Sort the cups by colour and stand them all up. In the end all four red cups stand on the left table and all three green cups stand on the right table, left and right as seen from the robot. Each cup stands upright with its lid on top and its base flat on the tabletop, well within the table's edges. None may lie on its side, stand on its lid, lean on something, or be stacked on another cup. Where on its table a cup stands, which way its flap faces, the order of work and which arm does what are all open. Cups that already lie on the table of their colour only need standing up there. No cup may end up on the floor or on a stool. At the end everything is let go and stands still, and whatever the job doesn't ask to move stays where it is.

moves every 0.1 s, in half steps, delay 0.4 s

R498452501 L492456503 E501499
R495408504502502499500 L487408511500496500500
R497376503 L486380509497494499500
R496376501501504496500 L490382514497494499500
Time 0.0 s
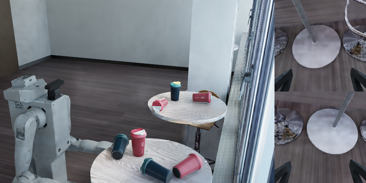C520 R447868640570564468468488406089e308833699 L502857779580558482467516407089e355833820 E500511

R498380505503504497500 L491384510
R497382503 L492384507495496493500
R501420504e456448331 L496420508497496499500e555454635
R497412497499500503500e455440274 L494416508e607434717
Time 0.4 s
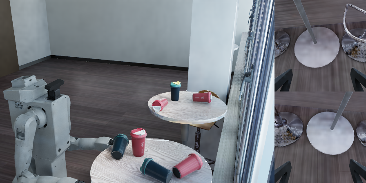C520 R446851641569564467466488407089e308832698 L499842779579558483469515406089e355832820 E500511

R492396490499502504500e469430254 L491402512505498507500e641418751
R490362495499502504500e484408242 L490364527506494506500e664394756
R489328500499502504500e503394240 L486332526506494506500e680372748
R485356499e503396272 L483354523506494506500e664376720
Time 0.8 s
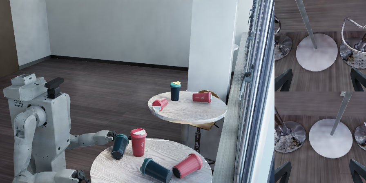C520 R446833642571562466463492407089e308828691 L498824779582555481471511405089e357829823 E500511

R481342500500502506500e517396292 L476342521508496510500e663372694
R479328501500504506500e532392304 L473328525508494510500e666366672
R484358502498502505500e528410346 L477352525510494509500e640384641
R487350500e527418397 L478336523509494507500e614384606
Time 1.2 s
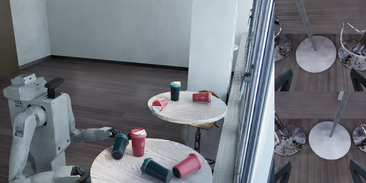C520 R447822641571561465461493408089e306823670 L499814779582554481472509404089e367824841 E500511

R489348498496496495500e518418432 L482328521504500501500e588382581
R497398499496498495500 L490368519506500498500e548398546
R501458502499504504500 L500420513508496499500e513426512
R498456513503498503500 L503432509502496499500
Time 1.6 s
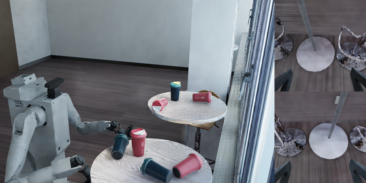C520 R446802641570563465459494409089e309812650 L497799780581556482474506404089e381814856 E500511

R498454511504502505500 L494454496502496506500
R498418501501498497500 L501420502499500498500
R499438503500500500500 L501434504499498498500
R499462504500502506500 L501458504503494503500
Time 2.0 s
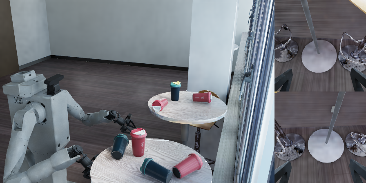C520 R445785640571560463458493409089e311801644 L496778782581556484475509404089e390798864 E500511

R499438503500500500500 L503434509501496497500e494446489
R498448507502502506500 L501444502501494504500
R499422503501498497500 L501420504499498498500
R498442505503500501500 L501434504501494504500
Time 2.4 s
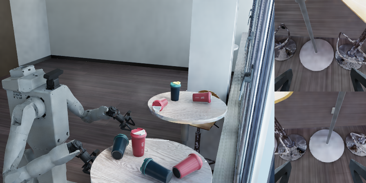C520 R445775640571560463457494410089e311792646 L495770781580557483474507404089e389790863 E500511

R497464503500502506500 L501458504503494503500
R496442501501500502500 L503436508500498500500
R497450503502502506500 L500446506501496504500
R497420492501500497500 L504420511499498498500
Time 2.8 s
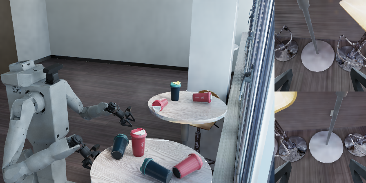C520 R445765640571559462456495410089e312783648 L495761781580557484476507403089e388781862 E500511

R497438497501502504500 L503434509503494501500
R494418489501500497500 L509414518499496498500
R495440498501502504500 L504434511503496501500
R494420489499498498500 L505418515499498498500
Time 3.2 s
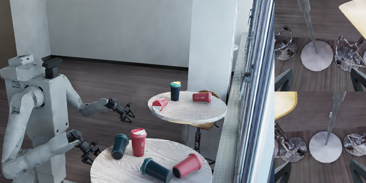C520 R444757640570560462455495411089e311774649 L495753781580558484477505403089e387772860 E500511

R494440496502502506500 L505434513503494501500
R493420486500500500500 L507418521499498498500
R494440494502502506500 L505436515503494503500
R492420484500500500500 L507420521500496500500
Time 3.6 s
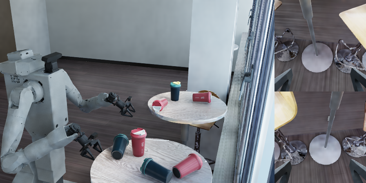C520 R444744638571559461454496411089e311764649 L496741783580558484478504403089e387762861 E500511

R493438492502504506500 L505434515503494503500
R491420482500500500500 L508416523501498497500
R492440490500504506500 L505434520505494502500
R491420482500500500500 L509418526502496499500
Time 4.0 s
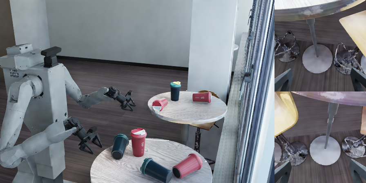C520 R443733636571559461454498411089e310753647 L496730785580557484479502402089e387752861 E500511

R493440492502504506500 L506436517503494503500
R492420484500500500500 L507418521499498498500
R495440491500504506500 L506436517503494503500
R492420484500500500500 L509416524500496500500
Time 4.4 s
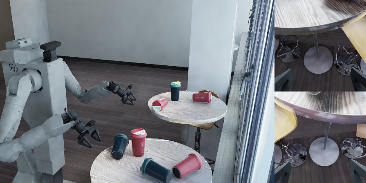C520 R442721633571559461452498412089e310742646 L497719788580557485480502402089e387741862 E500511

R492438490502504506500 L503436514503494503500
R492418484500500500500 L507418521501498497500
R495440493500504506500 L505436515503494503500
R493422487500500500500 L507416521499496498500
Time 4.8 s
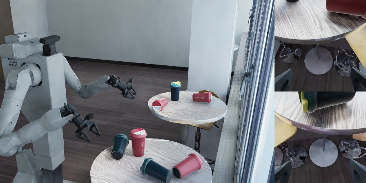C520 R441709630571558460451499413089e309732645 L498708790580558485481501402089e387730863 E500511

R495440491501500502500 L505434515503492503500
R497464497502502506500 L504460511503494503500
R496440495501500502500 L502436512502498499500
R496452501503502503500 L501446508501496504500
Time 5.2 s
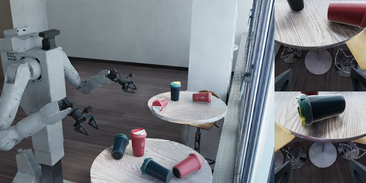C520 R440698627571558459450500413089e308721644 L499697792580558485482500402089e387720864 E500511

R495422493499500498500 L505420513499498498500
R497438497501502504500 L503436509501496502500
R497420497499498498500 L505416513501498497500
R497438499501502504500 L501434508503494503500
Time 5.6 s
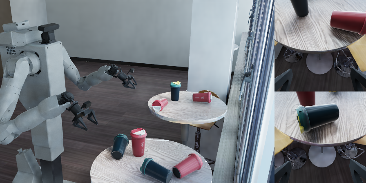C520 R439689625569559458448500414089e308711645 L500689794580558487484500401089e386711864 E500511

R497420497499498498500 L503418509499498498500
R498438501500500500500 L503436508500496500500
R499464503502504506500 L503458508503494503500
R500486506502502506500 L499480504503494503500
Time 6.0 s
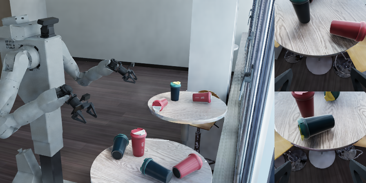C520 R439677623570558457447501415089e308701645 L500678795580558486484498401089e386701864 E500511

R500498511504500505500 L499490503
R498500505 L499494503
L501496504
R499502504 L502496506
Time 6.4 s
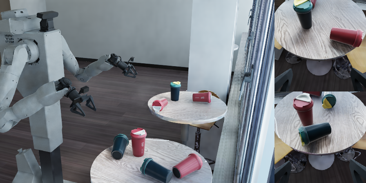C520 R438668623569557456446501416089e308693646 L500668796580558487486498401089e385692863 E500511

L501496504
L501494502
L500494500
R500496500 L500494500
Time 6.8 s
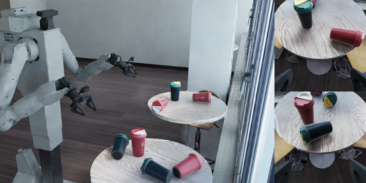C520 R438668623569558457446501416089e308692647 L500668796580559488487498401089e385691862 E500511

R500496500 L500496500
R500496500 L500496500
R500496500 L500496500
R500496500 L500494500
R500496500500500500500 L500496500 E483715
R500496500 E483715
R500496500 E491672
R500496500 E499597
R500496500 L500496500 E499525
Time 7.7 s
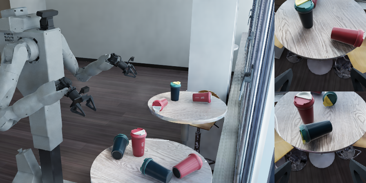C520 R438668623569558457446501416089e308692647 L500668796580559489487499401089e385691862 E500517

R500496500
R500496500
R500496500 L500496500 B505499501
R500496500 B510499501
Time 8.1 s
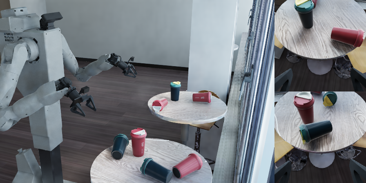C520 R438668623569559457446501416089e308692647 L500668796580559489487499401089e385691862 E497555

R500494500 B515498500
R500494500 B519498500
R500496500 L500496500 B520498500
R500494500 L500496500 B520497500
R500494500 B520497500
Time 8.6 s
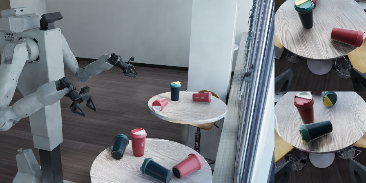C520 R439669623569559457446501416089e309692647 L501668796580559489487499401089e385691862 E497555

R500496500 L500496500 B520496500
R500496500 L500494500 B520496500
R500496500 L500496500 B520496500
R500496500 L500496500 B520497500
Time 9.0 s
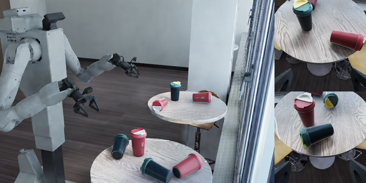C520 R443669621569559457446501416089e313692645 L506668794580559489487499401089e390691860 E497555

R500496500 L500496500 B520497500
R500496500 L500496500 B520497500
R500496500 L500496500 B520496500
R500496500 L499494498 B520496500
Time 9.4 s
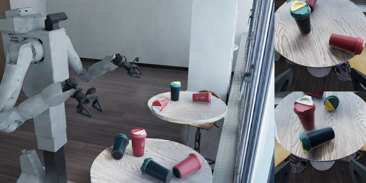C520 R448669619569559457446501416089e317692643 L510668792580559489487499401089e394691858 E497555

R500496500 L499496498 B520496500
R500496500 L500496500 B520497500
R500496500 L500496500 B520497500
R500496500 L500496500 B520497500
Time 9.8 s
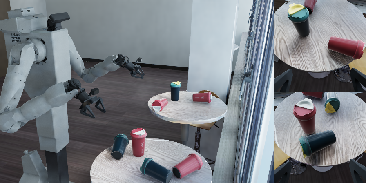C520 R453669617569559457446501416089e322692641 L515668790580559489487499401089e399691856 E497555

R500496500 L500494500 B520496500
R500496500 L500496500 B520496500
R500496500 L500496500 B520496500
R500496500 L500496500 B520496500
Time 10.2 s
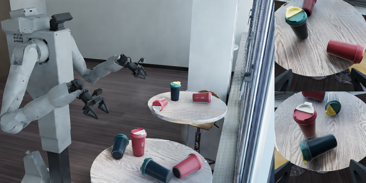C520 R457669615569559457446501416089e327692639 L519668788580559489487499401089e403691853 E497555

R500496500 L500496500 B520497500
R500496500 L500494500 B520497500
R500496500 L500494500 B520497500
R500496500 L500496500 B520497500
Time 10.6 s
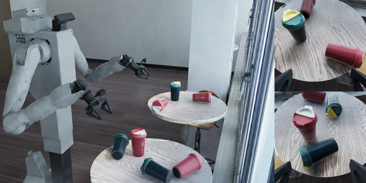C520 R462669613569559457446501416089e331692636 L524668786580559489487499401089e408691851 E497555

R500496500 L500496500 B520496500
R500496500 L500496500 B520496500
R500496500 L499496498 B520496500
R500494500 L500496500 B520496500
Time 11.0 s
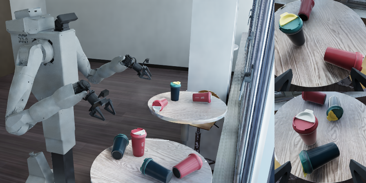C520 R466669610569559457446501416089e336692634 L529668784580559489487499401089e413691849 E497555

R500496500 L500496500 B520497500
R500496500 L499496498 B520497500
R500496500 L500496500 B520497500
R500496500 L500496500 B520496500
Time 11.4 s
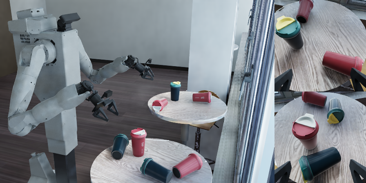C520 R471669608569559457446501416089e340692632 L533668781580559489487499401089e417691847 E497555

R500496500 L499496498 B520496500
R500496500 L499496498 B520496500
R500496500 L500494500 B520497500
R500496500 L500494500 B520497500
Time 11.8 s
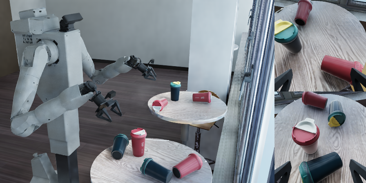C520 R475669606569559457446501416089e345692630 L538668779580559489487499401089e422691845 E497555

R500496500 L498494501 B520497500
R500496500 L498494501 B520496501
R500496500 L500494500 B520496501
R500496500 L500496500 B520496500
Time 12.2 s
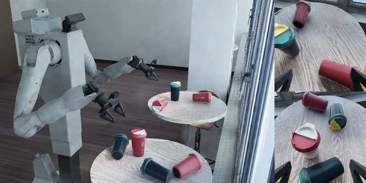C520 R480669604569559457446501416089e349692628 L542669777580559489487499401089e426691842 E497555

R500496500 L501494502 B520496500
R500496500 L500494500 B520497500
R500496500 L500496500 B520497500
R500496500 L500496500 B520497500
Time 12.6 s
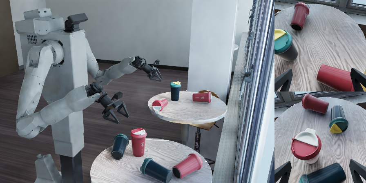C520 R484669602569559457446501416089e354692626 L547669775580559489487499401089e431691840 E497555

R500496500 L500496500 B520496500
R500496500 L500496500 B520496500
R500496500 L500496500 B520496500
R500496500 L500496500 B520496500
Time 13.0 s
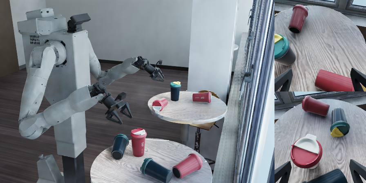C520 R489669600569559457446501416089e358692623 L551669773580559489487499401089e435691838 E497555

R500494500 L500496500 B520497500
R500496500 L500496500 B520497500
R500496500 L500496500 B520497500
R500496500 L500496500 B520497500
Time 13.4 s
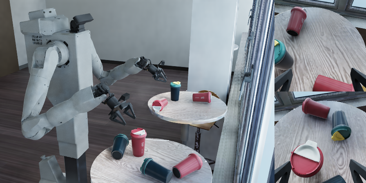C520 R493669597569559457446501416089e363692621 L556669770580559489487499401089e440691836 E497555

R500496500 L500496500 B520496500
R500496500 L500496500 B520496500
R500496500 L500494500 B520496500
R500496500 L500496500 B520496500
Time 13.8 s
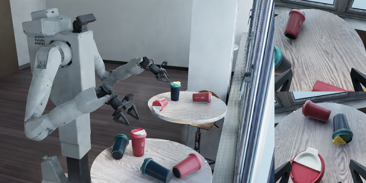C520 R498669595569559457446501416089e368692619 L560669768580559489487499401089e444691834 E497555

R500496500 L500496500 B520497500
R500496500 L499496498 B520497500
R500496500 L500496500 B520497500
R500496500 L500496500 B520496500
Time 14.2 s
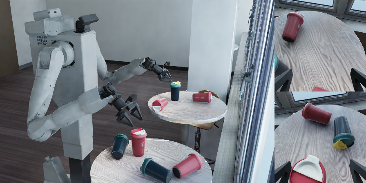C520 R503669593569559457446501416089e372692617 L565669766580559489487499401089e449691832 E497555

R500496500 L500494500 B520496500
R500496500 L500494500 B520496500
R500496500 L500496500 B520497500
R500496500 B520497500
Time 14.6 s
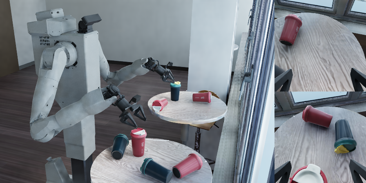C520 R507669591569559457446501416089e377692615 L569669764580559489487499401089e454691829 E497555

R500496500 L500496500 B520497500
R500496500 L500494500 B520496500
R500496500 L500496500 B520496500
R500496500 L500496500 B520496500
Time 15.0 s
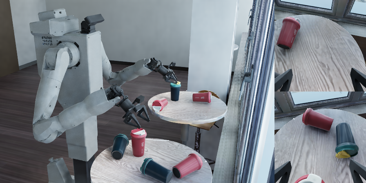C520 R512669589569559457446501416089e381692613 L574669762580559489487499401089e458691827 E497555

R500496500 L500496500 B515497500
R500496500 L500496500 B510498500
R500496500 L500496500 B506498500
R500496500 L500496500
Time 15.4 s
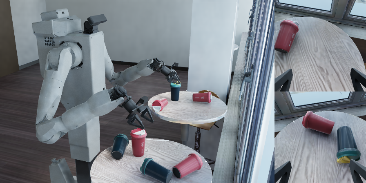C520 R516669587569559457446501416089e386692611 L579669760580559489487499401089e462691825 E497555

R500496500 L500496500
R500496500 L500496500
R500494500 L500496500
R500496496496494500500 L496498486499506498500
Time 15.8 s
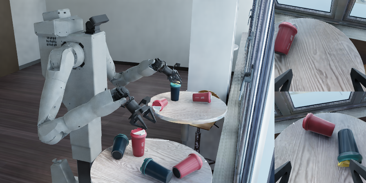C520 R519669585569559457446501416089e388691609 L581669758580559489487499401089e465691824 E497555

R501496491490488498500 L493502473497510497500
R495498478480482500500e430404404 L485508454493518494500e504454561
R494500474477476501500e419372382 L481512443492522492500e508440577
R495496472470468502500e415340369 L478510438496528491500e514434576
R494492464465460504500e416316366 L479508439497528493500
R495494461459454506500e421296368 L482504442498524494500
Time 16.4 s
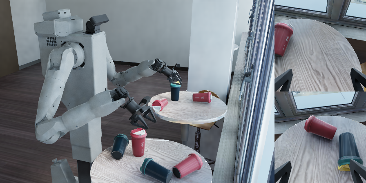C520 R520668585572556459451499413089e385688605 L580670754580558484483497402089e465690826 E497555

R494494459456448510500e428282374 L480506437496522495500e523462525
R493494457453444513500e437272381 L478506431495524498500e530456526
R493492457450440514500e446266390 L483496444497524497500
R493494457447436518500e457264401 L491486447495522493500
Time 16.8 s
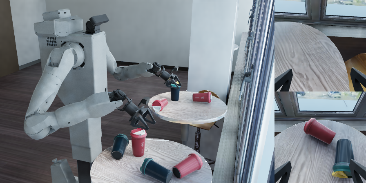C520 R519668582577552462461491409089e376674592 L576673742578553467464495407089e467681837 E497555

R493496457445434519500e468266414 L483498438496524495500
R491502458444432521500e477274425 L476508432495526498500e528480499
R492506460444432521500e486288436 L480500437495524498500e530480498
R491512463443432524500e496308448 L484494442496524495500
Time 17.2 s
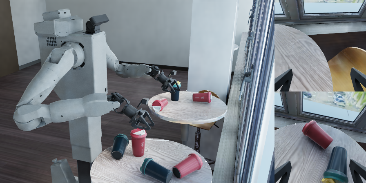C520 R520667578581548467475478406089e369657581 L571676728571551452448492415089e471676840 E497555

R489516463445432523500e501334461 L489490442497522493500
R487518464446438522500e504364472 L483496438496524495500
R485520465450444521500e505398481 L476502432494526500500
R486510467458452518500e502434490 L479498433493526499500
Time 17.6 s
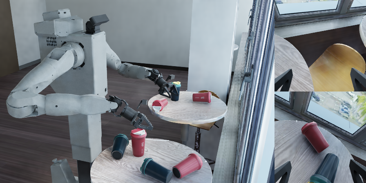C520 R520667574585546476497460409089e366637573 L564679714560549437433489427089e475675838 E497555

R495492467459452511500e500458496 L481504432494526496500e526498474
R489496468455446512500e498460496 L479510435494524496500e525492472
R483504459452446516500e497468499 L475502435495524498500
R482504458453448513500 L479494433494526496500
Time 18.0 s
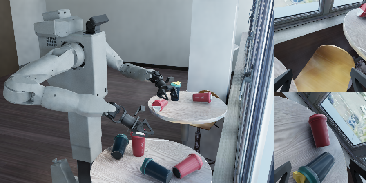C520 R518674571584552489526442423089e366620569 L559679701549546426421488440089e480675835 E497555

R486502460463460511500 L477492429492526497500
R490502476473470509500 L481494432492524497500
R490506487477472507500 L476496432493526499500
R493504488479472507500 L473498431493528499500
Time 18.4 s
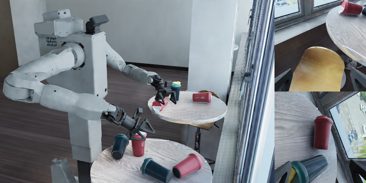C520 R516676569582557501549430448089e367616568 L554683689535544417411488456089e485676829 E497555

R491504484478472509500 L476494432492526497500
R495502483477472507500e500544506 L476496432493526494500
R496500486479472507500e501554508 L473496431494526496500
R491516484475464513500e505568511 L473496431492528497500e520508438
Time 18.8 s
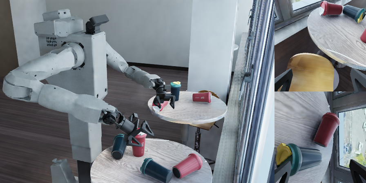C520 R513678564577564508563426477089e367615568 L548685676518540410404487475089e491677822 E497555

R479540481470458521500e509576511 L473494431492528497500e519508436
R486542482475466517500e516574513 L471500430493526499500
R501522491481472512500 L468500429493528499500
R511500489482472510500 L471496430492528497500
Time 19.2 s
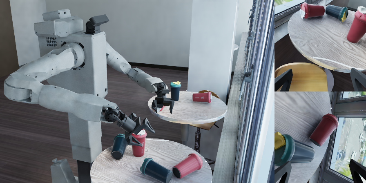C520 R514675561573567511568426499089e368619568 L542687663501537407401488494089e496678812 E497555

R517490484480470508500 L472496432493528494500
R518494482480472508500 L471496430492528497500
R520500485481472512500 L471498430492526497500
R521506489482472514500 L469500431492526497500
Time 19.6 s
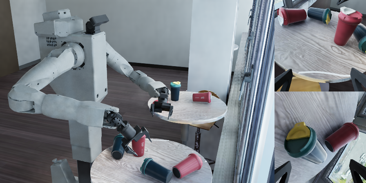C520 R510685559559579515574439530089e371633570 L535689651483533407402489515089e500680800 E497555

R527502487479472513500 L465500432492528497500
R531498487481472512500e559510501 L465502432490528498500e503498412
R530498488484474513500e555480492 L469502435490524498500e499498414
R521494487487482510500 L475500454493516499500
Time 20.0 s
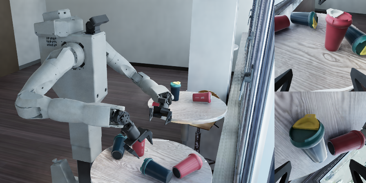C520 R511687555548587513571453553089e379640571 L529691638465529411406492534089e505679786 E497555

R519484479486484508500e533440480 L479500465496514500500
R518480480487486505500e528424478 L481506471496514500500
R515480479487486505500e527418476 L489504468495510498500
R513482479488488507500e526418478 L482498468495510498500
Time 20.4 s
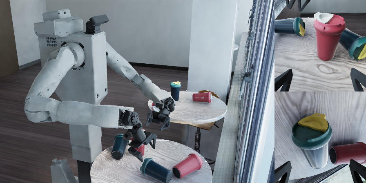C520 R514691554537592511565466568089e388643571 L523693627451525417413496550089e506679772 E497555

R511482480489490505500e523426482 L483496479496508500500
R509480481493492503500e517436484 L489496483496506500500
R507478480494494500500e512446488 L493498488497506499500
R505476481494496500500e507454491 L493500488497506499500
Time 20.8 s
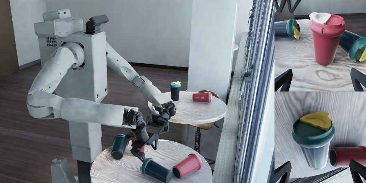C520 R516692553533594509561471574089e392637569 L520695622444523420418497557089e506679764 E497555

R504476483e504464494 L489498485497508499500
R506476489 L487498484496508500500
R507476491 L487496484496506500500
R505486496 L492496490
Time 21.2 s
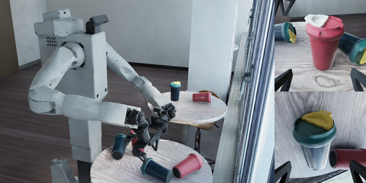C520 R517693553530595508559475577089e394632567 L518696619441522422420498560089e506679760 E497555

R501494497 L496496495
R499496498 L497494499
R500496500 L497494499
R500494500 L497494499
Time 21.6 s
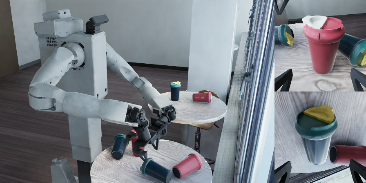C520 R518690551531595506558476577089e394628566 L517697617438520424422499563089e505679757 E497555

R500494500 L497494499
L497494499
L497496499
L497496499
L497496499
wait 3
L500496500
hold
R502510499 L490498491
R504526498502502499500 L480502482
R510544498 L465506467
R512562502 L456506456503500501500
R517566510 L451508451
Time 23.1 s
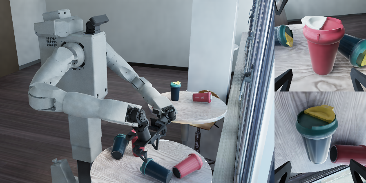C520 R518690551531595506558476577089e395628566 L516697616438520424423500564089e505679756 E497555

R520564511 L453510450
R521554509e530508505 L462510455
R518548508e528504504 L466510460
R519522503 L478504472
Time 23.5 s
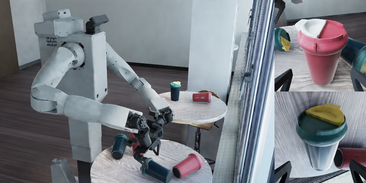C520 R519698549531595506559475577089e397631567 L510697610437521425423501564089e503679751 E497555

R523500497 L485502480
R513498499 L494500492
R508496499 L501502497
R504496500500502500476 L502500499500500500476
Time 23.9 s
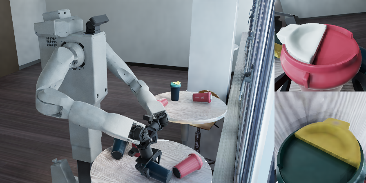C520 R521712552529595508559475577089e401634568 L502700601437521425423500564089e500680745 E497555

R504496500500502500476e505480496 L500500500500500500476
R505496502499500498460e507478495 L499500498500500500460
R506492500499500498460 L499498498500500500460
R506474500501500497460 L499482498500500500460
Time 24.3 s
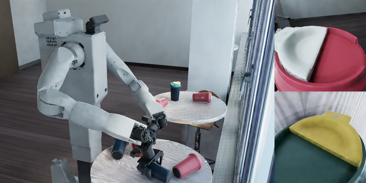C520 R522713551530595507559476577083e402635569 L501700600437521425423500564086e499680743 E497555

R504456500500500500460 L497462499
R503438501506506498490 L509444507500496500490
R504418500511514491490 L518432516498494501490
R503430497518524486490 L545434529496486502490
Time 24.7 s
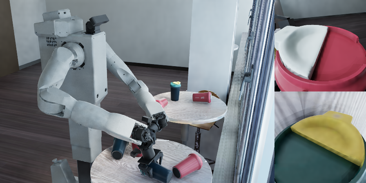C520 R523713551530595506560476577074e403633568 L501700599437521425424500564082e499680743 E497554

R498454494520526490490 L559450538496484502490
R494480496513518495490e484474494 L544472534498488501490
R496488502511514495490e490476496 L533484527498490501490e498508531
R503478503514514492490 L525480524498490501490e494508526
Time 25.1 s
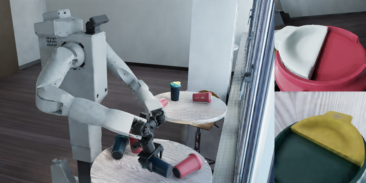C520 R523703553533594511564469571074e401631567 L500694601439523424422499563082e501680746 E497554

R510472502514512492490 L519478520497492503490
R505478496510512494490 L517486521499494503490
R501484497507510495490 L524482516498494501490
R499488498507508497490 L523478514498494501490
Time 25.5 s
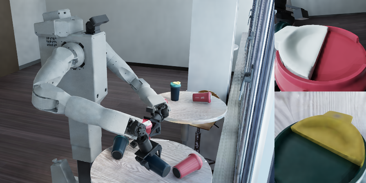C520 R521701552537591515571461558074e397628566 L509690607446523419417500555082e503680753 E497554

R499490498507508497490 L518478512496494502490
R500492500507508497490 L516480513496494502490
R500490500506508498490 L516482513
R499490498506506498490 L514484512
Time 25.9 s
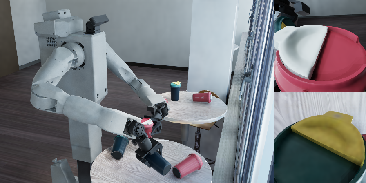C520 R522699552542589519574455550074e396627566 L511690610449523417415499552082e502682757 E497554

R500490496 L511480506
R502490499 L510480502
R503490501 L507480501
R503490501 L507480501
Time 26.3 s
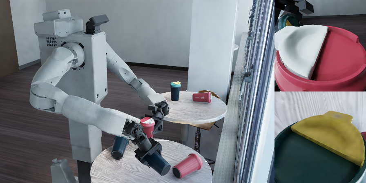C520 R522699553543588520575452545074e395627566 L513690612451523416413499550082e502683759 E497554

R504490498 L504484500
R503490497 L502488499
R502494499 L502490499
L502492499
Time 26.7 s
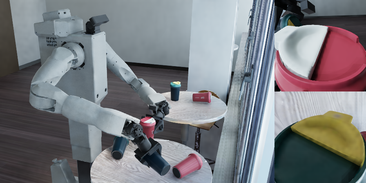C520 R522699553544588521576452544074e395627566 L514689612452523415413499549082e502682760 E497554

L502494499
L500496500
R500496500
R500496500
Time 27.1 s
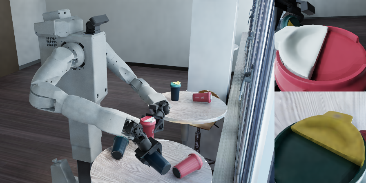C520 R522698552544587521575451544074e395626566 L514688612452522415413499549082e502682760 E497554

R500496500
R500496500
R500496500
hold
R501496502
R500496500
hold
R498494501506506498490 L511496511500494500490
R499492503511512495490 L521494519500490500490
R496494502519520494490 L539496536502484499490
R494496502526524494490 L550500548503482501490
R495494504527526493490 L555500555503480501490
R496494502527528493490 L555504555503480501490
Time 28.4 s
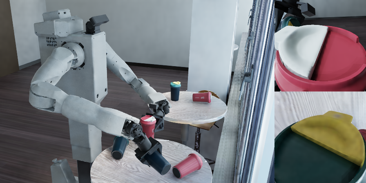C520 R523697553546586522576449540074e394626566 L515687613453521414412500548082e502683761 E497554

R496494502527528493490 L548504554502480499490
R494494502527526493490 L546502552502480499490
R495496504527526493490 L546502552503480501490
R495494504527526493490 L548504552503480501490e480508541
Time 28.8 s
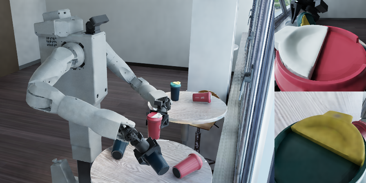C520 R523696553555579528578440516074e391626566 L525687621465521409407499536082e502684770 E497554

R496494506527526493490 L550504553503480501490e479510539
R496494506527526493490 L548506552502480499490
R495494504527526493490 L541508552504480500490
R495496504528526495490 L546506552503480501490
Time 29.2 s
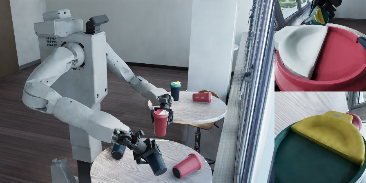C520 R523695553566569530575435487074e387626566 L535686631478522405403499522082e500685780 E497554

R497496503528526495490 L548502554502480499490
R498494505527526493490 L548504554502480499490
R497494508527524493490 L546504552502480499490
R496494506528524495490 L546504552502478499490
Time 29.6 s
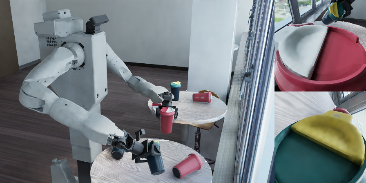C520 R523694554575559529566437459074e383626566 L545687641492522403400499508082e496687788 E497554

R497494503528526495490 L546504552503478501490
R498494505527526493490 L544504553501480502490
R497496508527524493490 L545504555502480499490e475508523
R495498509528524495490 L546504554502478499490e474508520
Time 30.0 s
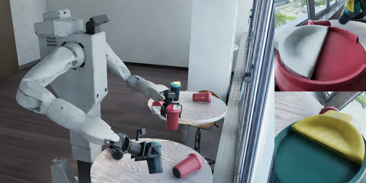C520 R523693554583550525552445435074e380625567 L556687651507522403400500493082e494687795 E497554

R497496508528526495490 L543508551502478499490
R498496510528524495490 L538510549500480500490
R498498510528524495490 L542506554500480500490
R497498508528524495490 L547502556502478499490
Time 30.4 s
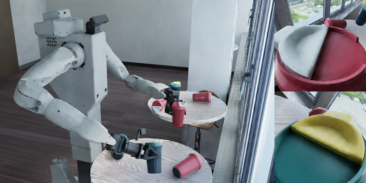C520 R523692554590541516535458416074e377625567 L566687662522522405403499478082e490688800 E497554

R498500510528524495490 L546500554502478499490
R499502509527524493490 L544500553500478500490
R499514509527524493490 L541504552500478500490
R500522511527524493490 L541506552502478499490
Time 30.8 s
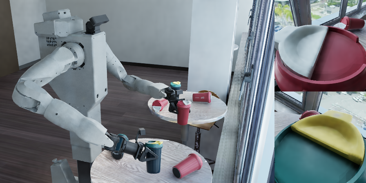C520 R523692554593535506515476404074e375625567 L575689672536523409407499463082e486690804 E497554

R501534513516512496490 L541504552502478499490
R501540519 L545502555502478499490e482508499
R504524514 L545502557502478499490e481508497
R503504507e499512503 L546506554502476499490
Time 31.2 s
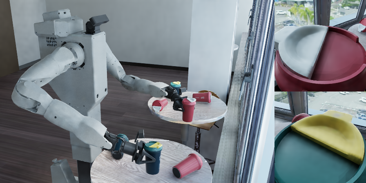C520 R522693552595532493494495400074e375625568 L585689682550522416414499448082e483690807 E497554

R504490505e494506502 L537508543500480500490
R500496504 L538504545500480500490
R491512510 L543500551500476500490
R496506510 L544498553502476499490
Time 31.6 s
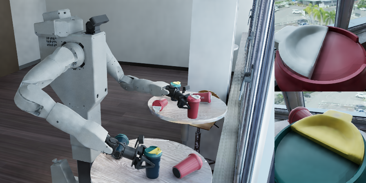C520 R523700554594532490490500401074e377628568 L595689695564522426425500434082e481692808 E497554

R503490503 L542500550502478499490
R504488500 L540504549500478500490
R503492501 L541502552500478500490
L541500552500478500490
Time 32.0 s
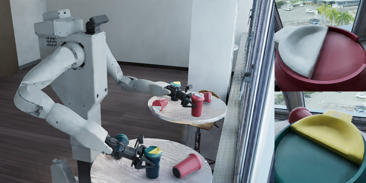C520 R522700555594532491490500400074e376629568 L604690705575522437436500423082e479693807 E497554

L543500551502478499490e499506477
R500494500 L543498551501476497490e499506472
R500494500 L541500548502476499490
R502494499 L538502545500478500490
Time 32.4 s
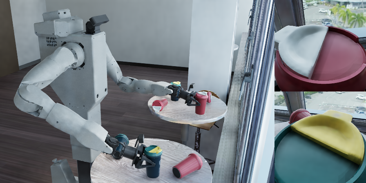C520 R523699555595531491491500400074e376629568 L612691716584522450449500414082e479694806 E497554

R500496500 L543496551501476497490
R500496500 L546494554501476497490
R500496500 L545498551501478497490
R500496500 L540498544501478497490
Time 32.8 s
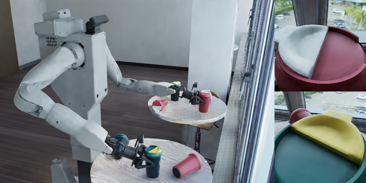C520 R522699555595531491491500400074e376629568 L621693727591523465464499407082e479695802 E497554

L527496528501486497490
R500496500 L520500518502490499490
L518504518502492499490
R500496500 L519506520501490497490
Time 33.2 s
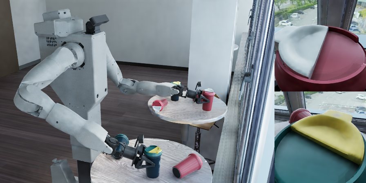C520 R522699555595531491491500400074e376629568 L629694739595523480480499402082e481695798 E497554

R500496500 L517502519501492497490e502500480
R500496500 L510498509501494497490
R500496500 L504502498
L501506491
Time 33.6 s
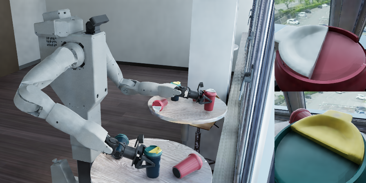C520 R522699555595531491491500400074e376629568 L633697744597523488488499401082e482695795 E497554

R500496500 L501508493
L500506496
L500506496
R500496500 L500502494
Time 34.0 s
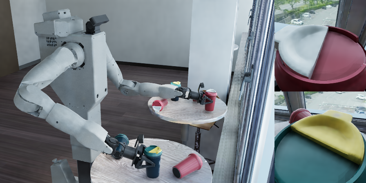C520 R522699555595531491491500400074e376629568 L635699746597523492492498400082e482696793 E497554

R500496500 L500500494
R500496500 L500496494
L500494494
L500496494
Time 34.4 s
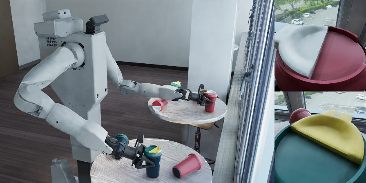C520 R522699555595531491491500400074e376629568 L635701747597522492493498400082e482696792 E497554

R500496500 L500494494
R500496500 L500496494
R500496500 L498496496
R500496500 L499494498
L500496500
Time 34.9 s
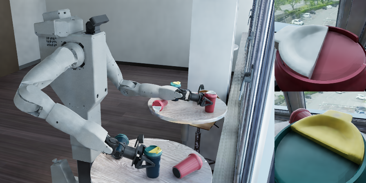C520 R522699555595531491491500400074e376629568 L635702746597522492492499400082e482696792 E497554

R500496500 L500496500
L500496500
R500496500 L500494500
R500496500 L500496500
R500496500 L500496500
L500494500
R501496497 L500494500
R500502500 L500500500
R500508500 L501506502
R500508500500500500517 L500506500500502500514
R498504501501500502517 L498504501501500502509
R496500502501500502515 L498504501501500502508
R496504502 L497504503
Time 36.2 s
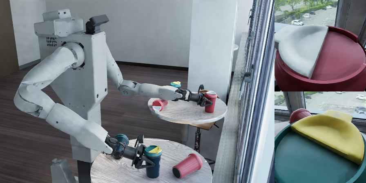C520 R523699555595530491491500400074e376629568 L635701746597522492492499400082e482696792 E497554

R484502502 L487506505
R469498504 L476504506
R447490503 L458498504
R432488502 L443502509
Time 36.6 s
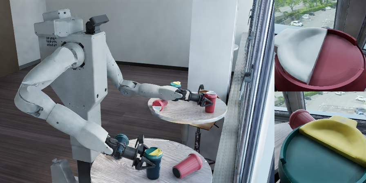C520 R523699554595529491491500400088e376630568 L635701745597521491491499400089e482696792 E497554

R423486502500500504500 L437494511
R425478501499498507500 L439488510
R444460495495492515500 L465480530504502516500
R459446491494488522500 L488482550510502528500
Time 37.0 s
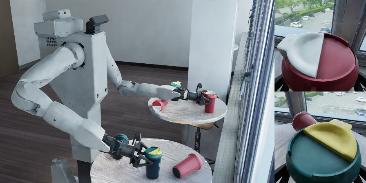C520 R518696555595529492491500400089e372626568 L631698745598519491491499400089e478697794 E497554

R484434487491486525500 L508478570512502534500
R504422490488482524500 L511476573512504534500
R524434496490480528500 L508486566512504534500
R537450506492480532500 L507494564512504534500
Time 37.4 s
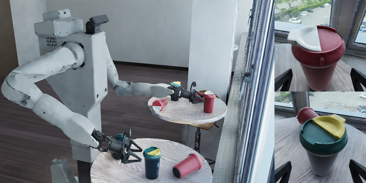C520 R506692556593536495495498400089e363616569 L620697747596528490489500401089e472699799 E497554

R555466512492480532500 L506496562513504536500
R564476514493480529500 L508494566513504536500
R569490521495480530500 L510490570512502534500e566384618
R572496522495482530500 L510488580515502537500e577336650
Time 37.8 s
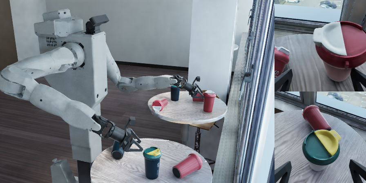C520 R507678555585553504510491401089e362611569 L622694760586550491486505401090e479693807 E497554

R576500520494484528500 L511490599517502545500e585294657
R578502520494484528500 L511488621520502552500e596252657
R576508516493486529500e622546506 L513484646521502556500e596218648
R552504511496492517500e578528506 L511482647520496548500e579246627
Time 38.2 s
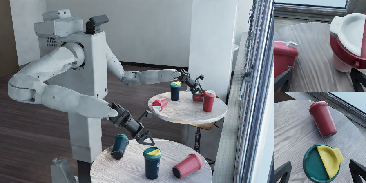C520 R519674557570571511527489404089e375619567 L623694766574567490481506402090e487683816 E497554

R526504511500498506500e536510504 L508484648517492541500e559272612
R499506503 L504488650515488535500e544298601
R491504495 L504486650512486530500e530320589
R493502494 L502486642510484524500e520344576
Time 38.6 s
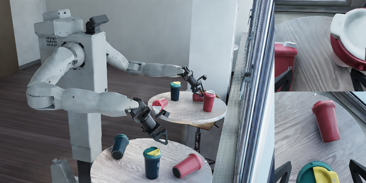C520 R532674559555583513539489409089e394627566 L624694766564576489474508404090e496667828 E497554

R522510500496496517500 L505484654512486530500e524342564
R546522501493490529500 L507484648512488530500e526344552
R577518509491486530500 L508484640510490530500e528344541
R586512520490486528500 L504486620507492527500e523362534
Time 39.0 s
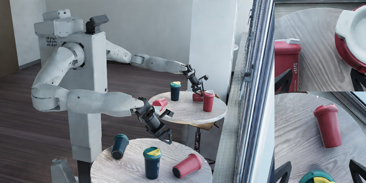C520 R535675561553583515541490409089e400629567 L623695770556583491470510405090e502652834 E497554

R585512516486488530500 L504484609507492523500e517378530
R581514512485490532500e646470543 L504482602505490517500e512392528
R576514510485490532500e643466551 L506480591504490514500e508406525
R560502509489492524500e609472543 L504478576502492510500e507420521
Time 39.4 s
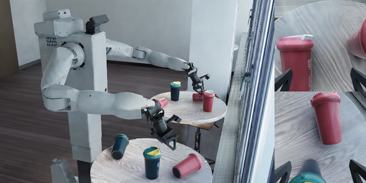C520 R540681558536593512547494412089e413629569 L625695777550587495470511405090e506640838 E497554

R555498512489494520500e599476545 L506478560502492506500e504434516
R548500512490496517500 L506478545502494504500e503448512
R537506511492496516500 L508478529e503462507
R529508507493496514500 L508478514
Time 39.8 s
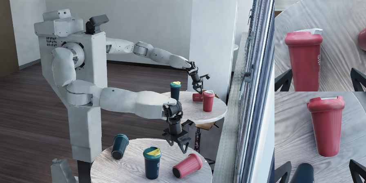C520 R551687559515599506554497416089e436627575 L625696784544590498471512405090e508631840 E497554

R521504509495498509500 L506484504
R516502506495498509500 L498498505
R512502504495498509500 L495502504
R514502503495500509500 L496502506
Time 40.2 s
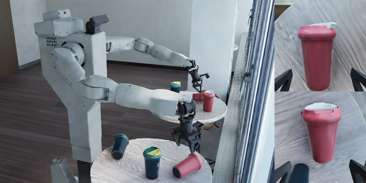C520 R559688560503600500557498418089e452624584 L625694791542591500472513405090e509624841 E497554

R515504511495498509500 L498502505
R517504510495498509500 L498500505
R512500508496498506500 L497498503e501486502
R506498504 Le503484501
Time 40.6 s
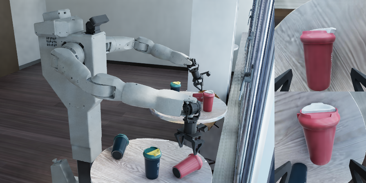C520 R562689560497600496558499418089e459623589 L626692790543590499473512405090e509623841 E497554

L502492499
R497498497 L509482496
L503492497
hold
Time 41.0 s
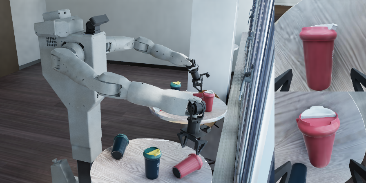C520 R565690562493600494559499419089e465623594 L624695792541591500473512405090e509623842 E497554

hold
hold
L500496500
L500494500
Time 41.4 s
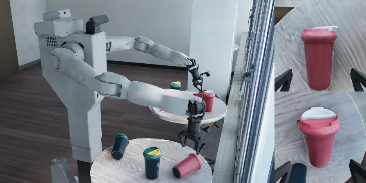C520 R565690562492599493559499419089e465623594 L625693791542591499473512404090e509622842 E497554

hold
hold
hold
hold
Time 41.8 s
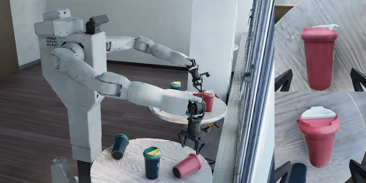C520 R565690562492599493559499419089e465623594 L625694791542591500473512404090e509622842 E497554

hold
R498510501 L505510502
R497522499 L509522505
R495542498 L515540509
R492562497 L518554501
R492568501503500501500 L518564497
R495568504 L521562493
R500556504 L521550493
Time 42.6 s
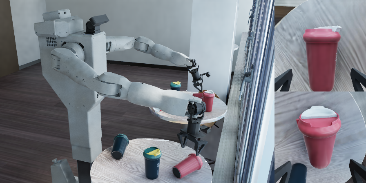C520 R564692561492599493559499419089e465624594 L627695793542591499474511404090e509622841 E497554

R500548504 L521542493e514528470
R500532506 L514532496e508524477
R502522504 L504530498
R503510503 L498518501
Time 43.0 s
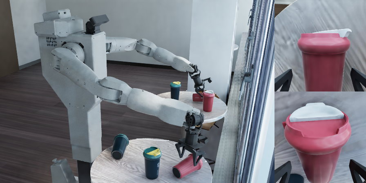C520 R562705560491599493559500419089e466631597 L631707794542591499474511404090e513626836 E497554

R504500505 L503502497
R504498505502500499476 L503498497499500498475
R503498503502500499476e500506504 L503498497499500498475
R504498505502500499460 L501498497500500500460
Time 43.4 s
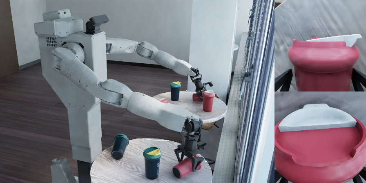C520 R561712560491599493559500419089e467634599 L633714793541591500474511404090e514631832 E497554

R502500506502500499460 L501498497500500500460
R502482504500500500460 L501480497500500500460
R503460501500500500460 L501462497501500502460
R503444512504498498490 L496444506496502495490
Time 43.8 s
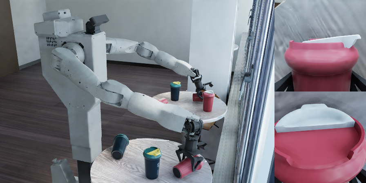C520 R562712559492599493558499419077e467635600 L633714793542591499474511404074e515631831 E497554

R511424515504498494490 L502422514489504485490
R517426530506498489490 L500426541481506475490
R518442538508498488490 L497444560480506474490
R512468530508498492490 L493468555487502484490
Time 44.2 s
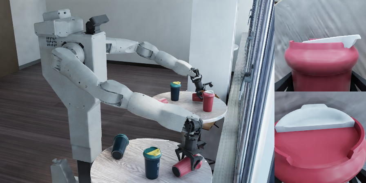C520 R561711562490599494559501420077e466634598 L632713792541591499472511405074e514630833 E497554

R507480523506498493490 L491480541490502487490
R512482528506498493490 L494480522487506484490
R510480530506498493490 L494480511485506485490
R510480518504500494490 L497482519491502489490
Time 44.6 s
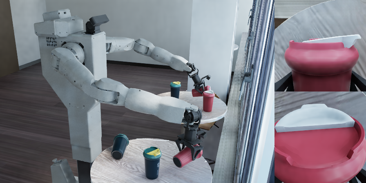C520 R563702568495600500561503421077e462630593 L632702795552584485468503405074e507626843 E497554

R506482510504500494490 L499482524494502490490
R508484508 L500480520494502490490
R508484508502500495490 L501482517494502492490
R510482509 L499484513494502492490
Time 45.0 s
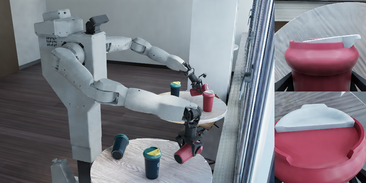C520 R565701576498600504563505423077e460631592 L629701799558578477465498406074e501625849 E497554

R508482510502500495490 L501484513494502492490
R509482505 L499484513495502493490
R507484501 L501486513
R507484495 L503486507
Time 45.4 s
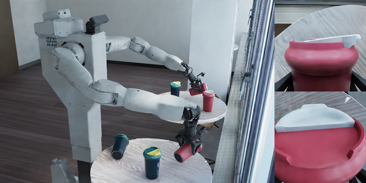C520 R565701579499600506564505423077e459631591 L629700802562574473464497407074e498625852 E497554

R507484495 L503486503
R506482493 L503486503
R506482493 L503488503
R506482493 L503488503
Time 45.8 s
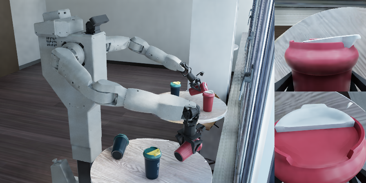C520 R565700580500600507564506423077e459632591 L628700804563572471462496407074e497625853 E497554

R505486496 L503490501
R503490497 L503492501
R502492499 L501494502
R502494499 L502494499
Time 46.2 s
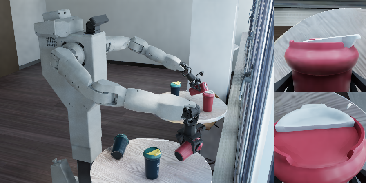C520 R566700581501600508564506423077e459632591 L628700804563572471462496407074e496624853 E497554

R502494499 L500494500
R502496499 L500494500
R500496500 L500496500
R500496500 L500496500
R500496500
R500496500 L502496499
R500496500
hold
L499496498
R500496500
R500496500
R504494514503500497490 L497494508495502493490
R507494527507498495490 L494492516491506489490
R507496549510496494490 L480492534483510481490
R507500564512494493490 L474492552481512475490
R507500573514494492490 L467496561481512475490
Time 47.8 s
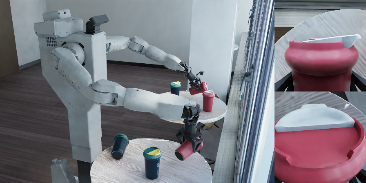C520 R566699580502600507564505423077e459632591 L629698804564570470462495408074e496624854 E497554

R507500573513494490490 L464502563482510477490
R507500573513494490490 L462498555480512474490
R506502571514494492490 L464496548478512473490
R506504571514496492490 L458498546480512474490
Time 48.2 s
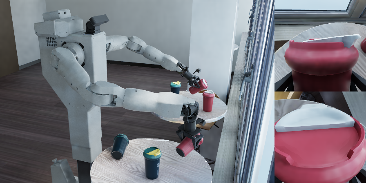C520 R568697589507599514566506425077e457634590 L627694806571554455452490413074e491624857 E497554

R507502573513496490490 L454502545481510475490
R506500576513494490490 L449500543480510474490
R504502576514494492490 L448500541480510474490
R506502576514494492490 L443502539482510473490
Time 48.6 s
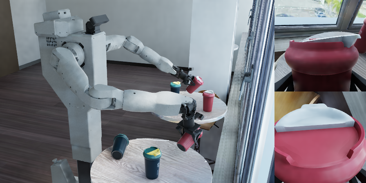C520 R571697603514596523569507428077e455638590 L620692815574530440441488420074e485624861 E497554

R507502579514494492490 L442504537482510473490
R506502582513494490490 L440508532481510471490e488530498
R506500582513494490490 L439512530481508471490e490536496
R504500581514494492490 L432520524478508468490e491552489
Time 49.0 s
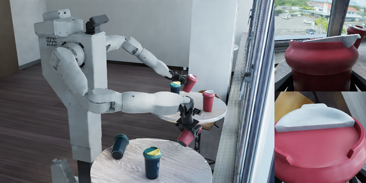C520 R573696616521593531571508430077e454643591 L611690822572505431432490428074e482626863 E497554

R503500581513494490490 L416538528478510464490e490568482
R506498582515494489490 L431560527485506474490e493572479
R504500583515492489490 L446570522488504481490e494574476
R504500583513494490490 L459564517494502490490e492562482
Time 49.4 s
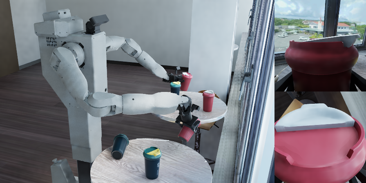C520 R575696630526588539574508433077e454648594 L603687828567485428426495432074e480629863 E497554

R503498585513494490490 L472550510496500495490e490546487
R503496585515494489490 L481534506e487528495
R505496585515494489490 L487522505
R504496583513494490490e505518522 L492510506
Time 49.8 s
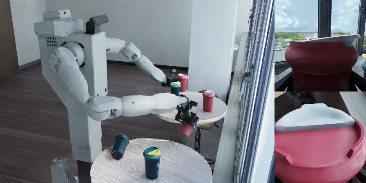C520 R577696644532582547576508435077e454654597 L596691830562471427423500436074e480636861 E497554

R502496584513494490490e505518522 L499500507
R502490584515494489490 L500498506
R504492583515496489490 L500498504e484510502
R502496584513496490490 L499498503e482514503
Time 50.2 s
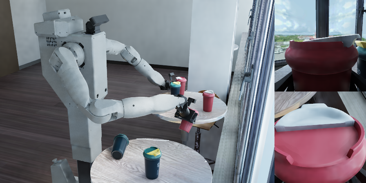C520 R579696658536576554578507438077e454660602 L593697829560469427423500436074e479643859 E497554

R499494587515494489490 L496506502e481514501
R500492589515494489490 L487518499
R501490586515496489490 L490516496
R503490585515496489490 L503492497
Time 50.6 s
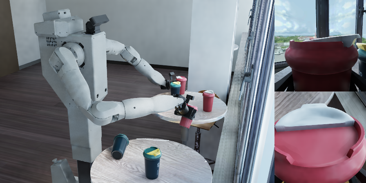C520 R581695671541568560579506439077e455665607 L595694830560468427423502436074e478643859 E497554

R501490586515496489490 L509480501
R501490584515496489490 L502488506e486510502
R499488585514496488490 L498498505e483512501
R499488585514496488490 L493506505
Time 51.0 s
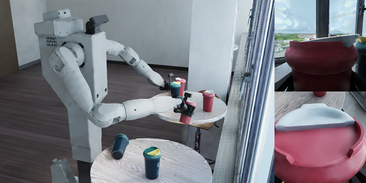C520 R582695686544560566581505441077e455670613 L592698830561470427423500436074e477645859 E497554

R499488585515496489490 L490514498
R501488584515498489490 L498500494
R502488584515498489490 L511480500
R500488584515498489490 L509482505
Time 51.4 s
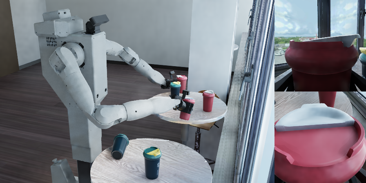C520 R583695700548551571582503442077e456675621 L595694831561468428424501435074e476646859 E497554

R500490582515498489490 L502492504e487508501
R498492583515498489490 Le487510501
R497494581515498489490 L495506504
R497496581514498488490e496524562 L492512497
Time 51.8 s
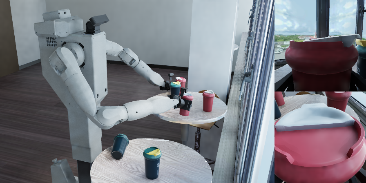C520 R584694714551542575582502443077e457680629 L593697830561469427423500436074e475648859 E497554

R497498577513498490490e498522562 L501494497
R496496558510498494490 L508482499
R494504548509498496490 L505486502
R498502538508500492490 L498496501
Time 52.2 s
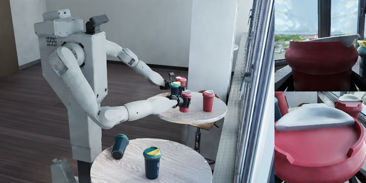C520 R585693728554531578582501443077e458684638 L593698831562470427424500435074e474648859 E497554

R500506532507502495490 Le489508500
R495506535507498495490 L500496500e488510498
R493500531505498496490
R495500519 L495506498
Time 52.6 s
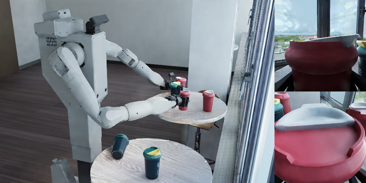C520 R585695738554525580583500444077e457687646 L593697831561469427423500436074e473649859 E497554

R496502512 L500494500
R496506510 L504486500
R496508510 L503490503
R496508510
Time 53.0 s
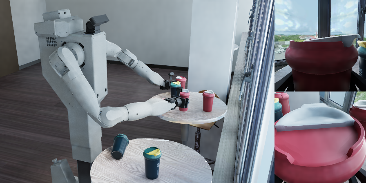C520 R585698741555522580582500443077e457688650 L593697831562470427424500435074e472650859 E497554

R494502511 Le488510498
R494494511 Le490510498
R495490513
R494490511 L494508496
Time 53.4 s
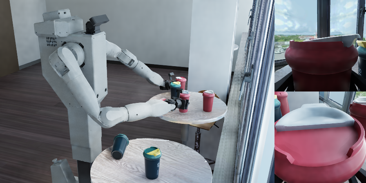C520 R585700741556522580582500443077e457688650 L593697831561469427424500436074e472651859 E497554

R495490513 L501494497
R496492510 L505484502
R497492508 L503490503
R499494503
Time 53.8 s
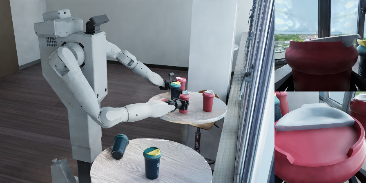C520 R585701741556522580582500443077e456689650 L593698831562470427424499436074e471652858 E497554

R500494500
R500496500 L500496500
R500496500 L500496500
R500496500
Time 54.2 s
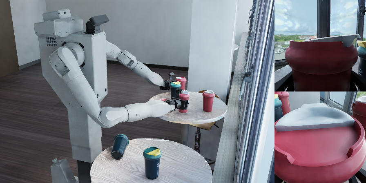C520 R585701742556521580582499443077e456689651 L593697831561469427423500436074e471653858 E497554

hold
R500496500 L500496500
R500496500 L499496498
R500496500 L500496500
R500496500
R500496500 L500496500
R500506500 L500502500
R500516500 L500508500
R499514498501500502514 L500506500500500500517
R499508498499500503514 L500502496500500500517
R501500497498500501513 L499496498500500500515
R500502496 Le492510497
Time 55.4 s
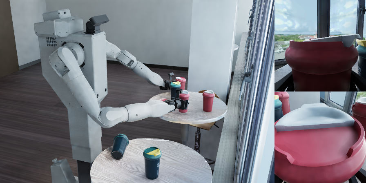C520 R585701743556520581582499443077e456689651 L593697831561470427424500436074e471653858 E497554

R493502483 L489506509e486512497
R487502473 L476520516
R474500452 L462534529
R465502437 L458530544
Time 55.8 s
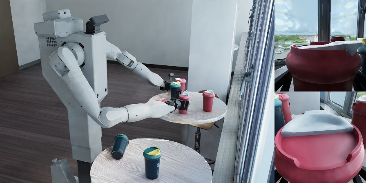C520 R585702743556520581582500443089e456689651 L594697831561468428424500435089e471654858 E497554

R458504431495500504500 L454522552502500504500
R460502430493500505500 L452518550504504505500e467502509
R463492431486496508500 L443504535515514511500e468472526
R463486433479492511500 L440494527522520517500
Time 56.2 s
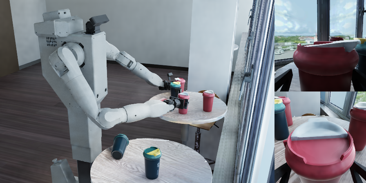C520 R582698739556519581583498444089e454690647 L590699835561468427424500436089e468655858 E497554

R463486433478492509500 L434486508530530520500e485398552
R468482429478494505500e485474437 L441470505534532518500
R463492431479494507500e480478441 L448462496534530514500
R461500432478496509500 L444462486534530514500e529346533
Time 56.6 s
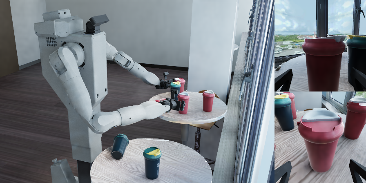C520 R573697727553525581584499446089e447690635 L582700843559472424421500439089e464653861 E497554

R458504431478494509500 L444462474537532515500e557316517
R460500430479494507500 L436462466541536515500e584288498
R462496429479496507500 L435454449547542515500e596270480
R460500430479496507500 L439440437551546513500e600260465
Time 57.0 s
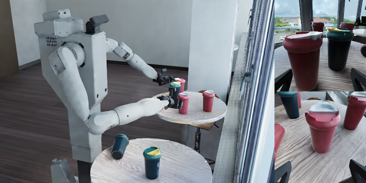C520 R566693716547538580587496451089e445685623 L572697844547493412412501453089e463635869 E497554

R456502431479496507500 L448430422557548511500e599258450
R458502431479496507500 L456422410560550510500e594258439
R458502431479496507500 L461418401564550508500e586262430
R460500430481498506500e469466452 L463416394565550505500e575268421
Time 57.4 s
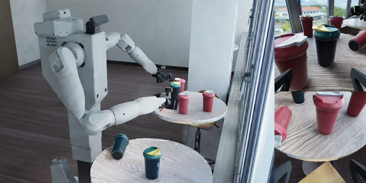C520 R557692704541550577590494456089e440680611 L565693841537506407407503463089e469616870 E497554

R458500431482498508500e467466453 L468418386566550503500e567280416
R456502431480498508500 L472422380567550500500e557294413
R457500429479498507500 L474432374569548499500e546312414
R460494430481498506500 L476442374566544498500e535334418
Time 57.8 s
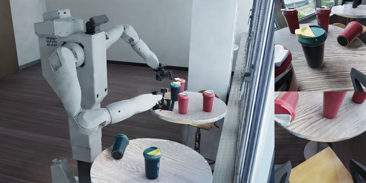C520 R548692693535560571592492461089e436674601 L562688833523524406403504478089e477597867 E497554

R458496431481498506500 L479454377566540497500e527356424
R458500431479498507500 L481466382560536494500e523380430
R456500430480498508500 L486474389553532491500e523402434
R458496431479500507500 L488484403544526492500e526424437
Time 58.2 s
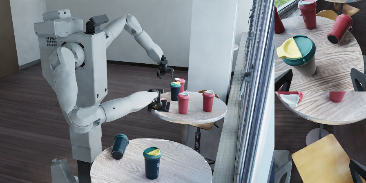C520 R539691682530570565593492465089e430667592 L560681820507546411400507496089e483577859 E497554

R458494431479500507500 L486500424535518496500
R456496431481498506500 L485514437533514497500
R458496431481498506500 L478526442535514496500
R457496429479500507500 L476524436535516496500
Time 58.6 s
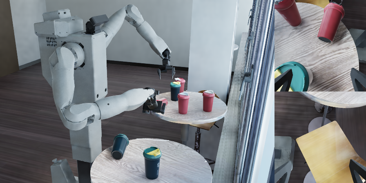C520 R530691671525578557595492469089e424659584 L558676800494573432402508518089e487558848 E497554

R456494431479500507500 L481520434534516494500e538468434
R456492431479500507500 L481522439534514494500e538472434
R456494431481500506500 L475526441534512492500
R456494431481500506500 L472530442534512494500
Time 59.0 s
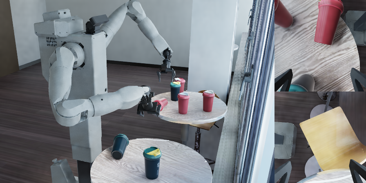C520 R521690659520586547596492473089e418651578 L555679787492587451404506527089e493549836 E497554

R456494431480500508500 L473526440536514492500
R455494432480500508500 L476524436533514491500e542488413
R458490435480500504500 L469526441534514492500e540494414
R455492434480502504500 L472530442531512491500
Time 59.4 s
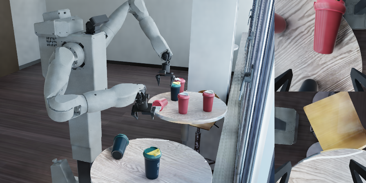C520 R512690648515592536597493477089e411643573 L552683775495596473406504535089e500543822 E497554

R453494433481500506500 L474526452527510493500
R455496432480500508500 L477520460524510494500
R455494434479500507500 L487510475514508496500
R456494436481500506500 L494506490506504498500
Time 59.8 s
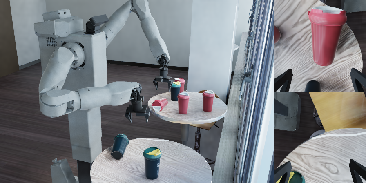C520 R503689637511596524598494479089e404636569 L549688763501600496409502542089e507540805 E497554

R453496435481500506500 Le503502507
R456500436481502506500 Le502502510
R472498458486502504500
R476500464488502503500 L498498496
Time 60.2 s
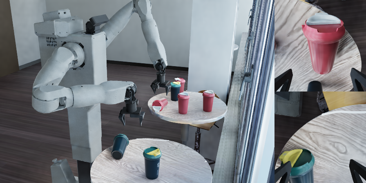C520 R494689625506599512598497482089e396630567 L545691756504600509411499546089e512541791 E497554

R477500466488500503500
R475502467491500504500
R480500467491502504500
R488500477493502503500
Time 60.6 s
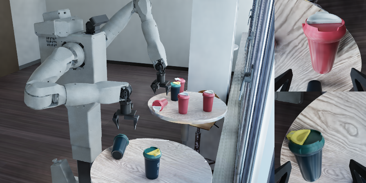C520 R487689616502600501598498483089e389626566 L545692757505599509411500545089e512541792 E497554

R489500483
R489498483496502500500
R487500479494502500500
R487500479493502503500
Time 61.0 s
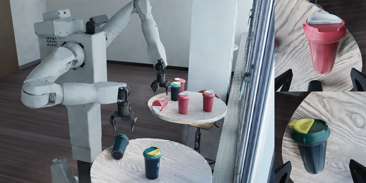C520 R483690611500600495599499484089e386625566 L545691756505599509411500546089e512541792 E497554

R488500481494502502500
R489500483494502502500
R492500486
R496500491
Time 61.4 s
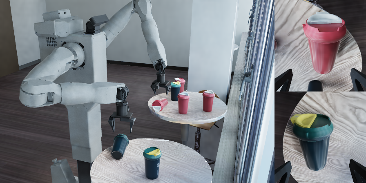C520 R481690609500600493599499484089e384624566 L545691756505599509411500546089e512541792 E497554

R497498493
R497498493
R498498494
R498498494
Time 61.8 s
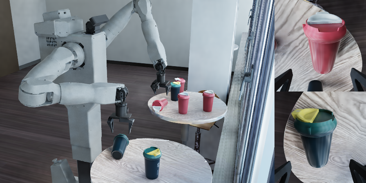C520 R480690607499600490599500484089e383623566 L545691756505599509411500546089e512541792 E497554

R498498494
R498498496
R498498496
R499496498
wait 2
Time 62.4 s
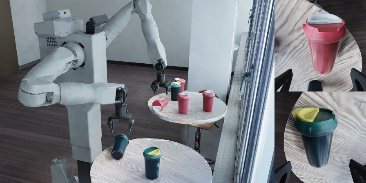C520 R480690607499599490599500484089e383623566 L545691756505599509411500546089e513541792 E497554

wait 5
R498510501 L496512502
R496522500 L494524502500502500500
R491542499502498499500 L490546506499504503500
R488558498 L489560509
R488564498 L493566509
R492562497 L495566509
R499554498 L500558504
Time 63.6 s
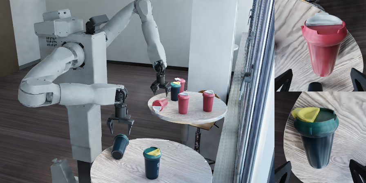C520 R479693606499599489599499484089e383624566 L544695756505599509412500547089e514543791 E497554

R499546498 L500550504e526546504
R500532500 L500536504e518534506
R500522500 L500524504
R501510502 L500510504
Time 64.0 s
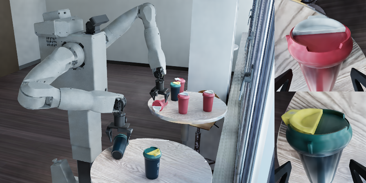C520 R478705605499599490599499484089e382626567 L544707758504600509412500548089e520552791 E497554

R501504502 L502502504
R501502502499498498476 L503498501500500500476
R501502502499498498476 L503498501500500500476
R499500503500498500460 L500498500500500500460
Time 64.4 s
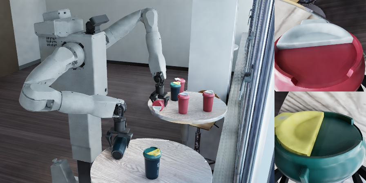C520 R477711605499599490599500484089e383628567 L543715758503600509412499548089e524559791 E497554

R499500503500498500460 L500498500500500500460
R498482501500498500460 L498478501503502501460e493476488
R498464501500500500460 L498460501503502501460e483460490
R506440500501504497490 L506440498492496497490
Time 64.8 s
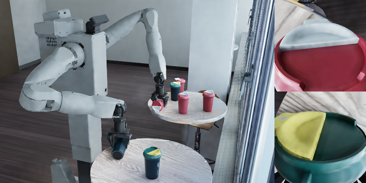C520 R478711605499599490599499484077e383628567 L544715758504600509412499548074e524559791 E497554

R516424498504508494490 L514428496482490494490
R537430495509516485490 L515442500475482493490
R538450497510522483490 L513464505475480493490
R530468498509520485490 L510478502476484495490
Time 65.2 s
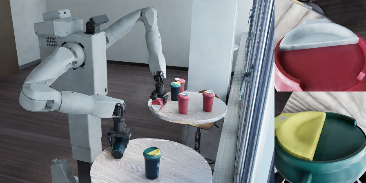C520 R477710606498600490599500485077e383628567 L543711759503599510412498548074e523557792 E497554

R523478497509516490490 L504484500480486498490e478508572
R524482494509514490490 L504486500481486497490
R521486493507514491490 L508486499483488496490
R517486495505514491490 L510486498485490495490
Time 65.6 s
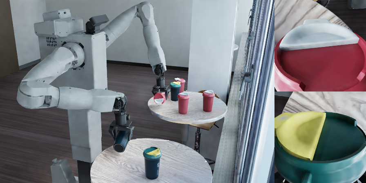C520 R482700606506600497597494475077e381625567 L546702759508600495408509539074e516551804 E497554

R514486496503510492490 L507488497488492496490
R516486496505510491490 L508486494488492496490
R517484495507512491490 L506488498486490497490
R514484492505510491490 L506490498488492496490
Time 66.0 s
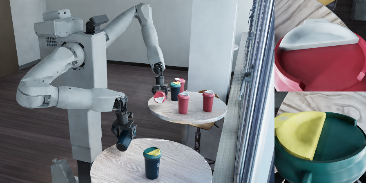C520 R486699607512599502593489465077e380625567 L546702761510598485405514529074e513554815 E497554

R507486491501506497490 L506492498493496499490
R503488492 L503492497
R505486496 L501492493
R505486496 L501492493
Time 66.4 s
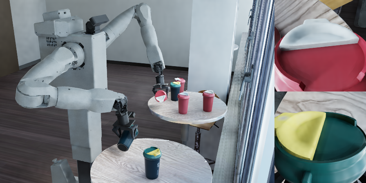C520 R488699608518598506590486459077e379625567 L548700760513597478404518523074e510555820 E497554

R505486496 L501492493
R506486498 L502492495
R504490498 L503494497
R502492499 L502494499
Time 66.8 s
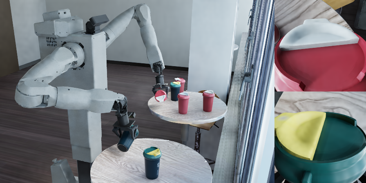C520 R489699607518598506589486457077e379624567 L547701761513596477404518521074e510556823 E497554

R500496500 L499496498
R500496500
R500496500
R499496498
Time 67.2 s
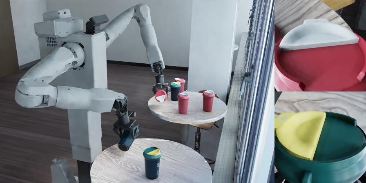C520 R489698606519598505589485457077e379624567 L548700761513596477404518521074e509556823 E497554

R500496500
R500496500
R500496500
R500496500
R500496500
R500496500 L500496500
R506494500504504494490 L503494503493494499490
R515494500509510490490 L508492503488490496490
R520496496513518484490 L512490504476482495490
R522500500518524482490 L514490507469476493490
R517502495518524480490 L515490509467474494490
R511504495518524480490 L516490506467474494490
R507500495519524479490 L517488504465474495490e453560585
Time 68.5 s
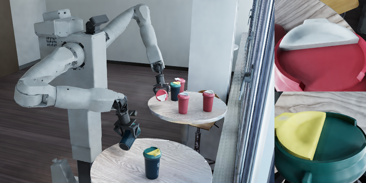C520 R492696607525597509585483451077e378624567 L549699759517594471404522516074e508557826 E497554

R504498494519522479490 L520486502465474493490e450564582
R501494493519522477490 L519488505465474493490e447568576
R500494496518522475490 L518488508464474491490
R492496497518520475490 L516488508465474493490
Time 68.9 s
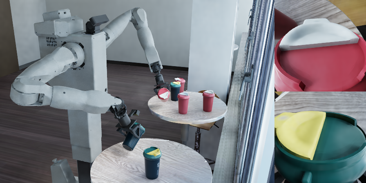C520 R497696606542590515571477434077e373621567 L552699762527586456404527494074e501566841 E497554

R488498496518520475490 L518484506465474493490
R487494495518522475490 L518482506466474492490
R487494495518522475490 L516484508466476491490
R485492495518522475490 L515484509466476491490
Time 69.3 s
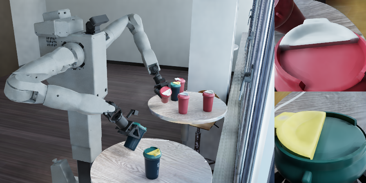C520 R499695604560578517555475420077e367617568 L555698763540572443408527471074e492579854 E497554

R483492496518522475490 L515486509466474492490
R483492496518522475490 L514486507466476492490
R485490495517522473490 L514484507466476491490
R483492496517522473490 L514490512466476492490
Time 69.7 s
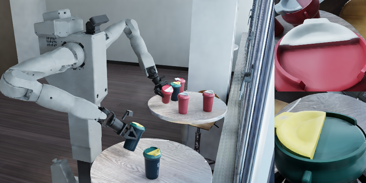C520 R497694602576563515536478410077e361612569 L558696765554556437417523449074e484590863 E497554

R481494497518522475490 L511494511466476492490
R481496497518522475490 L512504512466476492490
R483496496519522473490 L506514510469478493490
R490500502513512484490 L502514506479484496490
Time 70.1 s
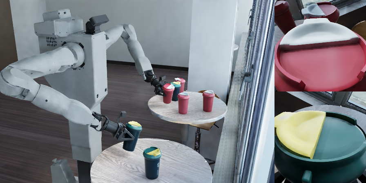C520 R495692600588546508517483403077e358610570 L561695767568539438429514431074e477601867 E497554

R492512506510508487490 L500516500490494496490
R494514500509512485490 L500514494
R492518501509512485490 L502512495
R492516506508506492490 L503504497
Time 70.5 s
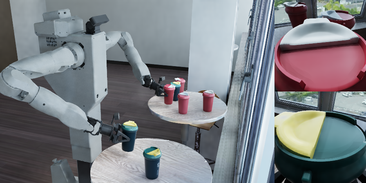C520 R492691598595530497499493400077e357611571 L564697770579524444442501419074e470617870 E497554

R496510506 L498498494
R500506504 L498494494
R501510502 L500492494
R499514503 L500490494
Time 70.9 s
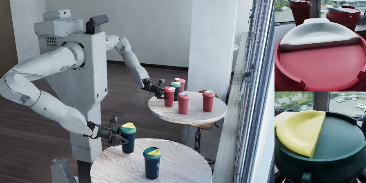C520 R491694598597522492492499400077e359614570 L564702771581522445444500417074e465626870 E497554

R498514505 L500490494
R498508505 L500492496
R498502505 L498492496
R498496505 L499494498
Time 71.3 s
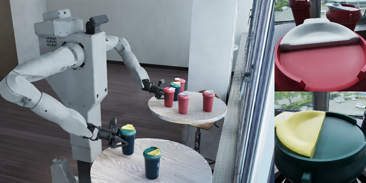C520 R491697598597521492491500400077e360616570 L564702771581522445444500417074e464628870 E497554

R497496503 L500496500
R497496503
R497498503 L500496500
R499496503 L500496500
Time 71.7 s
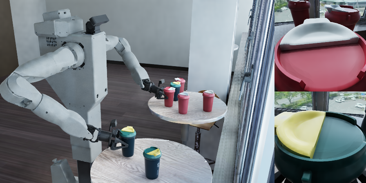C520 R491699597597522491491500400077e360618570 L564702770580521444443500418074e464628870 E497554

R501496502 L500496500
R501496502
R501496502
R500496500
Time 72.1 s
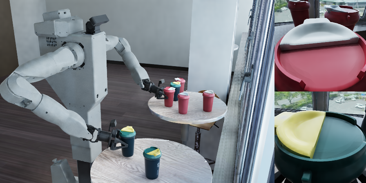C520 R490699598597521491491500400077e360618570 L564702770580521444443500418074e464628870 E497554

R500496500
R500496500 L500496500
R500496500
R500504500 L500504500
R500514500 L500510500
R498512501498500501514 L500508500499498503517
R498504501498500501514 L498504501499498503517
R497500499500500500513 L498500501501500502516
R497500497 L497502503
R484500498 L487502510
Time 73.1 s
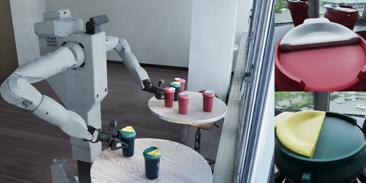C520 R491700598598520492492501400077e361619570 L564702770580520444443500418074e463630870 E497554

R473498498 L477500518
R452492500 L458498529
R436494503 L446496538
R427492502 L437496541503500503500e564370486
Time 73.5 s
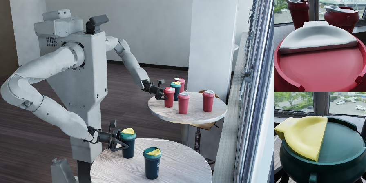C520 R491700599598519492492500400089e361619570 L564701770581519444443500418089e464629870 E497554

R428486500 L430500546503496503500e554384484
R439470493499502509500 L445518540500482496500e500480500
R446460490500504515500 L466536527496472491500e448576515
R461446479501508517500 L477540529490464491500
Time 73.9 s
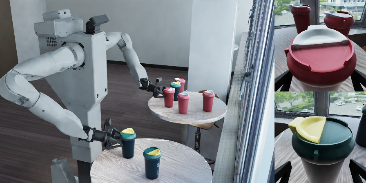C520 R483697599598518492492501400089e357613571 L558699774581517444443499418089e469617870 E497554

R475438476501508517500 L488536544490454491500e436602512
R485434476500506515500 L504514557495458493500e467546505
R491432473500506515500 L504510566497470503500
R492436471501506517500 L520492568503482507500
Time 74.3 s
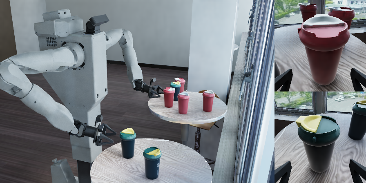C520 R471692598596524490489501401089e350600574 L550702780587515452452501412089e471611870 E497554

R493438473500506515500 L534472560505488507500
R492460482499504509500 L523480538506494504500
R493474488499502507500e495462513 L515486531506496504500
R495482493501502508500e499468509 L510490530503496507500
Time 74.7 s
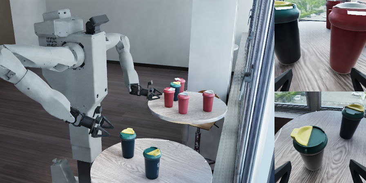C520 R469680594593535486485501401089e343586579 L549707791596513474475497403089e466620871 E497554

R494484496501502508500 L510490535503496507500
R491490493501502508500 L512484528504498505500
R494494496 L507492517
R497494499 L502496516e493488503
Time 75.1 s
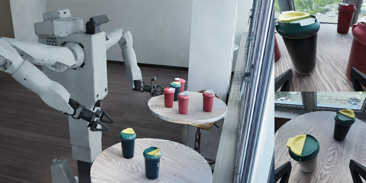C520 R469671590590539483482499402089e340577583 L555702799597515480480499402089e472609870 E497554

L502496514502498504500e487490505
L509490516
L514486512501498502500
L509488511502500504500
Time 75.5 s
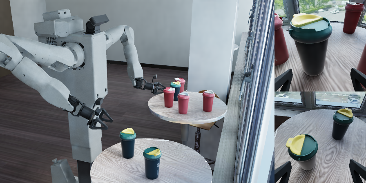C520 R468669589589542482481499402089e339574584 L557700804597518482482499402089e475601869 E497554

L502494516504498505500
L500498511e489494505
L496502506e485504506
hold
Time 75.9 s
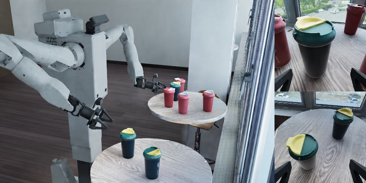C520 R468669590589543483481499402089e339574584 L558699806597519483483498402089e474600869 E497554

L503498497
hold
L496504502
L496502500
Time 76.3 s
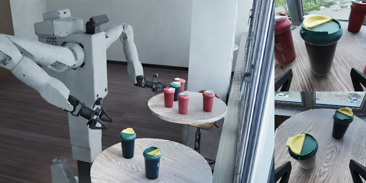C520 R467669590589543483481499402089e339573584 L558699808597521484484500401089e473598869 E497554

hold
hold
hold
hold
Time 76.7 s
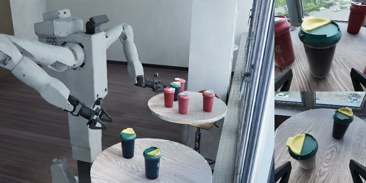C520 R467669590588543483481499402089e339573584 L559698808597520484484500401089e473598869 E497554

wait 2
L513500499
L525504498
L542510497
L554512499
L559512497
L559512495
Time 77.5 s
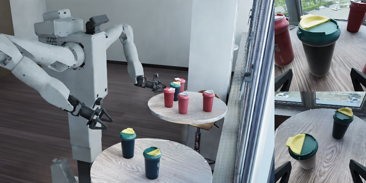C520 R467669590588543483481499402089e339573584 L559699807596521483483500401089e472600870 E497554

L552510494
L545506494
L533502495
L523500497
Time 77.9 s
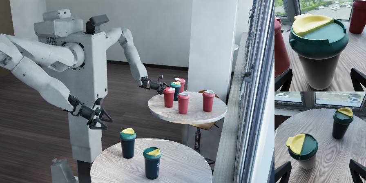C520 R467669590588543483481499402089e339573584 L570702806596521483482501402089e471609870 E497554

L513498499
L507496501
L504494500499500498476
L505492502499500498476
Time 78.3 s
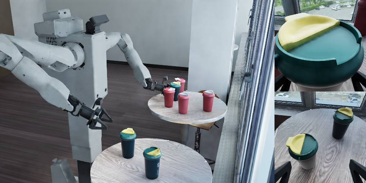C520 R467669590588543483481499402089e339573584 L577704805596522484483500401089e469618870 E497554

L504492498500500500460
L504494498500500500460
L503474501499500498460
L501456502
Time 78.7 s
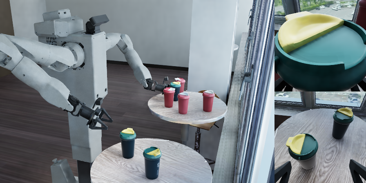C520 R467669590588543483481499402089e339573584 L578705805596522484484500401080e468620870 E497554

L508434499500502500490
L517414495503506497490
L528406488503512497490
L535408481501518497490
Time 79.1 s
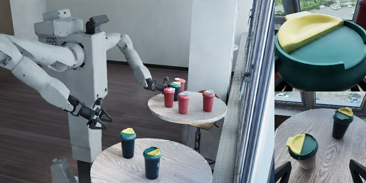C520 R467669590588543483481499402089e339573584 L578705805596523484484499401080e469618870 E497554

L538414477502518499490e505436496
L536418476502518499490e501448497
L530430472499514498490
L525442477499510498490
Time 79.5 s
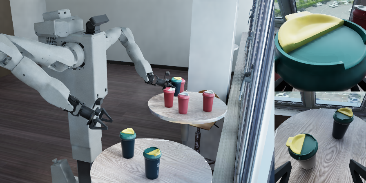C520 R467669590588543483481499402089e339573584 L580693803595525479478499402080e472605870 E497554

L515466489
L506482498
L503488501
L503488501
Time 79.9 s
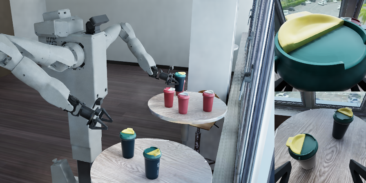C520 R467669590588543483481499402089e339573584 L585682798591526468467498406080e473597869 E497554

L503488501
L503488501
L504488500
L503490501
L502490499
L502492499
L502494499
L502494499
L502494499
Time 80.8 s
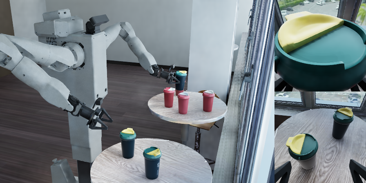C520 R467669590588543483481499402089e339573584 L586679797591526467466498406080e473595869 E497554

L500496500
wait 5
L505488491500504500490
L509478481501508502490
L514462462500514504490
L516452450500516504490
L514452444499516503490
L510458442499514503490
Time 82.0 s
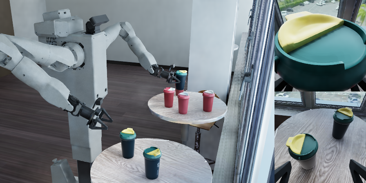C520 R467669590588543483481499402089e339573584 L587678796590526466465498406080e473595869 E497554

L502468436498514505490
L496470432497514508490
L488476431497514508490
L487476432498512505490
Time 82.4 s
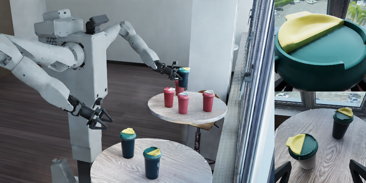C520 R467669590588543483481499402089e339573584 L590669786586528456455498411080e474595869 E497554

L481480430497512503490
L477486429496510506490
L475492430496510506490
L473492431497508503490
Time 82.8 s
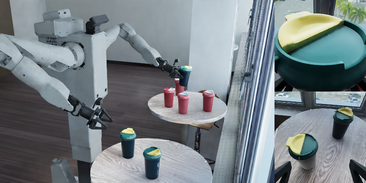C520 R467669590588543483481499402089e339573584 L590663773580531449447495415080e474600869 E497554

L472492429495508504490
L472490427495508504490
L472488427494506502490
L471486425494506500490
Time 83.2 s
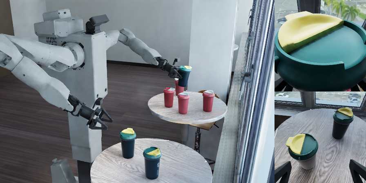C520 R467669590588543483481499402089e339573584 L586660760575532442441493419080e474613868 E497554

L471492425496508502490
L471492425496506502490
L472490427496506500490
L470492424495506498490
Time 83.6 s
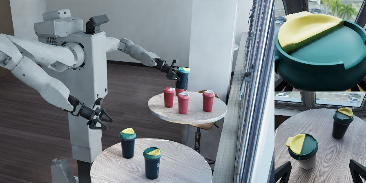C520 R467669590588543483481499402089e339573584 L580660746572533439438491422080e474632865 E497554

L471498425497506499490
L473500425497506499490
L473500425497506499490e511574443
L475500426e509574440
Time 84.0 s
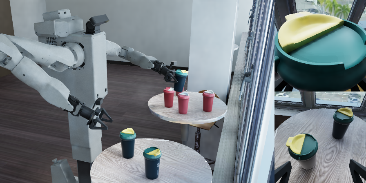C520 R467669590588543483481499402089e339573584 L575660733570532436435490424080e477646858 E497554

L472506423496504500490
L469508422495506498490
L474506427497504497490
L476506428
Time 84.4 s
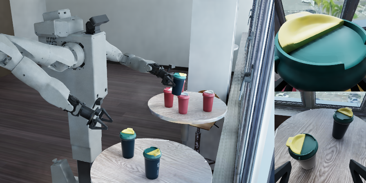C520 R467669589588543483481499402089e339573584 L570662720569531434433491426080e479659850 E497554

L475508426497504499490
L473508425497506499490
L475512426
L476510428497504499490e500548433
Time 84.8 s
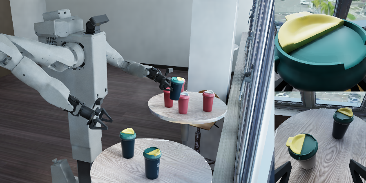C520 R467669589588543483481499402089e339573584 L565665706568529433432491427080e481670839 E497554

L475508426497504497490e497546432
L473514425
L472516423500506500490
L473512425499506498490
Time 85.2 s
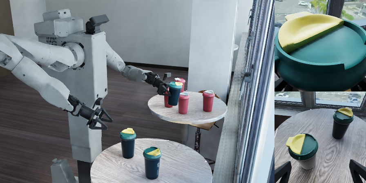C520 R467669589588543483481499402089e339573584 L561669693567528431430492429080e483679828 E497554

L479504429
L476506428497504499490
L472508423497504499490e493530431
L475508424498504496490e490530430
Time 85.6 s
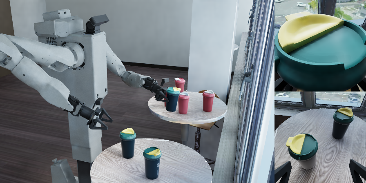C520 R467669589588543483481499402089e339573584 L556673680566527430429492430080e483686816 E497554

L472510423
L470514424
L470512424500504500490
L473506425498504496490
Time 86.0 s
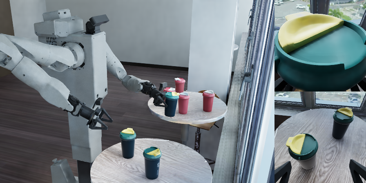C520 R467669589588543483481499402089e339573584 L553676667566525429428494431080e483691805 E497554

L475504426
L474506427
L473506425499504498490
L470506424499506498490
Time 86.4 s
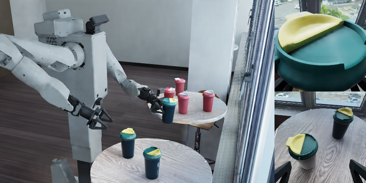C520 R467669589588543483481499402089e339573584 L548681653565525428426495432080e482695793 E497554

L473506425e483510433
L473506425498502496490e480512431
L465510421
L463514422498506501490
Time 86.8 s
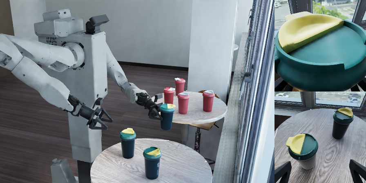C520 R467669589588543483481499402089e339573584 L544685640564524427426496433080e482698782 E497554

L466514425499506498490
L474510433
L483500453
L482504462
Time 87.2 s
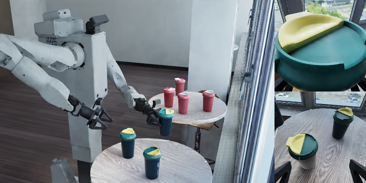C520 R467669589588543483481499402089e339573584 L541688628564523427425498434080e480699770 E497554

L483508466
L482512467502502499490
L481506469
L484498476e485500480
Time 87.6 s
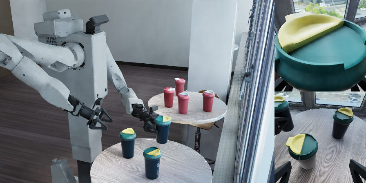C520 R467669589588543483481499402089e339573584 L537693617563522426424499435080e478700762 E497554

L489498485e486502488
L492504490
L488510492
L488508492
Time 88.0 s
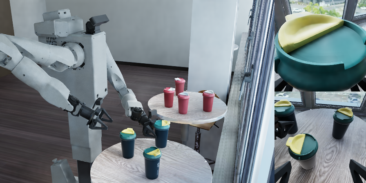C520 R467669589588543483481499402089e339573584 L535697613563523426424500435080e477700759 E497554

L486508493
L488506492
L488500492
L489494494
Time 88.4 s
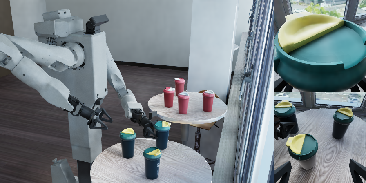C520 R467669589588543483481499402089e339573584 L536699613564523427425500434080e476700758 E497554

L488492492
L488492492
L489494494
L491494495
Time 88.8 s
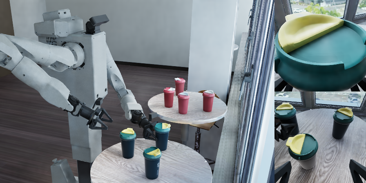C520 R467669589588543483481499402089e339573584 L536701613564523427425500434080e476700758 E497554

L497494497
L499494498
L500496500
L500496500
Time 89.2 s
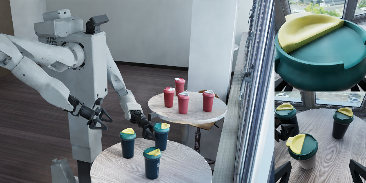C520 R467669589588543483481499402089e339573584 L535700612563523426424500435080e475700758 E497554

L500496500
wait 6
L500506500
L500518500
L500514500500500500514
L499508503500500500511
L498498501497502499510
L501504502
L496506512
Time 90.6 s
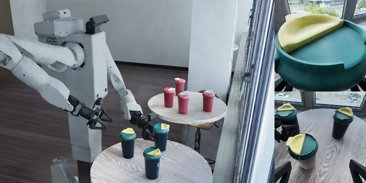C520 R467669589588543483481499402089e339573584 L534702612563522426424500435080e475701757 E497554

L491504521
L475494534
L467492546
L461494553
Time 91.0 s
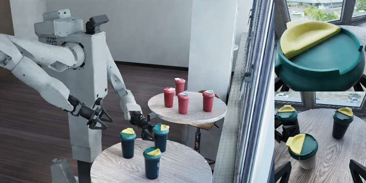C520 R467669589588543483481499402089e339573584 L534700611563520425423499436089e475701758 E497554

L465496551
L477500538
L483502531e480506526
L484500528e479506522
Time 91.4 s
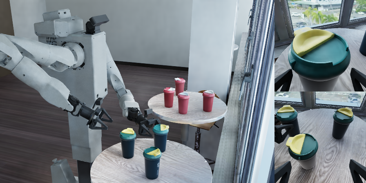C520 R467669589588543483481499402089e339573584 L529695616563518424423498436089e474702762 E497554

L480504526
L486506523
L491506521
L495506515
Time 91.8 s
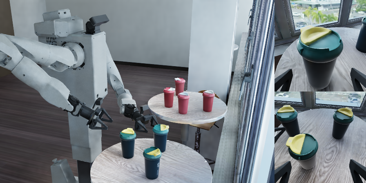C520 R467669589588543483481499402089e339573584 L524692622563519424423499436089e471703769 E497554

L495508513
L494508516
L492506516
L493508518
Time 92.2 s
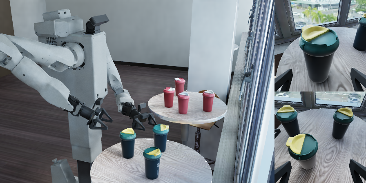C520 R467669589588543483481499402089e339573584 L521691626562519424423498436089e469704772 E497554

L496508512
L499510509
L500510506
L502512506
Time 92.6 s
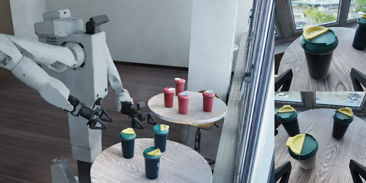C520 R467669589588543483481499402089e339573584 L519690627562519424423498436089e468705773 E497554

L500512506
L502506504
L501502502
hold
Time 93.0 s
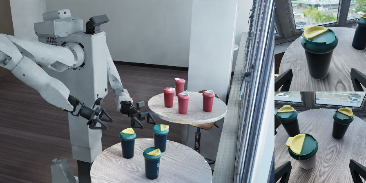C520 R467669589588543483481499402089e339573584 L519690628562519424423498436089e468705774 E497554

hold
hold
hold
hold
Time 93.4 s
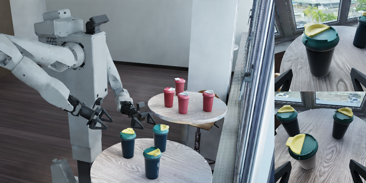C520 R467669589588543483481499402089e339573584 L519691629562520424423499436089e468705774 E497554

hold
hold
hold
hold
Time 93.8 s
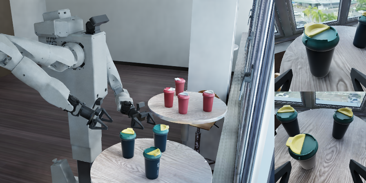C520 R467669589588543483481499402089e339573584 L519691629562520424423499436089e468705774 E497554

hold
hold
hold
hold
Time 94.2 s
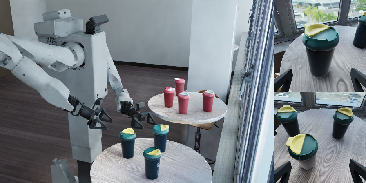C520 R467669589588543483481499402089e339573584 L519691629562520424423499436089e468705774 E497554

hold
hold
hold
hold
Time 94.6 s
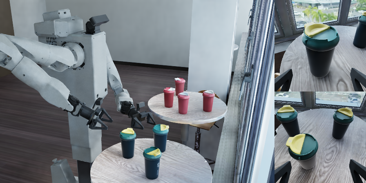C520 R467669589588543483481499402089e339573584 L519691629562520424423499436089e468705774 E497554

done
